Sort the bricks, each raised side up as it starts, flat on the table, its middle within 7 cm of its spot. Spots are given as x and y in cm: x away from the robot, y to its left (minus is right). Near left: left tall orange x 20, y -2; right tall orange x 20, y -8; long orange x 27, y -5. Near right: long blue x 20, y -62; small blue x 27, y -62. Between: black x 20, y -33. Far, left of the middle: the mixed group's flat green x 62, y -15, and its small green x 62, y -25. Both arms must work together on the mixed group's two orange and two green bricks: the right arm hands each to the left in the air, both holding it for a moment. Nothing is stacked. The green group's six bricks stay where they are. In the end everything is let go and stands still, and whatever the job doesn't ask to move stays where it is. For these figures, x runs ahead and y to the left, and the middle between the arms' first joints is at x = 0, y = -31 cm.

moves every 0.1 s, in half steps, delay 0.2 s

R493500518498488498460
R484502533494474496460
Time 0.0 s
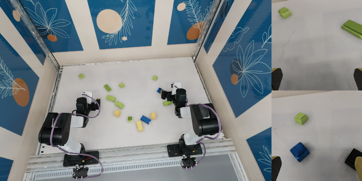C556 R558730403484545588598513511083 L420735391496548587599510499093

R473500552492460492476
R466494564494450492495
R458494562495444490500
R455502553493440490500
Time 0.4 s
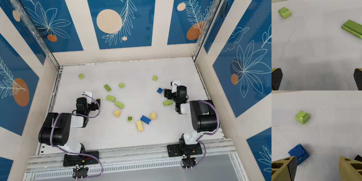C556 R557731410476549584597511522050 L420735391496548587599510499093

R453506547491438489500
R453508545491438489500
R453508543491438487500
R456510539491438487500
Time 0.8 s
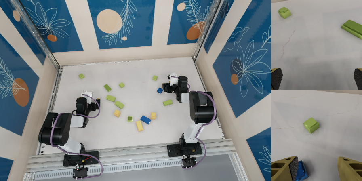C556 R552730423457553573588506548049 L420735391496548587599510499093

R456512537491440487500
R460516534489440489500
R469516512488456493500
R472518506488458495500
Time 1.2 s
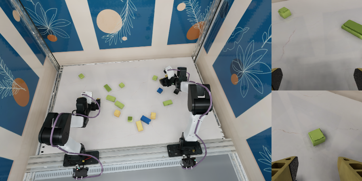C556 R547730432445557561575501566049 L420735391496548587599510499093

R474516502488460495500
R473514514490460495500
R478512503492470498500
R478512493492472500500
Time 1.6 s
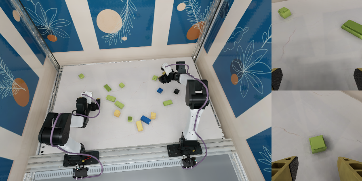C556 R545731437439562550563499578049 L420735391496548587599510499093

R479512491492474502500
R480508501492476502500
R480508501494476502500
R480506499492476502500
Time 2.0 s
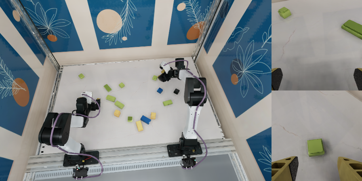C556 R544732440437564543555498583049 L420735391496548587599510499093

R480508499492476504500
R480508495492480504500
R483510487492484506500
R483510481492488508500
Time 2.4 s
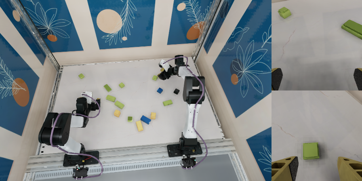C556 R543732443436566540550496587049 L420735391496548587599510499093

R485508485492490508500
R485506487494490508500
R485506489494492508500
R487504491496492506500
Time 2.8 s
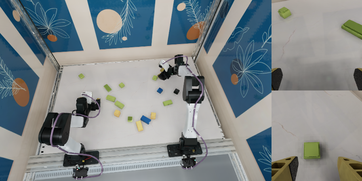C556 R543732442435566537548498588049 L420735391496548587599510499093

R490500493496496506500
R494498498
R496498498
hold
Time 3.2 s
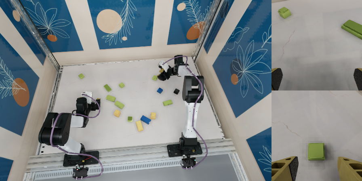C556 R542733440432565534545501589049 L420735391496548587599510499093

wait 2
R490510505500498498500
R479520509
R477538509
R482548507
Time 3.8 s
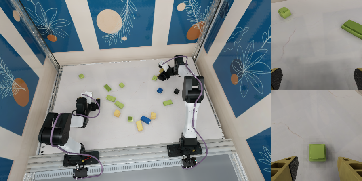C556 R541733441432565533545501589049 L420735391496548587599510499093

R491546509504500498500
R499532510
R502530506
R502532504
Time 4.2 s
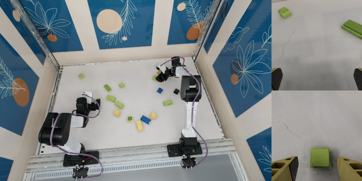C556 R538739441431565531543502590049 L420735391496548587599510499093

R502536500
R502540500
R502538498
R502536500
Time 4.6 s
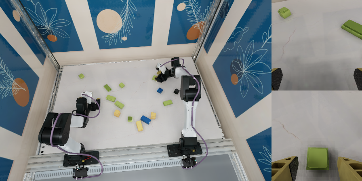C556 R538741442431565532543501590049 L420735391496548587599510499093

R502534498
R502528498
R502524498
R502520500
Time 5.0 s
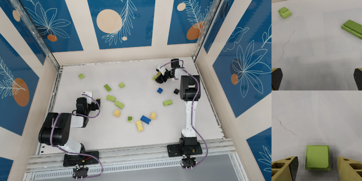C556 R538744442431565532543501590049 L420735391496548587599510499093

R502518498
R502518498
R502518498
R502516498
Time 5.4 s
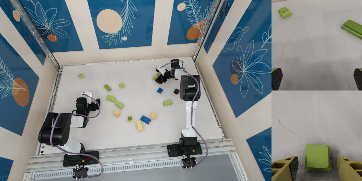C556 R538745442431565532543501590049 L420735391496548587599510499093

R502510500
R502506502
hold
hold
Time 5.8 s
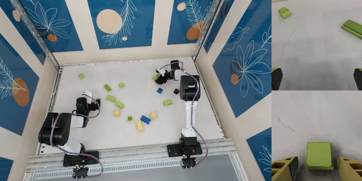C556 R538746441431565533543500590049 L420735391496548587599510499093

hold
hold
hold
hold
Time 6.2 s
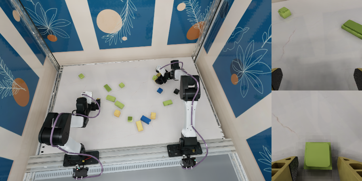C556 R538746442432565533544500590049 L420735391496548587599510499093

hold
hold
hold
R500500498498498500460 L520492507500510500460
R500498498498498500460 L539484514500520500460
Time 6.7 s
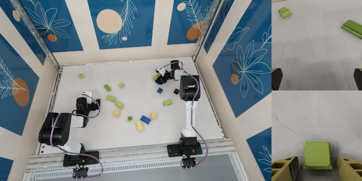C556 R538747442432565533544500590049 L420735391496548587599510499093

R500498498500498500469 L565480524500536498478
R500498498498500500469 L584472537502548498500
R500498498498500500469 L596472542504556498500
L602482540502560498500
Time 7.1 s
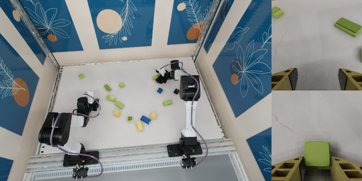C556 R538747442432565533544500590031 L427733394509549587599509485053

R500482498 L604492534500562498500
R500466498 L604490532500564498500
R500446498500498500490 L604486530502564498500
R498424500 L606486528502564498500
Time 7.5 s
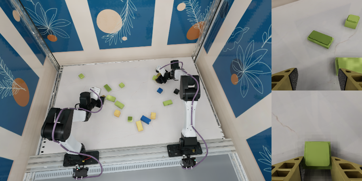C556 R538747441432566532544502590031 L439733399529550582592507463053

R486412493506492500490 L607488524500564498500
R475402484510486501490 L605492522498566498500
R460402472512482501490 L603492520498566498500
R448400465516478503490 L601494516496566498500
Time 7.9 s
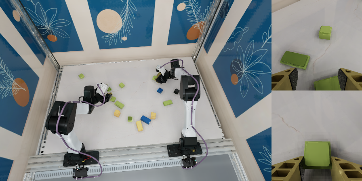C556 R537745439432568527543507590031 L454731405551549571578507438053

R444406461518478503490 L601498512496566498500
R445418457516478505490 L602500508494566500500
R445436449512478505490 L600502504494564500500
R445446447510480507490 L598502502492564500500
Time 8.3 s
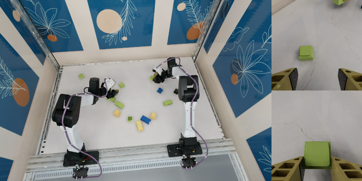C556 R529739434430568522534505594031 L468729412569548553558507419053

R445448445510480507490 L594504498490564497500
R445444447511478509490 L592506496488564497500
R460438468515484509490 L563510484488548497500
R464436472515484509490 L557512477486546499500
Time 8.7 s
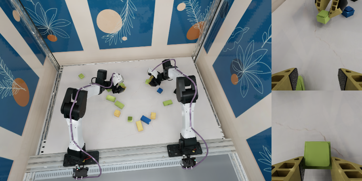C556 R521740426429569513525507597031 L483728418581549533533508406053

R468438472515486509490 L552512475486544499500
R466438472515486511490 L553508487488542497500
R471440476513488511490 L540510476488534497500
R473438482515488511490 L534514470484530497500
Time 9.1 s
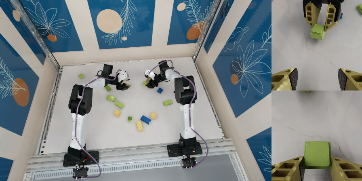C556 R517740421429570510520507598031 L491728420585550517515508402053

R477438485515490511490 L530516472484528497500
R477438485515490511490 L529514478486526497500
R477438485513490511490 L528514474486524497500
R477438487515490511490 L524512471486522497500
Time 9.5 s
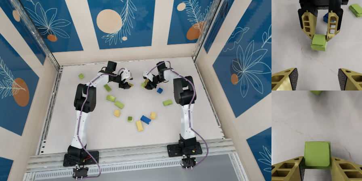C556 R514740419428570507517507598031 L496729421586551508505507400053

R479438487513492511490 L524510473486522495500
R481438485513492511490 L524510475486522495500
R481438487513492511490 L522512475486520495500
R485440491513494511490 L514512471484516495500
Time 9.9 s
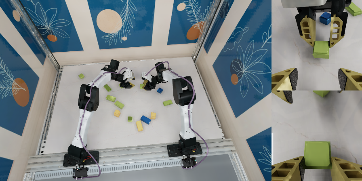C556 R512739417428569506514507599031 L499729421586552502497508400053

R488440493513494511490 L510510467484512495500
R492442496513494511490 L508506470484508495500
R492440496513494511490 L508504474486508493500
R492440496513496511490 L507504476488508493500
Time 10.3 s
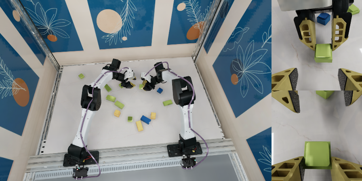C556 R511739416428569505513507599031 L500731421585552498494507400053

R492440496513496511490 L507502476488508493500
R492446498513496511490 L507502480490506493500
R494458504511496509490 L507502486492504496500
R496480504508498504490 L504500492
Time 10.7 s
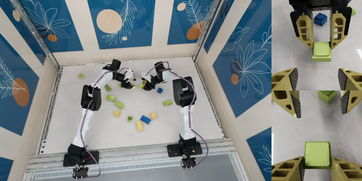C556 R511734415426567506512504599031 L500731419586551494492503400053

R500498504
R500504504
R502504502
R502504502 L498498504
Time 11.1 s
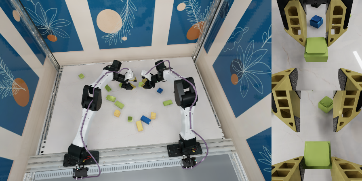C556 R510731416425565507511501599031 L501731417587549492490501400053

R502504500 L498500504
R502504502
R502504502
hold
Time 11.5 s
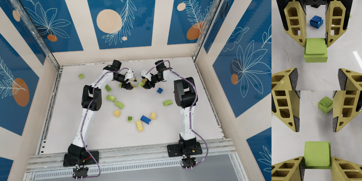C556 R510731416424565507511501599031 L501731417587549492490501400053

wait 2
L510500503
L518500503
L518500503
L522500499
L522500499
L522500501
L522500505
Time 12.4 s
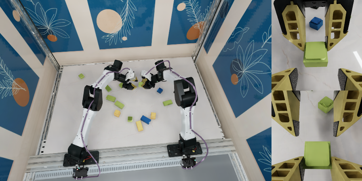C556 R510731416424565507511501599031 L503731417587549491489501401053

L524500505502494502500
L517500509502494502500
L511502509502494502500
L506502508502494502500
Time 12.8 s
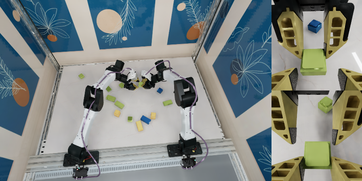C556 R510731416424565507511501599031 L506730416587548491489501401053

L502504508502494504500
L502504506502494504500
L500504506500494504500
L500502506
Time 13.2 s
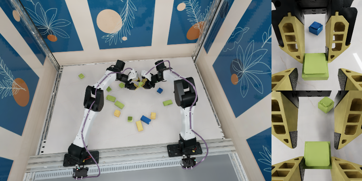C556 R510731416424565507511501599031 L507731417587548491489501401053

L502490506
L502488504
L502488500
L500486500
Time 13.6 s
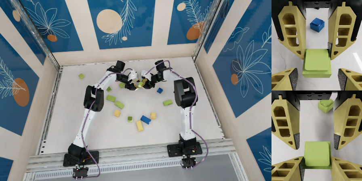C556 R510731416425565508511501599031 L507733417586550493492500400053

L500484500
L500482502
L500480502
L502474502
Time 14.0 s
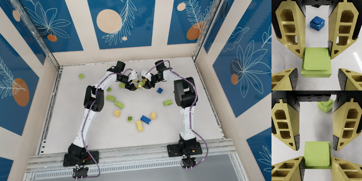C556 R510732416425565508511501599031 L507733417586550493492499400053

L502468502
L502474502
L502480502
L500484500
L500486500
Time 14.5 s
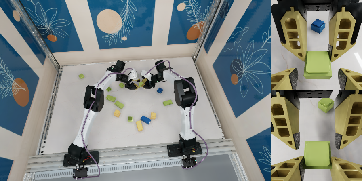C556 R510732416425565508511501599031 L507731418587550493492501400053

L500486500
L500486500
L500490498
L498500496
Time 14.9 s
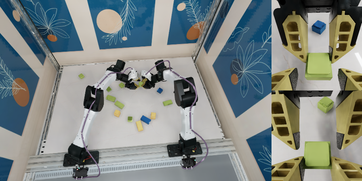C556 R510731416425565508511501599031 L507729418587549494492503400053

L498504496
hold
hold
hold
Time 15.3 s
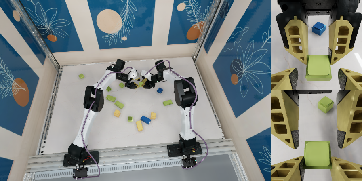C556 R510731416425565508511501599031 L507729418587550493492501400053

hold
L500506500
L500512500
L500514500
L500514500
L500514500
L500514500
L500514500
L500514500
L500514500
L500514500
L500512500
L500510500
L500508500
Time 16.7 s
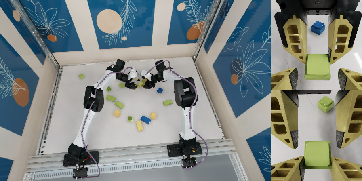C556 R510732416425565508511501599031 L507730418586550493492501400053

L502506500
hold
hold
hold
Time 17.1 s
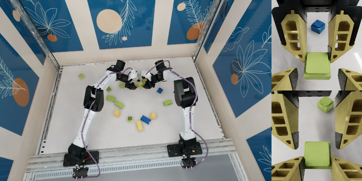C556 R510732416425565508511501599031 L507731418586550493492501400053

hold
L500500500500502500460
L500500500500502500460
L500500500500500500466
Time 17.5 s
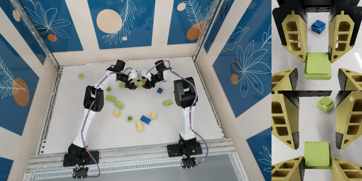C556 R510732416425565508511501599031 L507731418587550493492501400034

L500500500500500500470
L500502500500500500470
L500502500500500500470
hold
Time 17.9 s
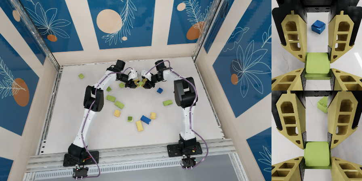C556 R510731416425565508511500599031 L507730418587550493492501400031

hold
hold
hold
R500500498498500500520
R500500498498500500520
R500500498500500500518
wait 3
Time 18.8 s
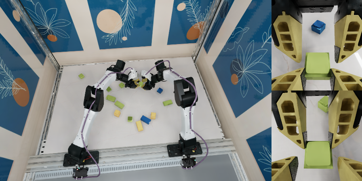C556 R510732416425566507511501599050 L507730418587550493492501400031

R520496497 L482502503
R542492495 L461500508
R561494478499494490500 L444500525500490500490
R577496461497490480500 L429498540498480500490
R575496444498482466500 L421498553496470500490
R568490436501476456500 L424482564500464498490
R568482434505472452500 L433458574506460498490
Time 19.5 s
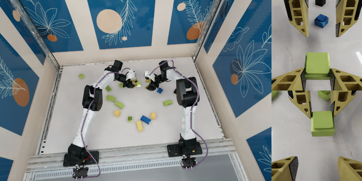C556 R520735414430571504509504599050 L499735421586551497497499400031

R570472436509472450500 L439440580512458499490
R574468436511472449500 L439436586514456499490
R574472434511472447500 L433442586512454499490
R576482428509472444500 L429450586510454499490
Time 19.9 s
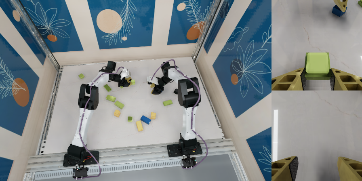C556 R529736406448585497498503600050 L491736429586550511514497401031

R577494420507470444500 L427456586508452500490
R556494435505476458500 L444456567508464500490
R552490443506478460500 L448452561510466501490
R549488451508480462500 L452454557510468501490
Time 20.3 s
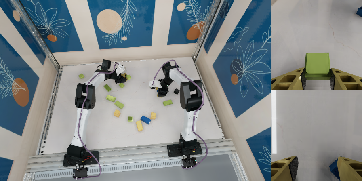C556 R540737398471596495487501599050 L482735440582550528534498406031

R549486449508480464500 L450454557510468501490
R536482462508484472500 L455456547510474501490
R532482468507486476500 L455458543508474500490
R530484468507488478500 L459458542510476501490
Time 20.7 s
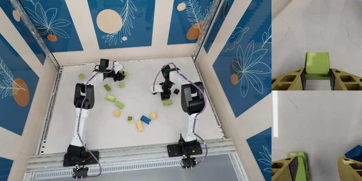C556 R545737393484599496480501598050 L478734445579550536542498409031

R528486466505488478500 L462460540510478501490
R526484472507488480500 L462460540510478501490
R524482475509488483500 L462462538510480501490
R524482475509490483500 L462462538510480503490
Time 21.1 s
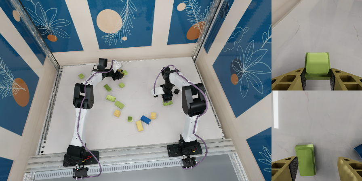C556 R548738390492600496477502597050 L476734448577550540547498412031

R523482479509490485500 L462462538510480503490
R519482485511490487500 L466462536510482501490
R515484489509492489500 L470460534510484501490
R511482491509492491500 L472460530512486501490
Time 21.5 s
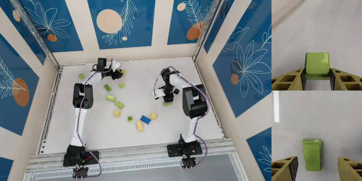C556 R550738388497600496475503597050 L474734449575551543551497414031

R506482494508494492500 L474460530512488501490
R504482494508494494500 L476460529512488501490
R504482492508494496500 L476460529512488501490
R504482492508494496500 L478460525512490501490
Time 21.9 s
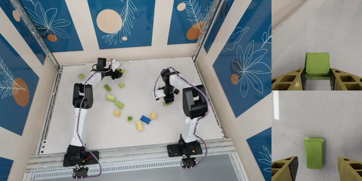C556 R551738387499600497474503596050 L473734450574551544552497415031

R504484494506496496500 L485462519510494501490
R502490500 L493466512508496500490
L502470506506500500490
L504478500
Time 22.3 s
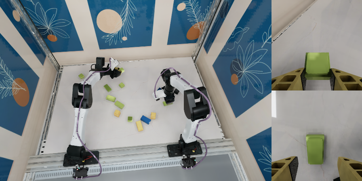C556 R551735387501600501472499596050 L469732453571550549556500417031

L506490498
L504500494
L504506494
L504508494
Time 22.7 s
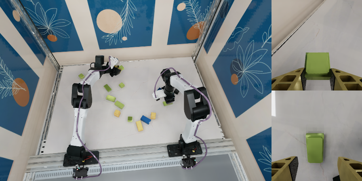C556 R552735387501600501471499596050 L469728454571549550557502418031

L504508494
L504508494
L502508494
L502508494
L502508494
L502506496
L500506496
L500504498
hold
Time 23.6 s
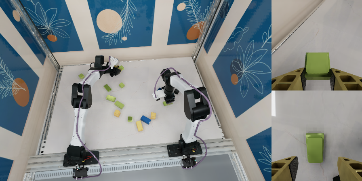C556 R552735387501600501471499596050 L469729454571549550557501418031

hold
hold
hold
R500514496 L500520500
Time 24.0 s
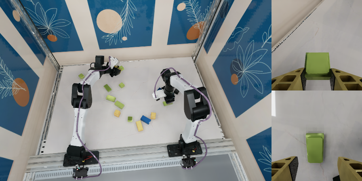C556 R552735387501600501471499596050 L469729454571550550557501418031

R500528492 L500536500
R500540494 L500556500
R498542502 L500570500
R495538510 L500580500
R495530512 L500574500
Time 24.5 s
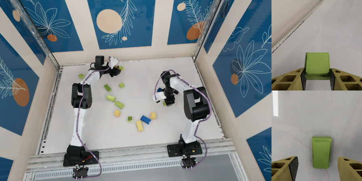C556 R552739384502600499471502596050 L469730454571549550557502418031

R495530512 L500580500
R495528510 L500590498
R498528508 L500596496
R498528506 L500602494492500500490
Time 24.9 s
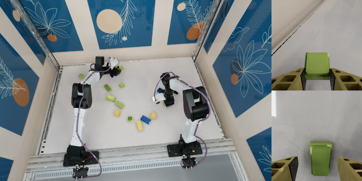C556 R552743385501600500471500596050 L469730454571547552557504418031

R498526508 L500602494492500500490
R498526508 L500600492492500500490
R498526506 L500596494492500500490
R498522504 L500590492492500500490
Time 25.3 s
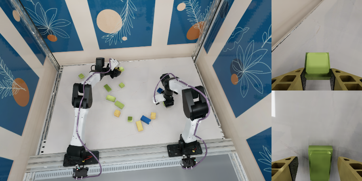C556 R552745385501600501471500596050 L469734455571547552557504418031

R498518504 L498584494492500500490
R498514506 L498580492492500500490
R500512506 L500578492490500501490
R500512504 L501578490490500501490
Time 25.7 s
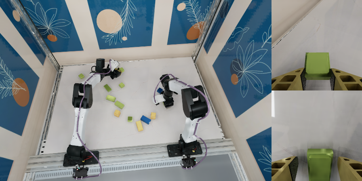C556 R552746385501600501471499596050 L469735455571547552557505418031

R500512504 L499578490490500501490
R500510504 L498572492490500501490
R500506502 L498550492494500500490
L500518498
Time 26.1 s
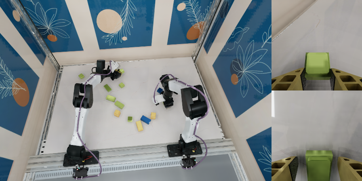C556 R552748385501600500471500596050 L469744454571549550557502418031

L500496502
hold
hold
hold
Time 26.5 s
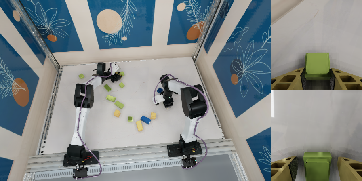C556 R552748385501600501471500596050 L469745454571549550557502418031

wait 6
R500498500500502500460 L500496500500500500519
R500498500500502500460 L500496500500500500519
R500498500500502500469 L500498500500500500517
R500498500500502500469
R500498500500502500469
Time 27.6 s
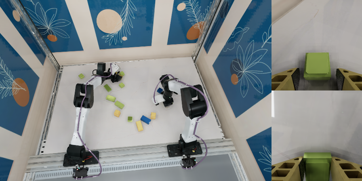C556 R552748385501600501471500596031 L469745454571549550557502418048

hold
R500482500 L500476498
R500466500 L500452498
R498448500500502500490 L500426494498496500500
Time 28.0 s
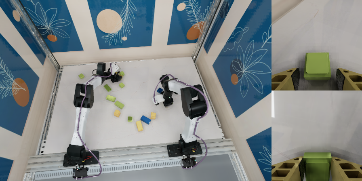C556 R552748385501600501472500596031 L469745454571549550557502418048

R496428504500506500490 L501398490500492500500
R490422507504518502490 L502384472502486500500
R484424505504530502490 L505380456504478500500
R474434498504536502490 L510404440506476500500
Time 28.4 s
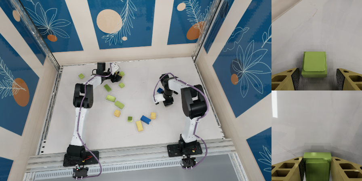C556 R552744386502600499475502597031 L469741451570551550558499419048

R466442498502540502490 L514426441510472501500
R462448500502542502490 L509442442512470501500
R462452504504546502490 L505446446514468501500
R460460504504546502490 L501440452518466499500
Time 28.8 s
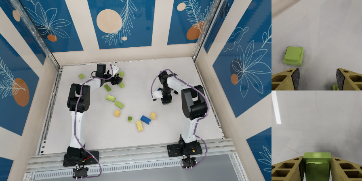C556 R547738386502600499493501600031 L471737436565555553565496424048

R458468503502546502490 L501432454520466497500
R458474503500546502490 L503428456522466497500
R458480505500548502490 L503430456522466497500
R458488503498548500490 L503434454520466497500
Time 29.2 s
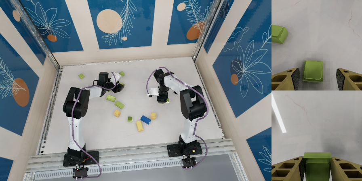C556 R541735386501600501514499599031 L472737421557557559574496433048

R458494503496548500490 L501436452520464497500
R458492503498548500490 L499440452518464497500
R458490505498548500490 L497442450518462495500
R458490505500548502490 L495444450518462495500
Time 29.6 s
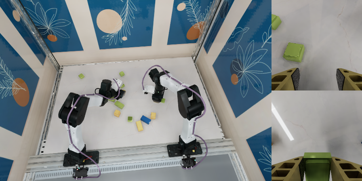C556 R535734387501600500536500593031 L474736408549558566581498441048

R457490507500546502490 L495446450516462495500
R458492505498546500490 L495446450516462495500
R457492507498546500490 L493446449516460495500
R455492507498546500490 L491450445514460495500
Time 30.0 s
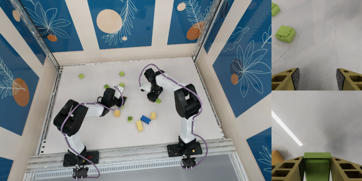C556 R529734387500600500555500583031 L476735394540558571587500451048

R458492503498548500490 L489456443514458495500
R458492503500548502490 L490460441512458495500
R458492503500548502490 L488468437508456496500
R458494505498546500490 L492474437506456498500
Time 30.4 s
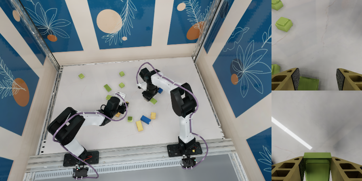C556 R522734388500600500572500569031 L479732382533555577592501460048

R455494507498546500490 L496480438504454498500
R456494505498546500490 L509486452504454500500
R458494501498546500490 L522484469504452502500
R458492501498546500490 L538474506506452500500
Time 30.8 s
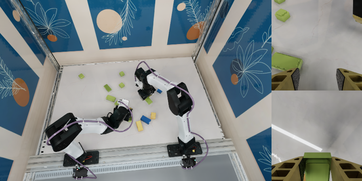C556 R515734389500600500586500551031 L484732368524556579596500471048

R458494503498546500490 L544478527506454502500
R470494502498534500490 L516486527506462504500
R474496500498532500490 L510490527506466506500
R476496499498528500490 L509490525506470508500
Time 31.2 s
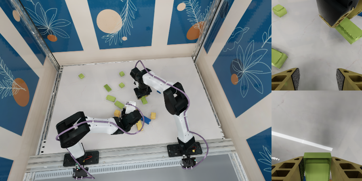C556 R509734390499600500595500533031 L495730369513556582599497486048

R474494502498528500490 L520486527506472508500
R476494501498520500490 L513484521508478508500
R480496501498518500490 L503490516508480508500
R482496499498516500490 L497496514507482510500
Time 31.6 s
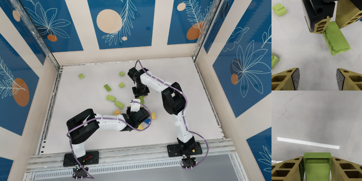C556 R506733390499600500598501520031 L500730372506556582600496495048

R482496499498514500490 L501496514507482510500
R482496499498512500490 L503494514508484508500
R482496499498510500490 L503490514508484508500
R482496499498510500490 L499490514508484508500
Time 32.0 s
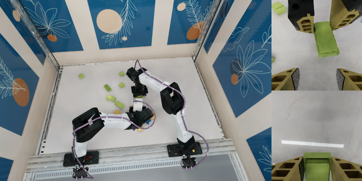C556 R504733391499600500599501511031 L503732374502557582600497500048

R482496499498510500490 L499490512508484508500
R486496497498508500490 L495490510507486510500
R488498497 L494488508507488510500
R492498498 L490486507509490511500
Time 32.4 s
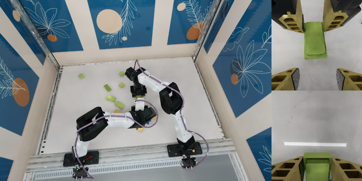C556 R503733391499600500600501507031 L504733375499557582600497503048

R492498500 L488484505509492511500
R492498500 L488484505509492511500
R492498500 L488486505509492511500
R492498498 L488486505509492511500
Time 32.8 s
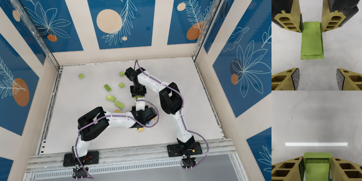C556 R503733391500600500600500505031 L505733375499557582600497504048

R494498496 L490486505508492508500
R498498496 L492490506506494506500
L492494504504496504500
L494498502
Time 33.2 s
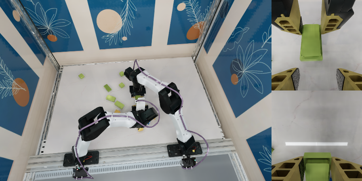C556 R502733390500600499600500506031 L504731375495555584600500506048

hold
hold
hold
hold
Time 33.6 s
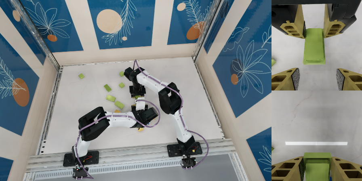C556 R502733390500600499600500506031 L503731376493554584600501507048

L495502510
L491502519
L491502519
L493502524
L496502528
L498502528
L502504528
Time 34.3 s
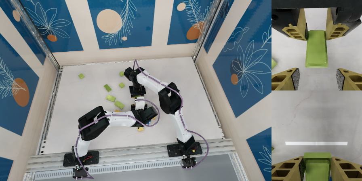C556 R502733390500600499600500506031 L501731377492553584600502509048

L504502526
L506502526498504494500
L509500523498504494500
L513500517498504492500
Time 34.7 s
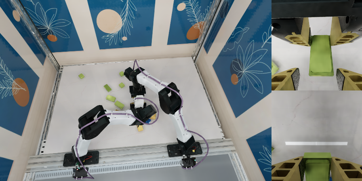C556 R502733390500600499600500506031 L500731380490553584599504510048

L515498513498506492500
L515496511498506492500
L515496511498506492500
L515496511498506492500
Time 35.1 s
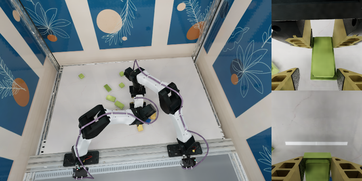C556 R502733390500600499600500506031 L500732381489553584599504510048

L513496511498504494500
L509496509498504496500
L506496504
hold
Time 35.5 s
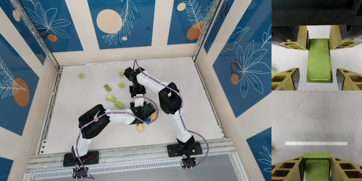C556 R502733390500600499600500506031 L501731382492554584600501508048

hold
hold
hold
L498500500502498500460
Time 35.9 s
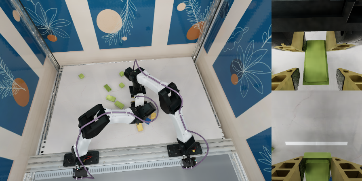C556 R502733390500600499600500506031 L502731382494554584600501507048

L498500500502498500460
L500500500502500498470
L498500500502498498469
L500500500502498498469
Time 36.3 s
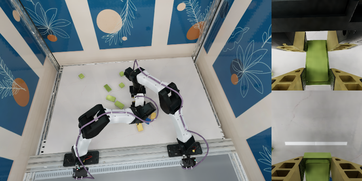C556 R502733390500600499600500506031 L502731382493554584600501507031

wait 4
R498500502502500500519
R498500502500500500519
R498500502500500500518
L494504496
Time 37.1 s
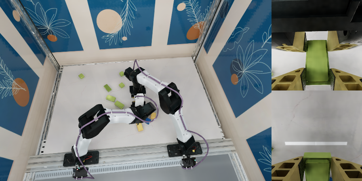C556 R502733390500600499600500506049 L502731383494554584600500507031

L492506496
L490506495498500506490
R499496522 L490506495498500506490
R500494540 L490506495498500506490
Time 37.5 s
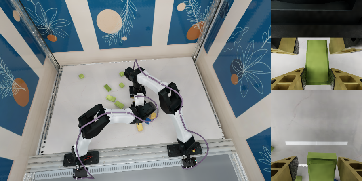C556 R502733390499600499600501506050 L502730383495553585600498508031

R523498547500508498500 L492504496
R549502547498514496500 L498506496
R576506537496524496500 L483504511496510502490
R584508531496532496500 L468504526496516502490
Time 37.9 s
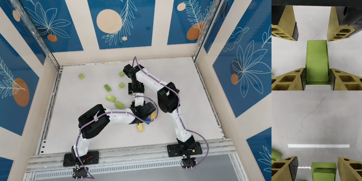C556 R502731397498600501600502502050 L501731383493552585600500509031

R587512521494538496500 L457498544498524500490
R583512515496542498500 L460468564502530492490
R579500517500544500500 L476442573509536483490
R577490521504546500500 L486434573513542481490
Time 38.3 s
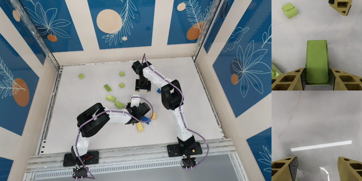C556 R515735402500600498599500484050 L490739386491558581599509504031

R577480525508546502500 L490438572513544483490
R577474527510546503500 L490442570513546485490
R579472525510546503500 L490440570513548485490
R579474525508546502500 L488438569515550485490
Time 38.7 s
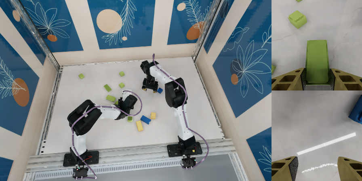C556 R527738406501600496593498462050 L480739396502560580599507492031

R579476521508546502500 L488434569517550485490
R577478521508546500500 L488434567519550485490
R552476509506532500500 L488434565519552487490
R526472504508518500500 L488434565519552487490
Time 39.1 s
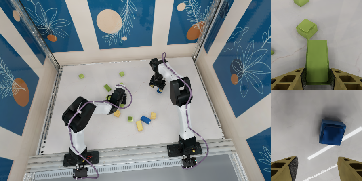C556 R540738411500600497581498441050 L470739406514561578598504479031

R508472498506508500500 L488436567521552487490
R502474496506502500500 L490434574521552487490
R502472494506502500500 L489438575521554489490
R502472494506502500500 L486450571518554493490
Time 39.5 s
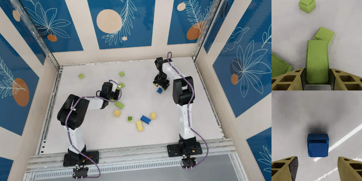C556 R543738412500600497576498435050 L461737414527560575594501465031

R500476494 L482464561514554495490
R500482496 L481470557510554497490
R500496498 L481474555508554496490
R500504498 L479472555508552494490
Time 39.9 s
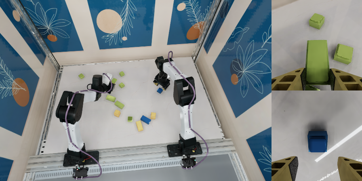C556 R544734412499600500575501434050 L452734426540557572587501451031

R500508496 L481476555508552494490
R500506498 L483480553506552494490
R500506498 L498482530506542494490
L505484524504540494490
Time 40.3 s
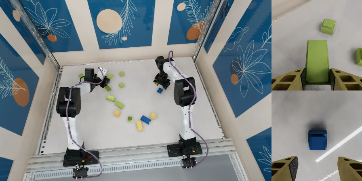C556 R544735412499600500575501434050 L445734437550557565578502438031

L509484523504538492490
L506480536506538492490
L501482520506530492490
L505484512504528492490
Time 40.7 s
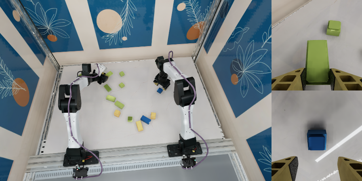C556 R544735412499600500575501434050 L443734444557557558570503429031

L511484511505526490490
L515482517507526490490
L513482515507522490490
L509482513505522490490
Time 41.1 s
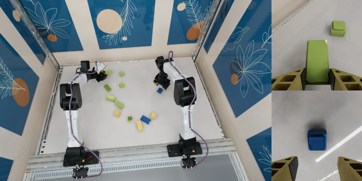C556 R544735412499600500575501434050 L442735447561558554565502424031

L507480512505520490490
L507480512507520490490
L508482508505520490490
L510482503505518488490
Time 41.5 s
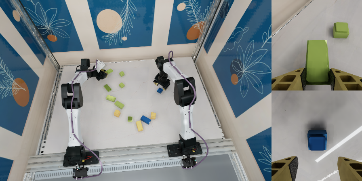C556 R544735412499600500575501434050 L442735450563558552562502422031

L510480499505516488490
L510480495505514488490
L508478496507514488490
L508476498509512489490
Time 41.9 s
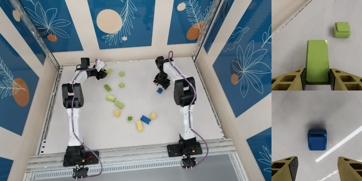C556 R544735412499600500575501434050 L442736451564559550561501420031

L508476500509512491490
L508478500509510491490
L508482500506510492490
L508488498504508494490
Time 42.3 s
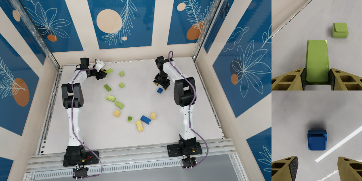C556 R544735412499600500575501434050 L442734451566557549559502419031

L506492500502504496490
L504498498
hold
hold
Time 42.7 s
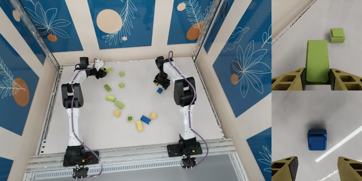C556 R544735412499600500575501434050 L443732451569554548556502417031

hold
R500514502 L500516500
R502526504 L500530500
R502540504 L500546500
R502546506 L500556500
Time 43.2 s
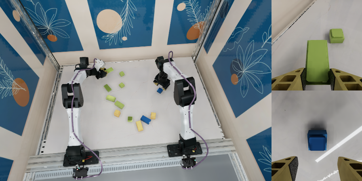C556 R544736412499600500575501434050 L443733451570553548556502417031

R502546508 L500558498
R502536508 L500544500
R502534508 L500534502
R502532506 L500526504
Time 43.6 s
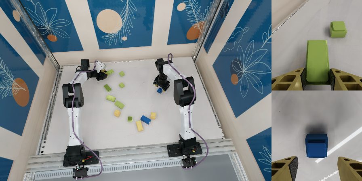C556 R544740412499600500575501434050 L443740450570554547556500417031

R502532504 L500528502
R504534502 L500534500
R504534502 L500536498
R504534502 L500538498
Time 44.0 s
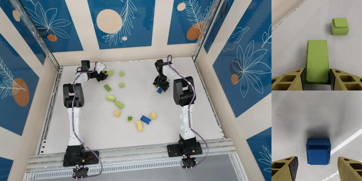C556 R543743412499600501575502434050 L443741451570554548556501417031

R504530502 L500530498
R504524500 L500524498
R504520502 L500518498
R504516500 L500516498
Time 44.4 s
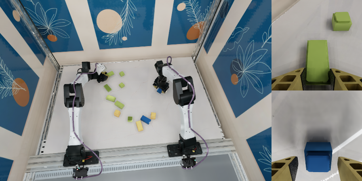C556 R543745412499600501575502434050 L443744451570554548556501417031

R504516500 L500516498
R504516500 L500516498
R504514498 L500514498
R504508500 L500508500
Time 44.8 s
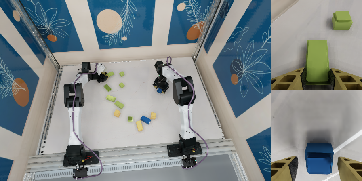C556 R543746412499600501575501434050 L443745451570554548556501417031

L500504500
hold
hold
hold
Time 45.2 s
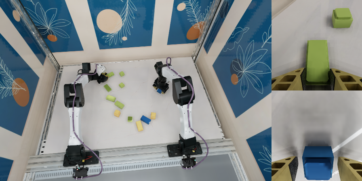C556 R543747412499600500575500434050 L443746451570553548556502417031

hold
R500498502500500500460 L500502500498498500519
R500500500500500500460 L500502500498500500519
R500500502500500500468 L500502500498500502517
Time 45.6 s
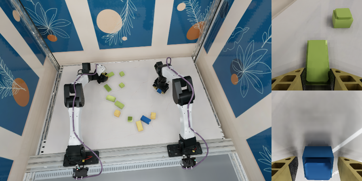C556 R543747412499600500575500434031 L443746451570553548556502417032

R500500500500500500469
R500500502500500500469
R500498502
R500476500 L500490500
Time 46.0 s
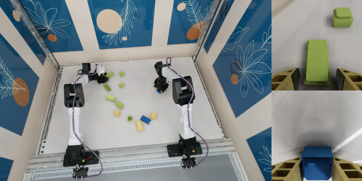C556 R543748412499600499575500434031 L443747450570553548556501417048

R500454500 L500480500
R504430492 L500468502
R511412481500498500490 L500454502
R525418453 L500442502
R536414434500496500490 L498428502
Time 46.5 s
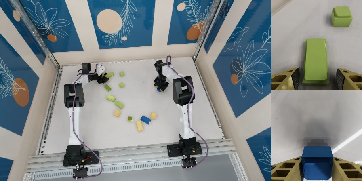C556 R543744413499600499576500434031 L443747450570555547556499417048

R547422421504496502490 L498418500508500502500
R551438415504494500490 L496404496510500503500
R549458417504494500490 L493396490512500503500
R545470427506494502490 L491388485512500501500
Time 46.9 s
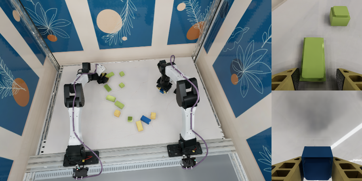C556 R550737402500600497576498435031 L443746449570556545556496417048

R544472435510494503490 L491404487512500501500
R544470439512494503490 L491424491512500503500
R544470441514494503490 L490442493508500502500
R542472440514492503490 L490450495508500502500
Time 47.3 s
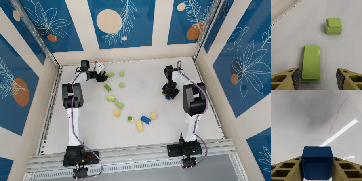C556 R557736388500600494577496437031 L443738448570555546556498417048

R542482438512492503490 L490446497510500501500
R542492438512492503490 L490446499510500503500
R526492462510494501490 L492448500510500503500
R515508479510494501490 L496454502510500501500
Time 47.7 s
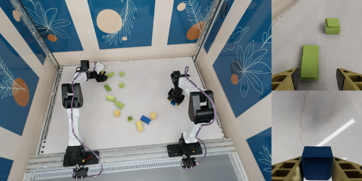C556 R565736377499600495579497438031 L443738447569556546556497418048

R508520492512494501490 L500472502506500500500
R511530489510494501490 L500496500
R506524494512496501490 L500510500
R506516508514498501490 L500512500
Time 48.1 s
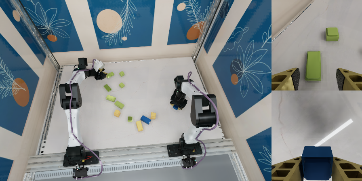C556 R567741372499600494580497440031 L442730447569554548556502418048

R501512514514498501490 L500512500
R501510512512500501490 L500512500
R502510508508500500490 L500512500
R502514502 L500512500
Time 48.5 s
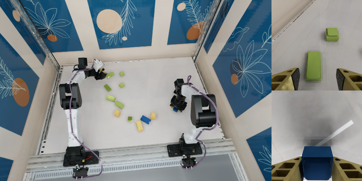C556 R567744372499600497581499441031 L442730447569554548556502417048

R502516500 L500510500
R502518498 L500510500
R502512498 L500510500
R502506498 L500508502
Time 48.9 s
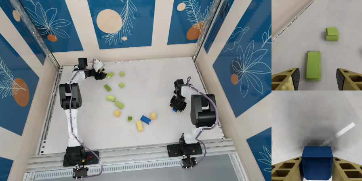C556 R567747373499600498581500441031 L442731447569554548556501417048

R502502498 L500506502
R502502496 L500506502
R502502494 L500506502
R502502494 L500506502
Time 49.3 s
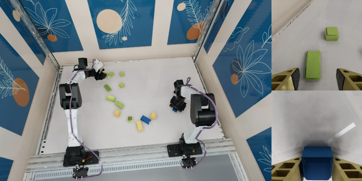C556 R567747373499600499581500441031 L442731447569554548556501417048

R502500494 L500506502
R502500494 L500506502
R502500494 L500506502
R502500494 L500504502
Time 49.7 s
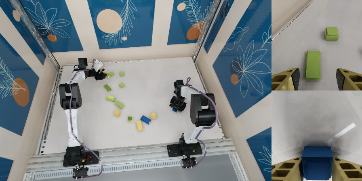C556 R567747373499600500581500441031 L442731447569554548556501417048

R502500494
R502500494
R500500496 L500496502
R500500496 L500496502
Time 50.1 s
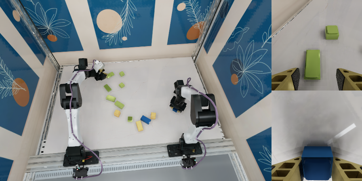C556 R567747373499600500581501441031 L442732447569554548556501417048

R500500496 L500496502
R500500496
R500500496
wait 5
R500500498500500500519
R500500498500500500519
R498500498500500500517
R498494508
R500494508
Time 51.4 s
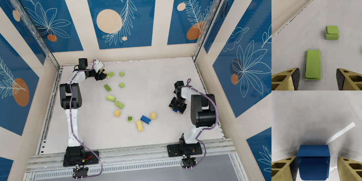C556 R568748372499600499581500441049 L442732447569554548556501417048

R500494508
R500474508
R498452508
R492426508502496502500
R485406511502492504500
R466410502498484506500
R445424487490476507500
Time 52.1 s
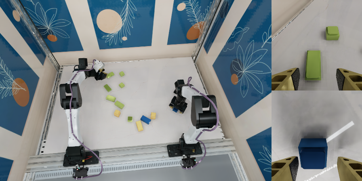C556 R568741373499600499581500441049 L442732447569554548556501417048

R423448473483470509500
R412460471483470511500
R409472472483472511500
R407482474481474513500
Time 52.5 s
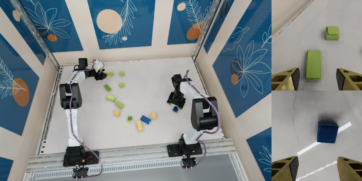C556 R559732371499600495588499452049 L442732447569554548556501417048

R405488476479476511500
R405492474479476511500
R431494480483486509500
R439492482484490507500
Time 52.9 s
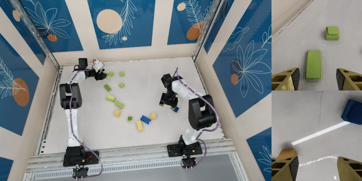C556 R546730368497599488595499468049 L442732447569554548556501417048

R443494485484492505500
R437494484484488505500
R449496485488492505500
R459498483488496505500
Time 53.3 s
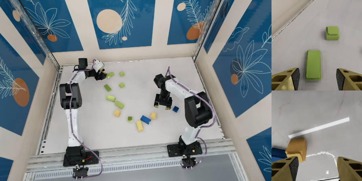C556 R538730366497598483597499477049 L442732447569554548556501417048

R463500486488496505500
R461502488488496503500
R461502490488496503500
R465502490488496503500
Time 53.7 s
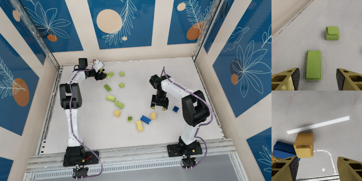C556 R534730365497598480598499481049 L442732447569554548556501417048

R467500490490498503500
R467502488490498503500
R469500488490498503500
R475500490490500503500
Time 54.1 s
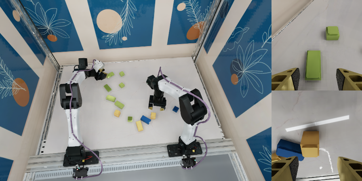C556 R531731365497598478599499485049 L442732447569554548556501417048

R480500493490502503500
R482498493492502504500
R484498493492502504500
R484498493492502504500
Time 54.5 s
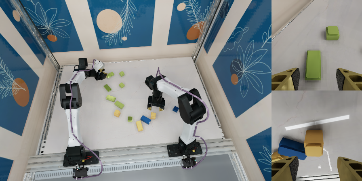C556 R530731364497597477599499486049 L442732447569554548556501417048

R486500493494502502500
R490500493
R494498494
hold
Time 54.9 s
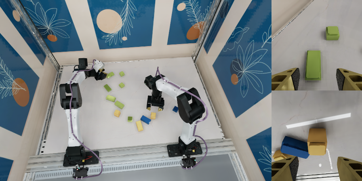C556 R528731364496597475599500485049 L442732447569554548556501417048

hold
hold
hold
R502520502
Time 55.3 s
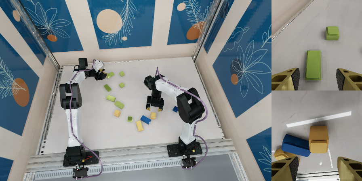C556 R528731363496596474599500484049 L442732447569554548556501417048

R502534502
R502540500500502500500
R502548500
R502546504
R500542506
R498538508
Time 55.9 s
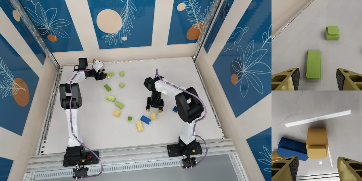C556 R528735362497596472599499484049 L442732447569554548556501417048

R500534506
R500534506
R500534504
R502532504
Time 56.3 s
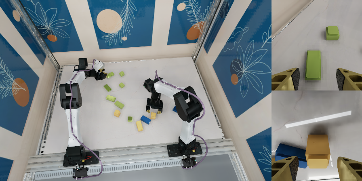C556 R528738363496596473599499484049 L442732447569554548556501417048

R502526504
R502520502
R502518502
R502518500
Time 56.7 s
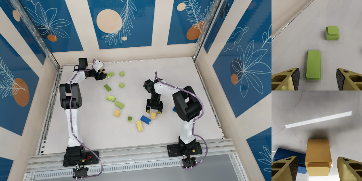C556 R528740363496596473599499484049 L442732447569554548556501417048

R502512500
R500508504
R500504504
hold
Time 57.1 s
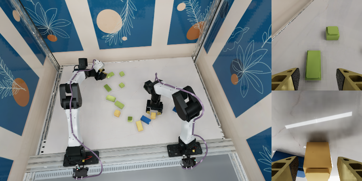C556 R528742363496596474599500484049 L442732447569554548556501417048

hold
hold
hold
R502500498500500500460 L507500480
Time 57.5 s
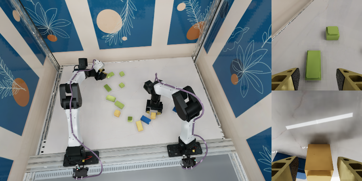C556 R528742363496597474599500484049 L442732447569554548556501417048

R502500498500500500460 L514498461
R500498500500500500469 L524496435500500502500
R500498500500500500471 L533468426
R500498500500500500472 L536434434516500505500
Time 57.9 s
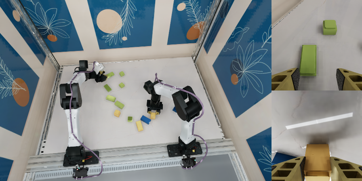C556 R528743363496596474599500484029 L443740440569557544557495418048

R500498500500500500472 L540422442520500505500
R500484500 L542434442518500505500
R500470500 L538452436514498505500
R500450500 L536464432510496507500
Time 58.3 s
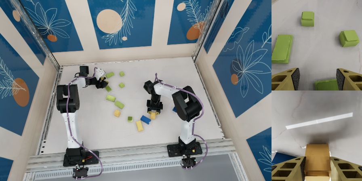C556 R528743363496596474599500484028 L447735428570557544555496417048

R498430500500502500490 L534464430510496507500
R486420501502512500490 L534460432512496507500
R476416501502522502490 L534458432512496505500
R460422496502530502490 L532462432512496505500
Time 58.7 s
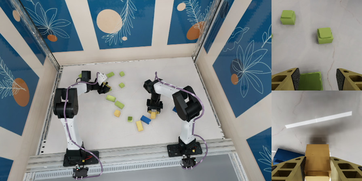C556 R527739364496596473598499482028 L452734415569558543555496417048

R446430493502534502490 L532466430510496505500
R436442490502536502490 L532468430510496505500
R434452492502538502490 L532468428510496505500
R434462494502538502490 L532470430510494505500
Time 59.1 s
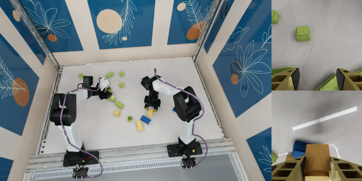C556 R521732364492596474595499468028 L457733403569559542555496416048

R432470496500540502490 L530472430510494505500
R430476498500540502490 L528474430510494505500
R426482504500540502490 L528476428508494504500
R424488505502540502490 L526476427508494504500
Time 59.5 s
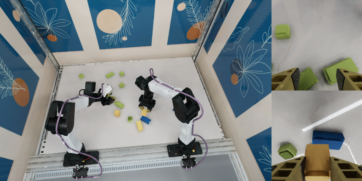C556 R511729362488596477588500452028 L462731390568560542554497416048

R421488509504540504490 L526478427508492504500
R419486511504538504490 L524480427508492504500
R417486513504540504490 L524484427506492502500
R419486513504538506490 L522484433506490502500
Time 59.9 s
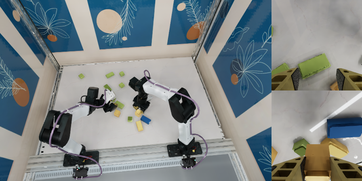C556 R502729362485596478578497437028 L468729377568561541553498415048

R429488510504534506490 L517486443506490502500
R439486510504528506490 L511488453506490502500
R453486511506520506490 L502492472506490502500
R457486511506516506490 L499498476504490502500
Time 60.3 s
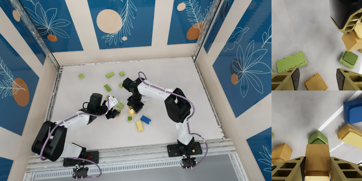C556 R493729362482596481566497425029 L472727367568561541553499415048

R459486510506514504490 L499500476504490502500
R459486512506512504490 L500498470504492502500
R461488512506510504490 L500494474506492502500
R465488510506510504490 L497496478504492502500
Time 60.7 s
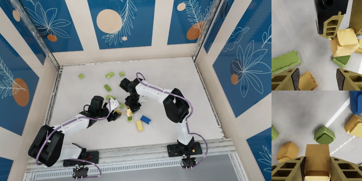C556 R489729362481596482561497420029 L474727363567562542554499416048

R467488510506508504490 L497500478502492502500
R467488510506508506490 L495504476502492504500
R467488510508506506490 L496504474502494504500
R471488510508504504490 L493504480502494504500
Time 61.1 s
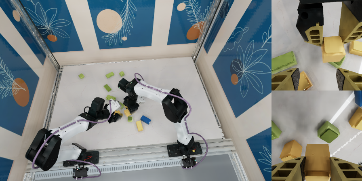C556 R487729362480596483557497418029 L475726361567561543554500416048

R473488510506502504490 L489506485502492504500
R477488511506500504490 L489508489502492502500
R481488511506500504490 L489508489502494502500
R483488509506500504490 L491504489502494502500
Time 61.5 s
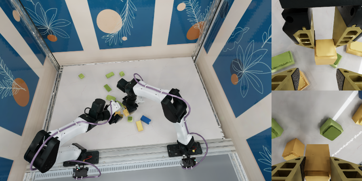C556 R486729362479596483555497416029 L475726360566561543555500416048

R483488509506500504490 L491502491504494502500
R486490507506498504490 L494500494
R490496503 L494502498
R494498504
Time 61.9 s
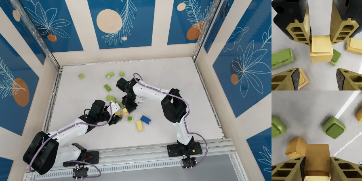C556 R484727363478596484555499416029 L475726358565561544556501417048

R498500504
R500500504
hold
hold
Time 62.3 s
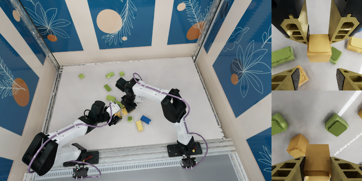C556 R483727363477596485555500417029 L474726358564562545557501418048

hold
L512500505
L519500509
L519500511
L521498519
L521490525
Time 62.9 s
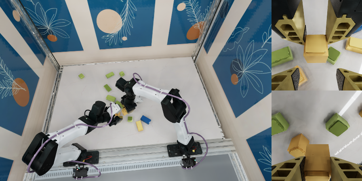C556 R483727363477596485555500417030 L475728358564563544556501417048

L526484528504498496500
L528478532506498494500
L532474534508498494500
L528474534508498494500
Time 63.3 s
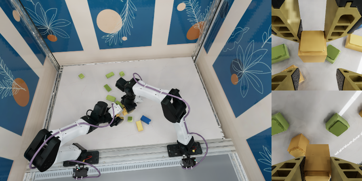C556 R483727363477596485555500417030 L476730358563565543557500417048

L524474530508500494500
L518476527508500494500
L517476523508500494500
L515478523506500494500
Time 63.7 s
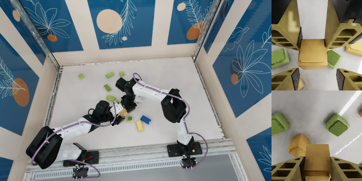C556 R483727363477596485555500417030 L478729359563564544557500418048

L515478523506500496500
L513482519506500496500
L507488512
L504496504
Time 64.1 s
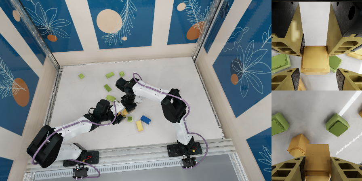C556 R483727363477596485555501417030 L480727362564562545557501418048

hold
hold
hold
L500500500500500500460
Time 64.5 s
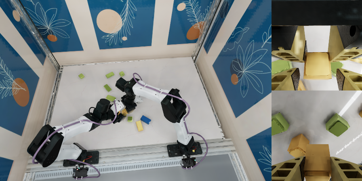C556 R483727363477596485555501417030 L480726362565561546557501418048

L500500500500500500460
L500500500500500500470
L500500500500500500472
L500500500500500500472
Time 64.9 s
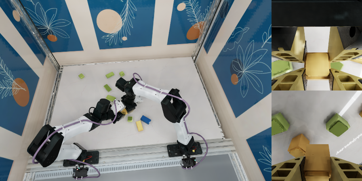C556 R483727363477596485555501417030 L480726362565561546557501418028

L500500500500500500472
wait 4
R500500498500500498521
R500500498500500498521
R500500500500500500519
hold
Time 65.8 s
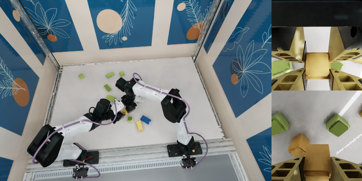C556 R483727363477596486555501417049 L480726362564561546557501418028

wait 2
R512498507 L483498487
R521496513 L465494476
R537496516 L446484469500502500490
R551496515 L428486460496506504490
R562500504502494494500 L419508449490512507490
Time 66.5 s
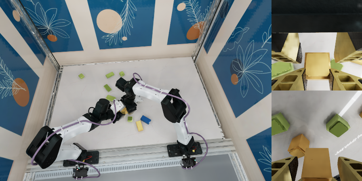C556 R484727364477596486556501417050 L478722363565558549559503419028

R560492494508484494500 L418530439485518509490
R557486485512478495500 L416544437483524509490
R555486483516474495500 L418550437484526507490
R555490483516474493500 L422546439484530505490
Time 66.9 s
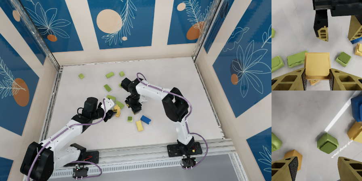C556 R494732364484597483559496420050 L464718363563557552560506420029

R553496485518474493500 L430540436486532503490
R549498487520472495531 L436530432488534499490
R545498485520472495531 L444520432490534495490
R526492494518478499516 L474508440492530494490
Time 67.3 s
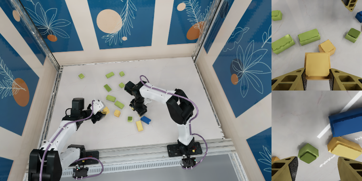C556 R504734359493599486570495428073 L445724360562563547556506418029

R520490495518480501500 L486506435493530490490
R520492497518482501500 L490504433493528488490
R527494492516482499500 L480504437491522487490
R516490497514486501500 L495500444491518487490
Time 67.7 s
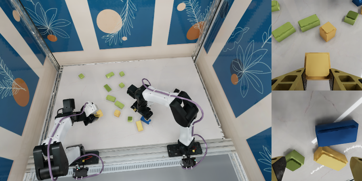C556 R508735357496599490575496434081 L439725357563565542550507414029

R512488499514488503500 L509502442491518485490
R510490501514488503500 L515504443491516483490
R512490497514490503500 L511506447491512481490
R510488499512490503500 L515504449491510481490
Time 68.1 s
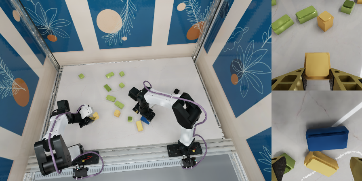C556 R511736355499600493579497439081 L434727354564566539545508411029

R510488501512492503500 L517504451489510481490
R510488501512492503500 L519504449489510481490
R510490499512492503500 L519506449487508479490
R508488500510492503500 L521502451487506479490
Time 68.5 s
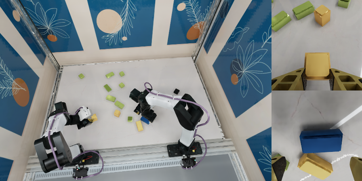C556 R513737354500600495581497442081 L432728352565566538543510410029

R502488502510494505500 L527498456487504477490
R500486504510496505500 L531496458487504477490
R500486504508496504500 L530494460485502477490
R500484504508498504500 L530494460485502477490
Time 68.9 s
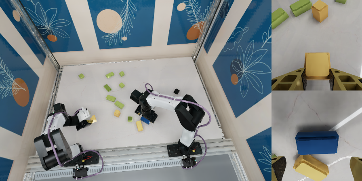C556 R515737354501600496582497443081 L431729351565567537541511409029

R500486504508498504500 L530494460485502477490
R500488504506498504500 L528496462485502479490
R500494502 L526498466485500483490
L520500473487500487490
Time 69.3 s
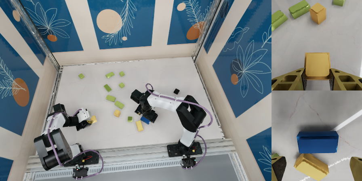C556 R515736354499600499583500444081 L432729349568564536540509409029

L511498483491500491490
L507498490494500496490
L502500494
hold
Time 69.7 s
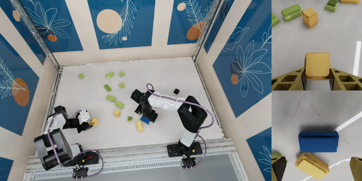C556 R514735354499600499583501445081 L435728346572562533540502409029

hold
hold
hold
R502518502 L498522502
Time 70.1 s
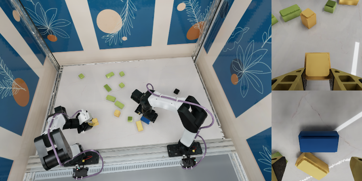C556 R514735354499600499583501445081 L435728346572562532540501409029

R504534502 L498540502
R504538502 L496544504
R500538506 L491540513508500504490
R495534510 L489532519512500507490
R498536508 L489530519512500507490
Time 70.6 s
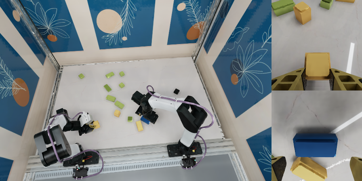C556 R515739353498600500584501445081 L436734343573561529540495409029

R502538506 L489526519512500507490
R504538504 L489524519512500507490
R504536504 L491522517512500507490
R502536504 L491522517510500507490
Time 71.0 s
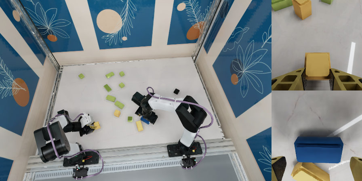C556 R515742354497600501584503445081 L436738343573561529540495409029

R504536502 L491520517510500507490
R504532502496502494500 L491516517510500507490
R506524502496502496500 L491510515508500506490
R504520502 L493506514508500504490
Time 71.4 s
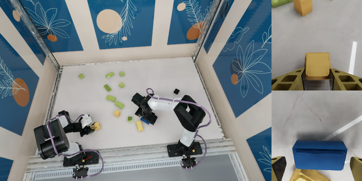C556 R514744354497600501584503445081 L436741344573562530540497409029

R506518502496502496500 L493506512506500504490
R506518500496502494500 L493504512506500504490
R506518500496502494500 L493504512506500504490
R506516500496502496500 L495504510506500504490
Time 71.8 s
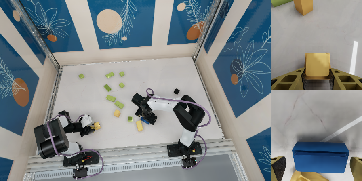C556 R514745354497600501584503446081 L435741344572562531540498409029

R504508502 L496504508
L498502504
hold
hold
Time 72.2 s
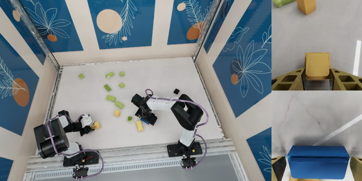C556 R515747354498600500584501445081 L435741346572562533540501409029

hold
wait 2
R500500500500500500460 L500500498498500500521
R500500500500500500460 L500500498498500500521
R500500500500500500460 L500500498498500500518
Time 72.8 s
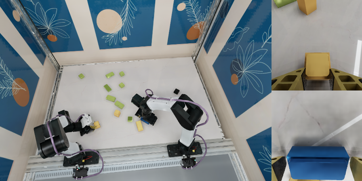C556 R515747354499600500584501445063 L435741346571562533540502409031

R500500500500500500460
R500500500500500500460
hold
R500478500 L500486498
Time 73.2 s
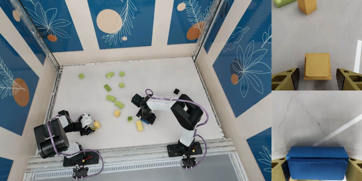C556 R515747354499600500584501445063 L435741346572562533540501409048

R500456500 L500470498
R508430498 L500450502498498502500
R516408501 L499430510
R544408499 L502430526498488508500
R568418496502500500490 L508438533491482509500
R587442491 L520450539487474511500
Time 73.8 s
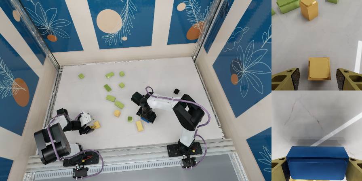C556 R516740355498600500583501444063 L435734347570562535542504409048

R597464486498498496490 L521458549487468513500
R601482480496496496490 L529464556491462515500
R599486480496496496490 L530466564495458516500
R595486484498494498490 L534466562499452518500
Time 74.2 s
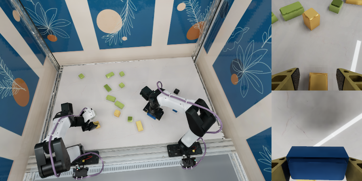C556 R530734357498600501581502441063 L441729349564569532547497412048

R591486485498492498490 L535468558501448518500
R589486485500492500490 L532466560503446518500
R589488485500490500490 L530464564503442516500
R587488483500490500490 L531460576505442516500
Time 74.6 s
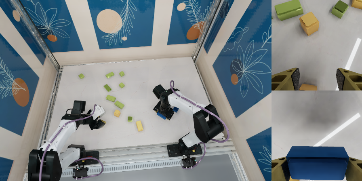C556 R545733357499600500579501438063 L450730349552579532558494419048

R587488483498488500490 L535458586505442514500
R583496483498488500490 L539460590505444512500
R579504485498488500490 L541460591507444510500
R549504483500486500490 L526462574512456507500
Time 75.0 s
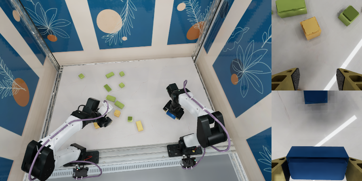C556 R560733358499600500577501436063 L457729354537587533573495432048

R529518488502486500490 L524468566512460505500
R516528495504486500490 L522474559510464505500
R516534501506490502490 L531478556506468506500
R511532511508494502490 L523484549506472504500
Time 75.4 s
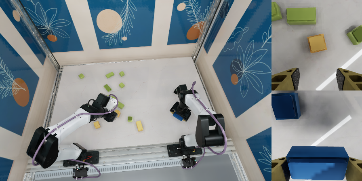C556 R568737354500600496579498439063 L462729360526590536583498445048

R503528514508494500490 L512488541508474504500
R497526514508494500490 L506490534508478502500
R497520512508496500490 L506488532510482503500
R497518510508496500490 L510486535510484501500
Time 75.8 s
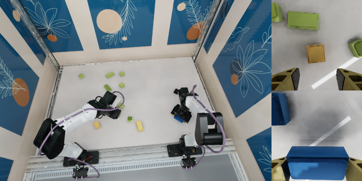C556 R570742354499600497580499439063 L465731362520592534589498454048

R497518510506496500490 L510484535512486501500
R498518508504496500490 L512486535510486503500
R498518508 L512484535512488503500
R498510506 L510482535512490501500
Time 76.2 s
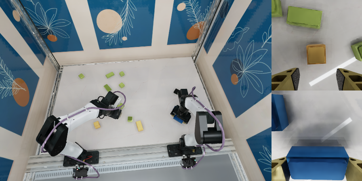C556 R570746355499600498580499440063 L465733363517593533591498458048

R498504506506498500490 L506478532514492501500
R498500506 L506476530514494501500
R498500504 L506476530514494501500
R498500504 L506476530514494501500
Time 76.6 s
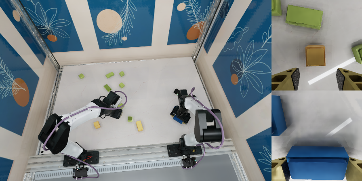C556 R569747355499600498580499440063 L466733363516593533592498460048

R498500504 L506480526512496501500
L503488518510498501500
L503494512506500498500
L504496508
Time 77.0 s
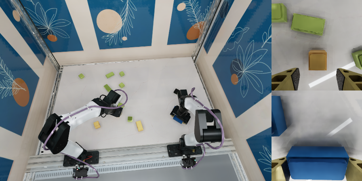C556 R569747355499600499580500440063 L466731366514592537593501462048

L506496506
L506498506
L504498504
hold
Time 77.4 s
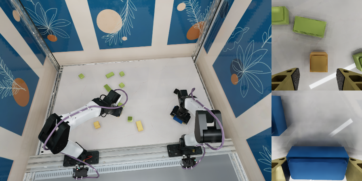C556 R569747355499600499580500440063 L466730367515591538593501462048

hold
hold
hold
hold
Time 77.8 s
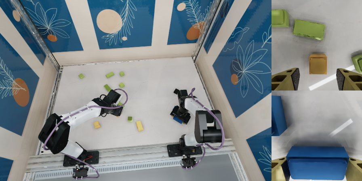C556 R569747355499600500580500440063 L467730367515591539593501462048

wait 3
L500502496
R500498500500498502518 L500516498
R500498500500500502518 L500528498
R500498500500500500517 L500544498
L498554496
L500550498
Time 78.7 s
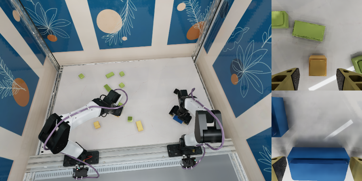C556 R569747355499600500580501441080 L467732368516590540593500462048

L502534500
L504526500
L502526498
L500530496
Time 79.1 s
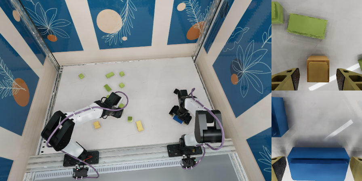C556 R569747355499600500580501441080 L467737368515591539593501462048

L498532494
L498530496
L498530496
L498526494
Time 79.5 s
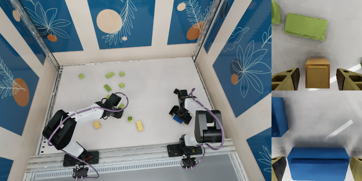C556 R569747355499600500580501441080 L467740368516590540593501462049

L498520494
L498514494
L498514494
L498514492
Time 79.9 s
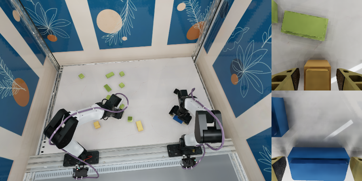C556 R569747355499600500580501441080 L467742368516590540593500462048

L496514492
L496512492
L498508494
L500504496
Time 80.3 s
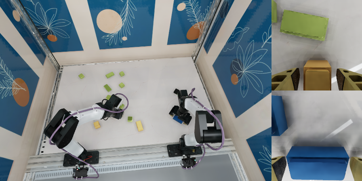C556 R569747355499600500580500441080 L467743368515591539593501462049

R500498504
hold
hold
hold
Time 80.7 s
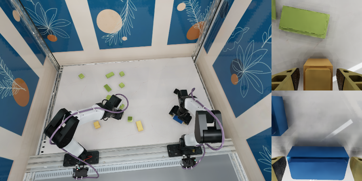C556 R569747355499600500580501441080 L467743367515591539593501462049

hold
R500484500 L500500500500502500460
R500468500 L500500500500502500460
R496448500500498502500 L500500500500502500470
R494438496498496502500 L500500500500500500471
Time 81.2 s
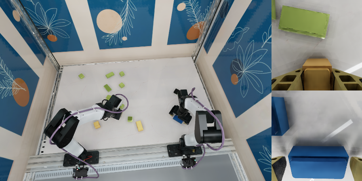C556 R569745356499600501580501441080 L467743367515591539592501462029

R479442487494488502500 L500500500500500500471
R465450480490480501500 L500500500500500500471
R445466475488474501500 L500478500
R437478474490472501500 L500454500
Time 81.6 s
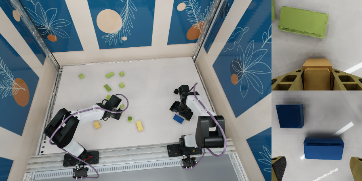C556 R567735358499600503583503444080 L467743367515591539592501461029

R433490476490474501500 L494428498500502500490
R433496480492476502500 L490400495500506500490
R433500484492478504469 L471396488504510498490
R431506488492478502469 L447408479502514500490
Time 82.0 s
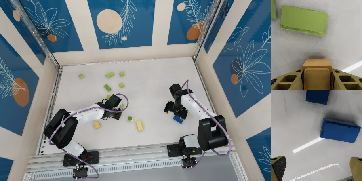C556 R557731355499600501591501459080 L467739367515591538592501460030

R431510488490480501483 L424440463498516504490
R429512488490478501500 L417464453496520506490
R429512488492478502500 L413484445494522506490
R428512490492478502500 L414496439494524506490
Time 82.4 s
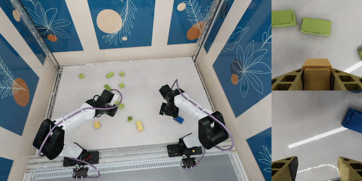C556 R545731353499600499597500475050 L456727365519590540589501454030

R426512490492478502500 L417496441494526504490
R426512492492478502500 L423494441496528502490
R424514491492478502500 L425494443496530502490
R424514491492476502500 L427496442496532502490
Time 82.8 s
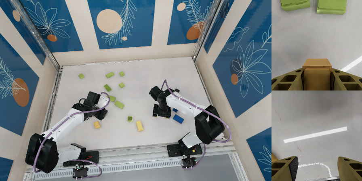C556 R535731352500600498599500487050 L443727360520590538586502449030

R425516489492476502500 L429498446494532502490
R425516489492476502500 L429500450494534500490
R426516490492476502500 L439512448494534500490
R426516490492474502500 L447522443494536498490
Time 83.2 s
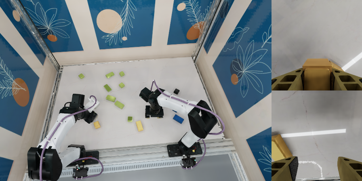C556 R523731351500600496600500501050 L428727355521591536582504442030

R431518488490474499500 L475542442494534496490
R439520486490476499500 L495550448494530496490
R451522485490478497500 L513548457494526494490
R473520484490484495500 L511526477498518494490
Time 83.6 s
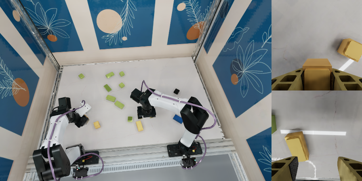C556 R512731351499600496599501512050 L420733349524592532574503433030

R481522485490484495500 L506516494502510494490
R485524485490486495500 L506514502504506494490
R483526485490486495500 L508518500502502494490
R483526485490486495500 L506518498
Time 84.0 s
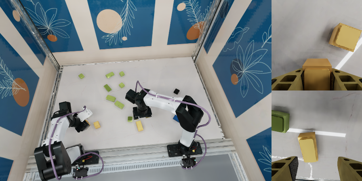C556 R508731351499600496599501517050 L420738346527592528569502428030

R483526487490486495500 L506514500
R483526487490486495500 L506512500
R485526487490488495500 L506512500
R485526485490488495500 L506512500
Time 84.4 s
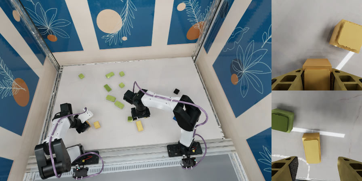C556 R505732351500600495598501521050 L420742346527592528569502428030

R489524485490490497500 L506506500
R493522486492492498500 L506500500
R497522486492492496500 L506498496
R497522488492492496500 L506498494
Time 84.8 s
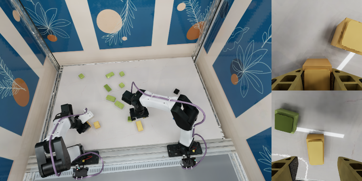C556 R504733350500600495597501523050 L420743346527592529569503428030

R497522488492492496500 L506498494
R497522490492494496500 L506498494
R499518490492494498500 L504498494
R498510492496496500500 L504498494
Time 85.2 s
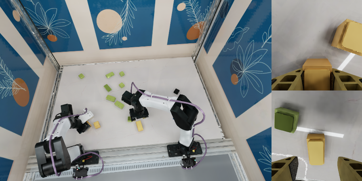C556 R504734350502600493597500524050 L421743346528591529569502428030

R498502496 L502500494
L502500496
L502500496
hold
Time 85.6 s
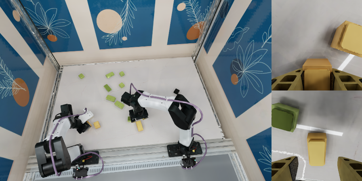C556 R504735349502600491596500526050 L421743346529591530569501428030

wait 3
L500498498500500500520
L500498498500500500520
L500498500500500500518
hold
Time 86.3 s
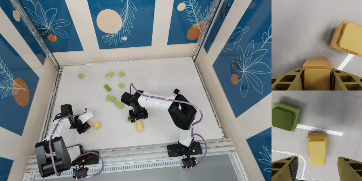C556 R504735349502600491596500526049 L421743346529591529569501428048

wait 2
R500510500
R500518500
R498528500
R496534500
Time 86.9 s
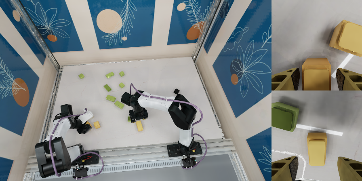C556 R504736348502600491596500526050 L421743346529591529569501428048

R494540502 L500480502
R494542502 L500464502
R494536504 L498456504
R494528504 L495452516
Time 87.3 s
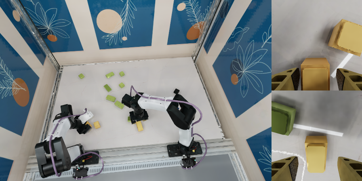C556 R504741348502600491596500527049 L422743345529591528569499428048

R494522504 L495460516
R496520502 L493466516
R498520502 L493470516
R500520500 L493474516
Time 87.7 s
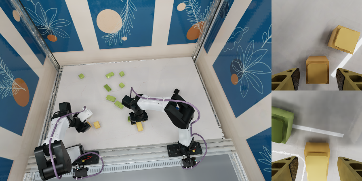C556 R504743348501600492596501527049 L421737346529591529569501428048

R500520500 L493476516
R500518500 L493478516
R498518500 L493480516
R498514500 L493484514
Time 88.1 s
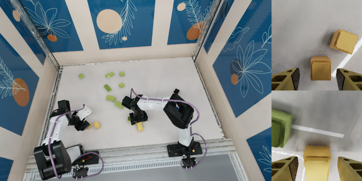C556 R504745348501600492596501527049 L421734348529591529569501428048

R500512500 L495488512
R502510500 L495492510
R502510500 L495492510
R502510498 L495492512
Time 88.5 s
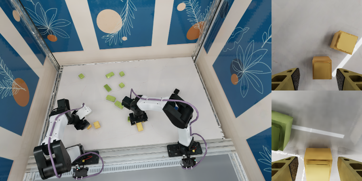C556 R503746349501600492596501527049 L421733348529591529569500428048

R502508498 L495492512
R502504500 L495492510
L496494506
L498498504
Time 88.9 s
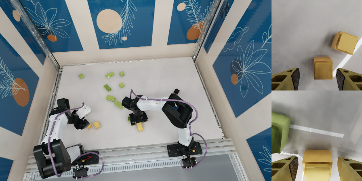C556 R504747348502600492596501527049 L420732349529591529569501428048

hold
hold
hold
hold
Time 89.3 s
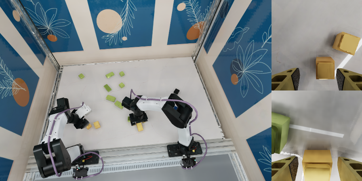C556 R504747348502600492596501527049 L420732349529591529570501428048

R500500500500502500460 L518498507504498498500
R500500500500502500460 L535498512508494494500
R500500500500502500469 L553498523513490491500
R500500500500502500470 L562500532515484487500
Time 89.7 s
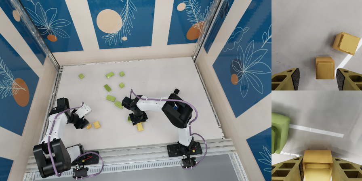C556 R504747348502600492596501526030 L422732349530591529569500428048

R500500500500500500470 L566504536515480485500
L568504538517476485500
R500480500 L568500538519474485500
R500460500 L564498538521472487500
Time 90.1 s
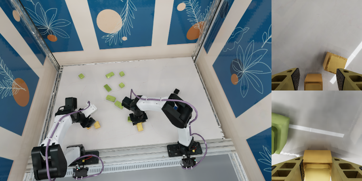C556 R504747348502600491597500526029 L433732352535588533570499429048

R500434504500508500490 L560498538521470489500
R497410510500516500490 L558498536523468491500
R496406530500530502490 L558496532525468489500
R503412544500540502490 L558492532527466490500
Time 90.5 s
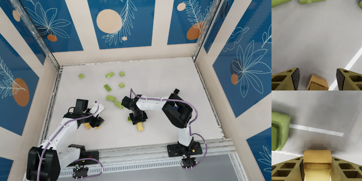C556 R503743349503600491597500524029 L446732354539584538573497431048

R504432558500548500490 L556490527527464488500
R504452566498552500490 L557486525529464486500
R484470559496552498490 L553486517531460484500
R467488546492552496490 L553482513533460482500
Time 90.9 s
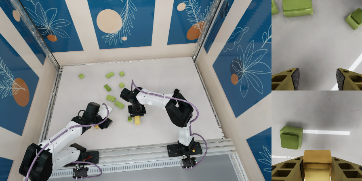C556 R500733358497600494600503504029 L458733352540580544576498435048

R456492527492550496490 L549480519535458480500
R455488513492546498490 L540476526535458478500
R462484502494540498490 L530476532531458480500
R474482492494528498490 L514480533525464483500
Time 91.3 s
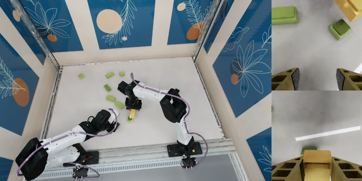C556 R493734367496600494598502479029 L469734349540574554580501440048

R481486489494522498490 L512478533523468483500
R483488489494520498490 L512480533523472485500
R482488493496518498490 L516480527521476487500
R480488493496516498490 L515480525521478487500
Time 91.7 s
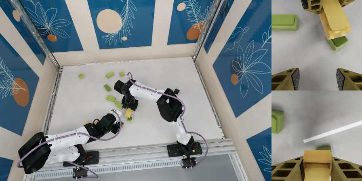C556 R488733367495600493594502466029 L472734350537571561585501447048

R482488493496514498490 L514474527521480485500
R484488493496514498490 L518470527521480483500
R486490493496514498490 L518470527521480483500
R489490491496510498490 L517470525521482485500
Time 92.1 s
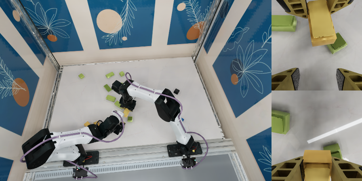C556 R485733367495600494591502460029 L474735350535569563586502449048

R494490492496506498490 L512468527519482485500
R498488492496504498490 L508466527519484485500
R502488492 L506466526519484485500
R502488494 L509466525517486485500
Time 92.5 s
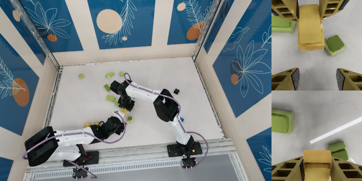C556 R483733367495600494590502456029 L475736350534568565587503451048

R500488494 L507468522517486487500
R500488494 L505472520515488489500
R500492494 L503478516511490491500
R502496494 L501486512508494494500
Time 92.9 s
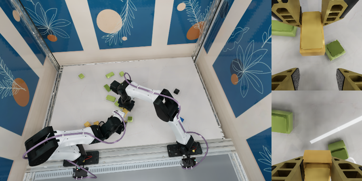C556 R483732367495600494589502455029 L476733352534563569589501455048

R502500494 L500492506504496496500
hold
L498504498
L498506496
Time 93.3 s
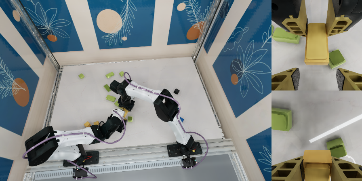C556 R484732366496600492589500455029 L476731354534560572590500457048

L498506496
L498506496
L498506498
L498506498
L498506498
L498506498
L498506498
L502506508
L505504514
L507502514
L513492521
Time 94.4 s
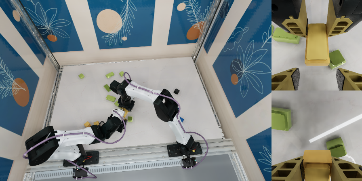C556 R483732366496600492589500455029 L476732354533561572590501457048

L519484523
L523482525502504496500
L526476528504506494500
L528474530504506494500
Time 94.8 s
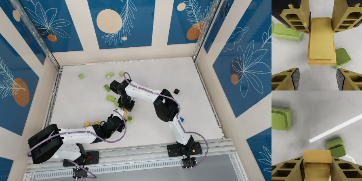C556 R483732366496600492589500455029 L475734355531563571591502459048

L525476526504506494500
L523476519504506494500
L521476515504506494500
L519476513504506494500
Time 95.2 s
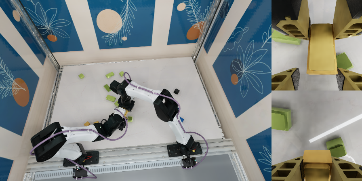C556 R483732366496600492589500455030 L477734357531563571591502458048

L517478513502504494500
L517478513502504496500
L515482511
L508490504
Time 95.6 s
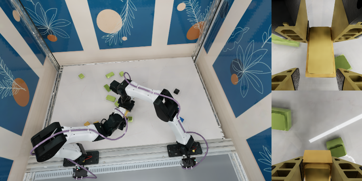C556 R483732366496600492589500455030 L478732359533562572591501458048

hold
hold
hold
hold
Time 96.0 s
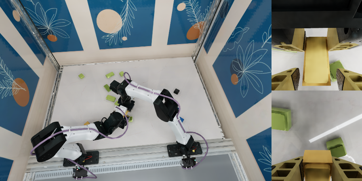C556 R483732366496600492589500455030 L479731359534561572590501456048

L498502500500500500460
L498502500500500500460
L498502500500500500470
L500502498500500500472
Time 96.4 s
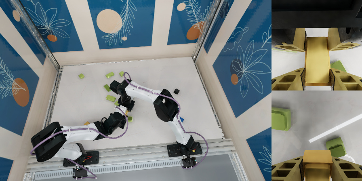C556 R484732366496600492589500455030 L479731359534561572590501456029

L500502498500500500472
L500502498500500500472
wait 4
R500500502500500500520
R500500500500500500520
R500500500500500500518
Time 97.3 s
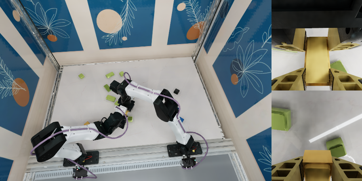C556 R483732366496600492589500455031 L479731359534561572590501457028

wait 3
R513496517 L493502490
R522492535 L487502479
R545492551 L469500476500502500490
R569494554 L457494477500504498490
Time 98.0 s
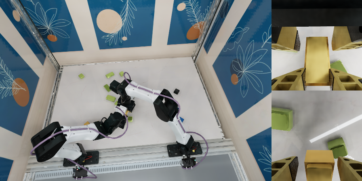C556 R482731367494600493589502455049 L479732359534562571590502456029

R589500549498502494500 L447490489502508498490
R596500538498500494500 L442496496500516502490
R599498526 L440504504498522508490
R590482530504498500500 L448506505498528508490
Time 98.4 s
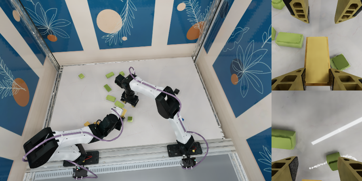C556 R492734376496600491588499452049 L472729358537558572589499455029

R586468537510498505500 L458510505495532510490
R586466539512500505500 L462512504496536508490
R588472539512498503500 L464512502496536508490
R590478537512498501500 L466508498498536506490
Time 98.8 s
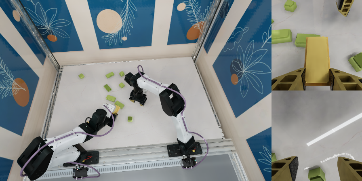C556 R505735381497599490587498450049 L462729363540559570587501450029

R592480538512498501500 L469504490498538504490
R594480536512498499500 L467502486498538502490
R594478538512498499500 L465500480498538502490
R594478538512498497500 L467496476498538500490
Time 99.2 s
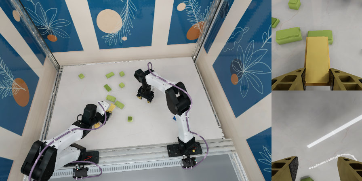C556 R517736386495599490585499448049 L453730366544561566582502443029

R594478536512498497500 L472490474498540500490
R596480534512498495500 L473484476500540498490
R596480532512498495500 L473482482500540498490
R596478532512498495500 L473490482498540496490
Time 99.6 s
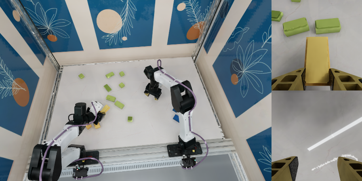C556 R530736393495600492584500446049 L443731365550562561576504435029

R596478532512498495500 L473492484496540496490
R596478532510498495500 L473492484496540494490
R596480532510498495500 L475488484496538494490
R596480534510496493500 L475488482496538492490
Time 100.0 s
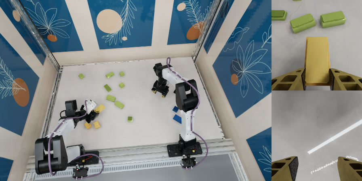C556 R543737398495600494583501444049 L435731367555563554568505426029

R594482538510496493500 L477486481497536490490
R592482540510496493500 L475486480497536488490
R566488528508496492500 L494484474495528486490
R563498522502496492500 L500484472495526486490
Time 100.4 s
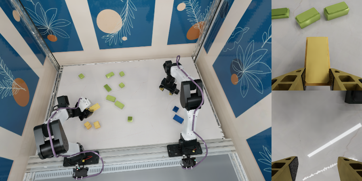C556 R556735404495600498582503442049 L426731370560565547557507418029

R561504518500498492500 L502482472493522484490
R563504520500498492500 L495482480493520484490
R554500509500498494500 L501480478493514484490
R550498509500498492500 L508480474491512481490
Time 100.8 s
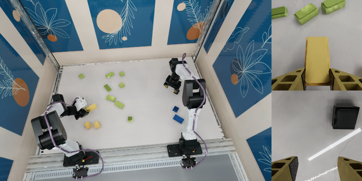C556 R562735407495600500582503442049 L421731370563565542549508413029

R544498507500498492500 L512480475491512481490
R542500507498498494500 L507480480489510479490
R542500505498500494500 L507478480489508481490
R542502503498500494500 L509478479489506479490
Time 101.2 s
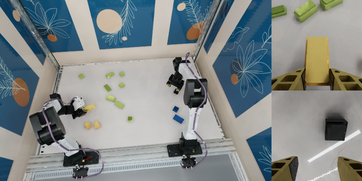C556 R567735410496600501582504442049 L419732370565566538544509411029

R538500500496500494500 L511478479489506479490
R536500500496500494500 L511480479489504479490
R536500498496500494500 L511478479489504479490
R533500492496500494500 L515478479489502479490
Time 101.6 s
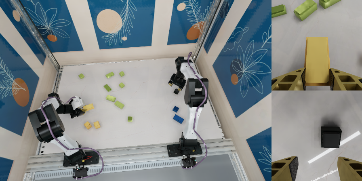C556 R570735412496600502581504442049 L417732371566566536541509409029

R527500490494498494500 L517478479489502479490
R523500489494498494500 L521478479489500479490
R521500489494498494500 L521478479487500479490
R521500487494500494500 L519478481487498479490
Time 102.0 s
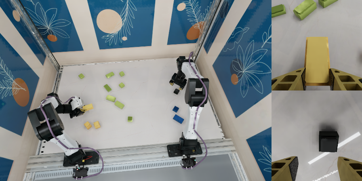C556 R571735412496600502581505442049 L416732370566566535540509409029

R521500487494500494500 L519478481487498479490
R519500489496500494500 L519480481489498481490
R514500493 L517486479489500485490
R508500494 L515490481489500489490
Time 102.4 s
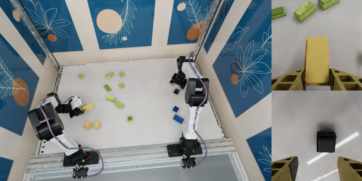C556 R573735411498600501581502442049 L417730370569564535540507409029

R502500496 L511494485491500491490
L507498490494500496490
L502500494
hold
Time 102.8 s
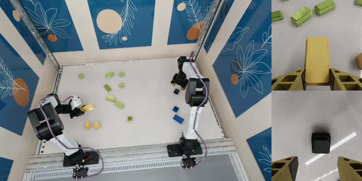C556 R574735411499600500582501442049 L419728368572561533540502409029

hold
hold
hold
hold
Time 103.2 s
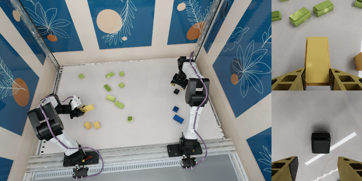C556 R574735411499600500582501442049 L419728368572561532540501408029

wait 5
R498496502
R502508500 L498522500
R504520496 L498540500
R504534498 L498560500
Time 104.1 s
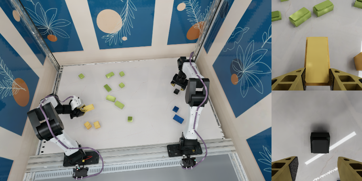C556 R574736410499600499582500442049 L419729368572561532540501408029

R506534508506502500500 L500568498
R505530518508502500500 L500564498
R505520522510502501500 L500542502
R505520520508502500500 L500536502
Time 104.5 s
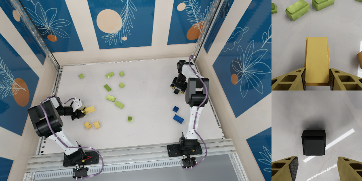C556 R574741407499600496581499442049 L419737368573561531540498409029

R503524518506502500500 L500534500
R503524516 L502536496
R501526514 L504534494
R501528512 L502532496
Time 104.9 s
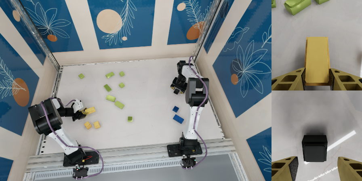C556 R574742408499600498581500442049 L419741368572561532540500408029

R501530512 L504530496
R501532512 L504532494
R501530512 L504528492
R501528510 L504520492
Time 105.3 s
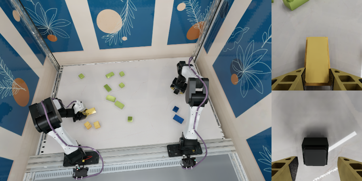C556 R574744409499600499581500442049 L418744369572561532540501408029

R501524510 L504514494
R501522510 L504512494
R501522510 L504512492
R502520508 L504512492
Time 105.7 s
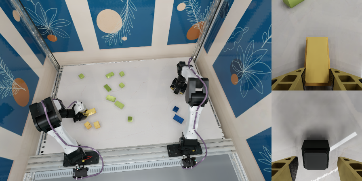C556 R574745409499600500581500442049 L418745369572561533540501408029

R502518508 L504510492
R502508506 L502506496
R502502504 L502504498
hold
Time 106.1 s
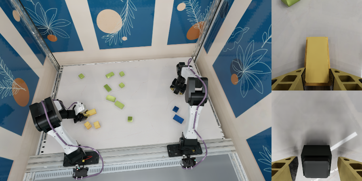C556 R575747410499600499581500442049 L419746368572561533540501408029

hold
hold
hold
R498500500500500500460 L500502500498500500521
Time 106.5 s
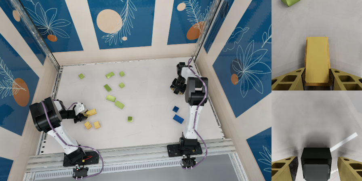C556 R575747410499600500581501441049 L419746368572561533540502409029

R498500500500500500460 L500502500498500500521
R498500500500500500469 L500502500498500500518
R498500500500500500469
R498500500500500500469
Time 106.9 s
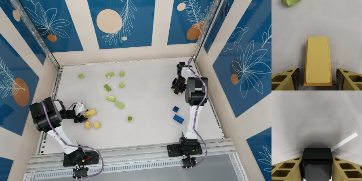C556 R575747410499600500581501441031 L419746368572561533540502409048

hold
R498478500 L500488500
R498454500 L500478500
R492430494500494500490 L500462500
R485406489502488500490 L500446500
R468408470502480500490 L498430500
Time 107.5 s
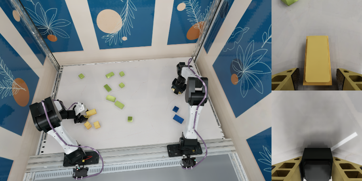C556 R575746410499600499581500441031 L419746367572561532540501408048

R449408455502472500490 L494420502
R431420444504464500490 L492422494
R424442433502460500490 L491426487
R426462427500460500490 L487430477500500500540
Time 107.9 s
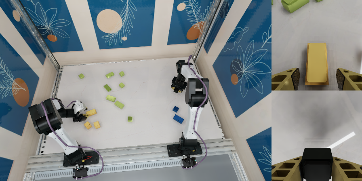C556 R570738407499600500586501448031 L419739368572561532540501408048

R430470432500462500490 L484432473502500502540
R432468440504464500490 L487444477502500502525
R429466446508464502490 L493458486502502502505
R429466450510464503490 L498468492
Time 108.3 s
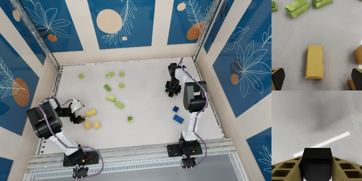C556 R558737395500600495593498464031 L417733365572561533542500409090

R429468452512462503490 L498472496
R429468454512462503490 L496472500
R429470454510464505490 L496474502506502502500
R431470454510464505490 L496476502506500502500
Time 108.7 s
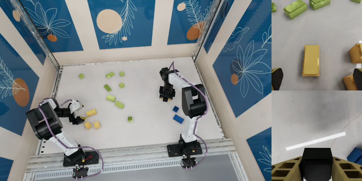C556 R547736385501600495598498481031 L417732364572562531541498409091

R431472452510464505490 L498484500
R429474448510464505490 L498492498
R429472448510464505490
R429472450510466507490
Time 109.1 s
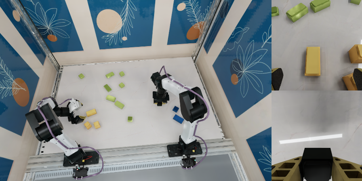C556 R536736376501600495600499499031 L417729364572562532540501409091

R431474450510468507490
R431474450508468506490
R431474448508468506490
R431474448508468506490
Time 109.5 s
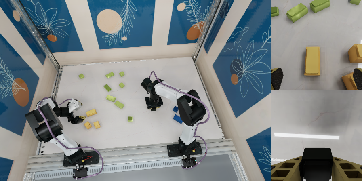C556 R525735368502600496599499517031 L417729363572562532541501409091

R431474446508468506490
R431474446508470506490
R429474448506470506490
R429482452506472506490
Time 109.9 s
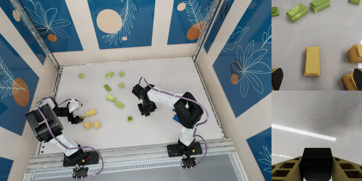C556 R514735358503600496594499535031 L417729363572562532541501409091

R427488455506472508490
R446492473506482506490
R459514485504484506490
R468524496504488506490
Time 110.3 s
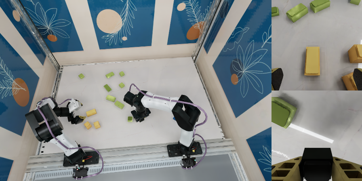C556 R505735349502600497587500549031 L417729363572562532541501409091

R470532496504486506490
R479536491502488504490
R487534491502490502490
R488528495502492502490
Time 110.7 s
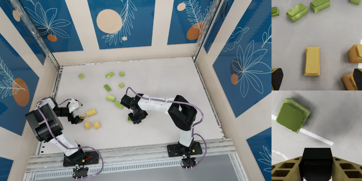C556 R502740349501600498586500552031 L417729363572562532541501409091

R490522497502492502490
R490518497502492502490
R492518496502492502490
R494518496502492502490
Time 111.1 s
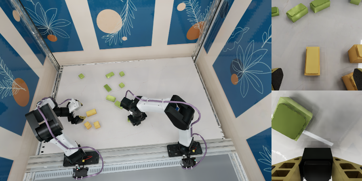C556 R502744349501600498585500552031 L417729363572562532541501409091

R494518496502492502490
R494512496502492502490
R492506496502492502490
R494502496502492500490
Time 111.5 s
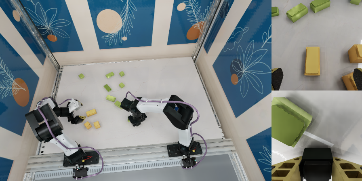C556 R502747349500600499585501552031 L417729363572562532541501409091

R494500494500492500490
R496500494500492500490
R496500494500492500490
R496500494500494500490
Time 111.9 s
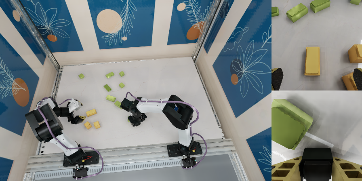C556 R501747349500600499585501553031 L417729363572562532541501409091

R498500496
R498500496
hold
hold
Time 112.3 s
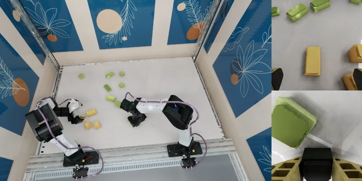C556 R501747348500600499584501555031 L416729364572562533541501409091

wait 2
R500500500500500500519
R500500500500500500519
R500500500500500500517
hold
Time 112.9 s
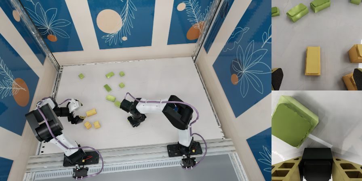C556 R501747348500600499583501555049 L416729364572562533541501409091

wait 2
R500482500
R500462500
R506438500
R508416504
R521404511
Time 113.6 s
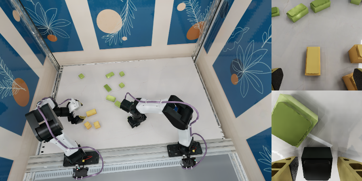C556 R501746348501600498583500555049 L416729364572562533541501409091

R537400518
R545416519502502504540
R543434519502502502540
R533450512502502502524
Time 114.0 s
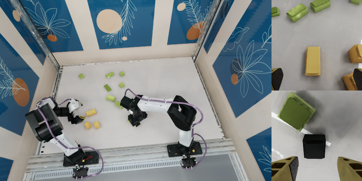C556 R504737349501600499583500556068 L416729364572562533541501409091

R525458510
R523458509
R525458512
R527460510
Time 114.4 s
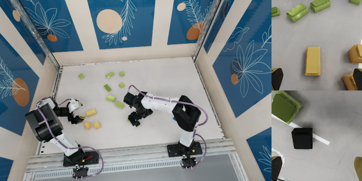C556 R508734351501600498583500556091 L416729364572562533541501409091

R524464507
R520468503
R516470501
R516472501
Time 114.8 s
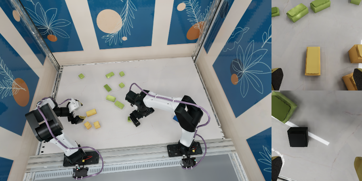C556 R509733352501600499583500556091 L416729364572562533541501409091

R516472501
R514472501
R512476501
R508486500
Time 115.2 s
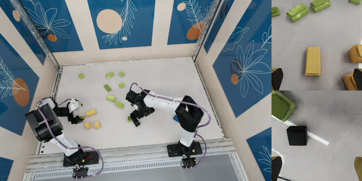C556 R510731352500600499583501556091 L416729364572562533541501409091

R504496500
hold
hold
hold
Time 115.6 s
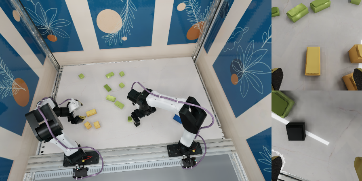C556 R511729352500600499583501555091 L416729364572562533541501409091

R496500502
R496500502
hold
hold
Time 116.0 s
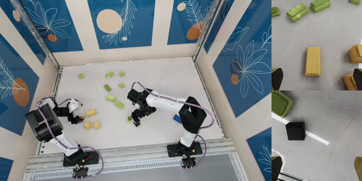C556 R511729352500600499583501555091 L416729364572562533541501409091

hold
hold
hold
hold
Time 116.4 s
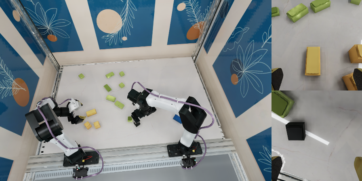C556 R511729352500600499583501555091 L416729364572562533541501409091

hold
hold
hold
hold
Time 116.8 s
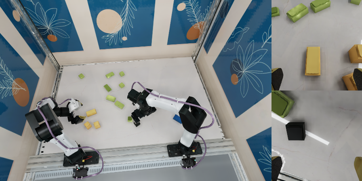C556 R511729352500600499583501555091 L416729364572562533541501409091

done
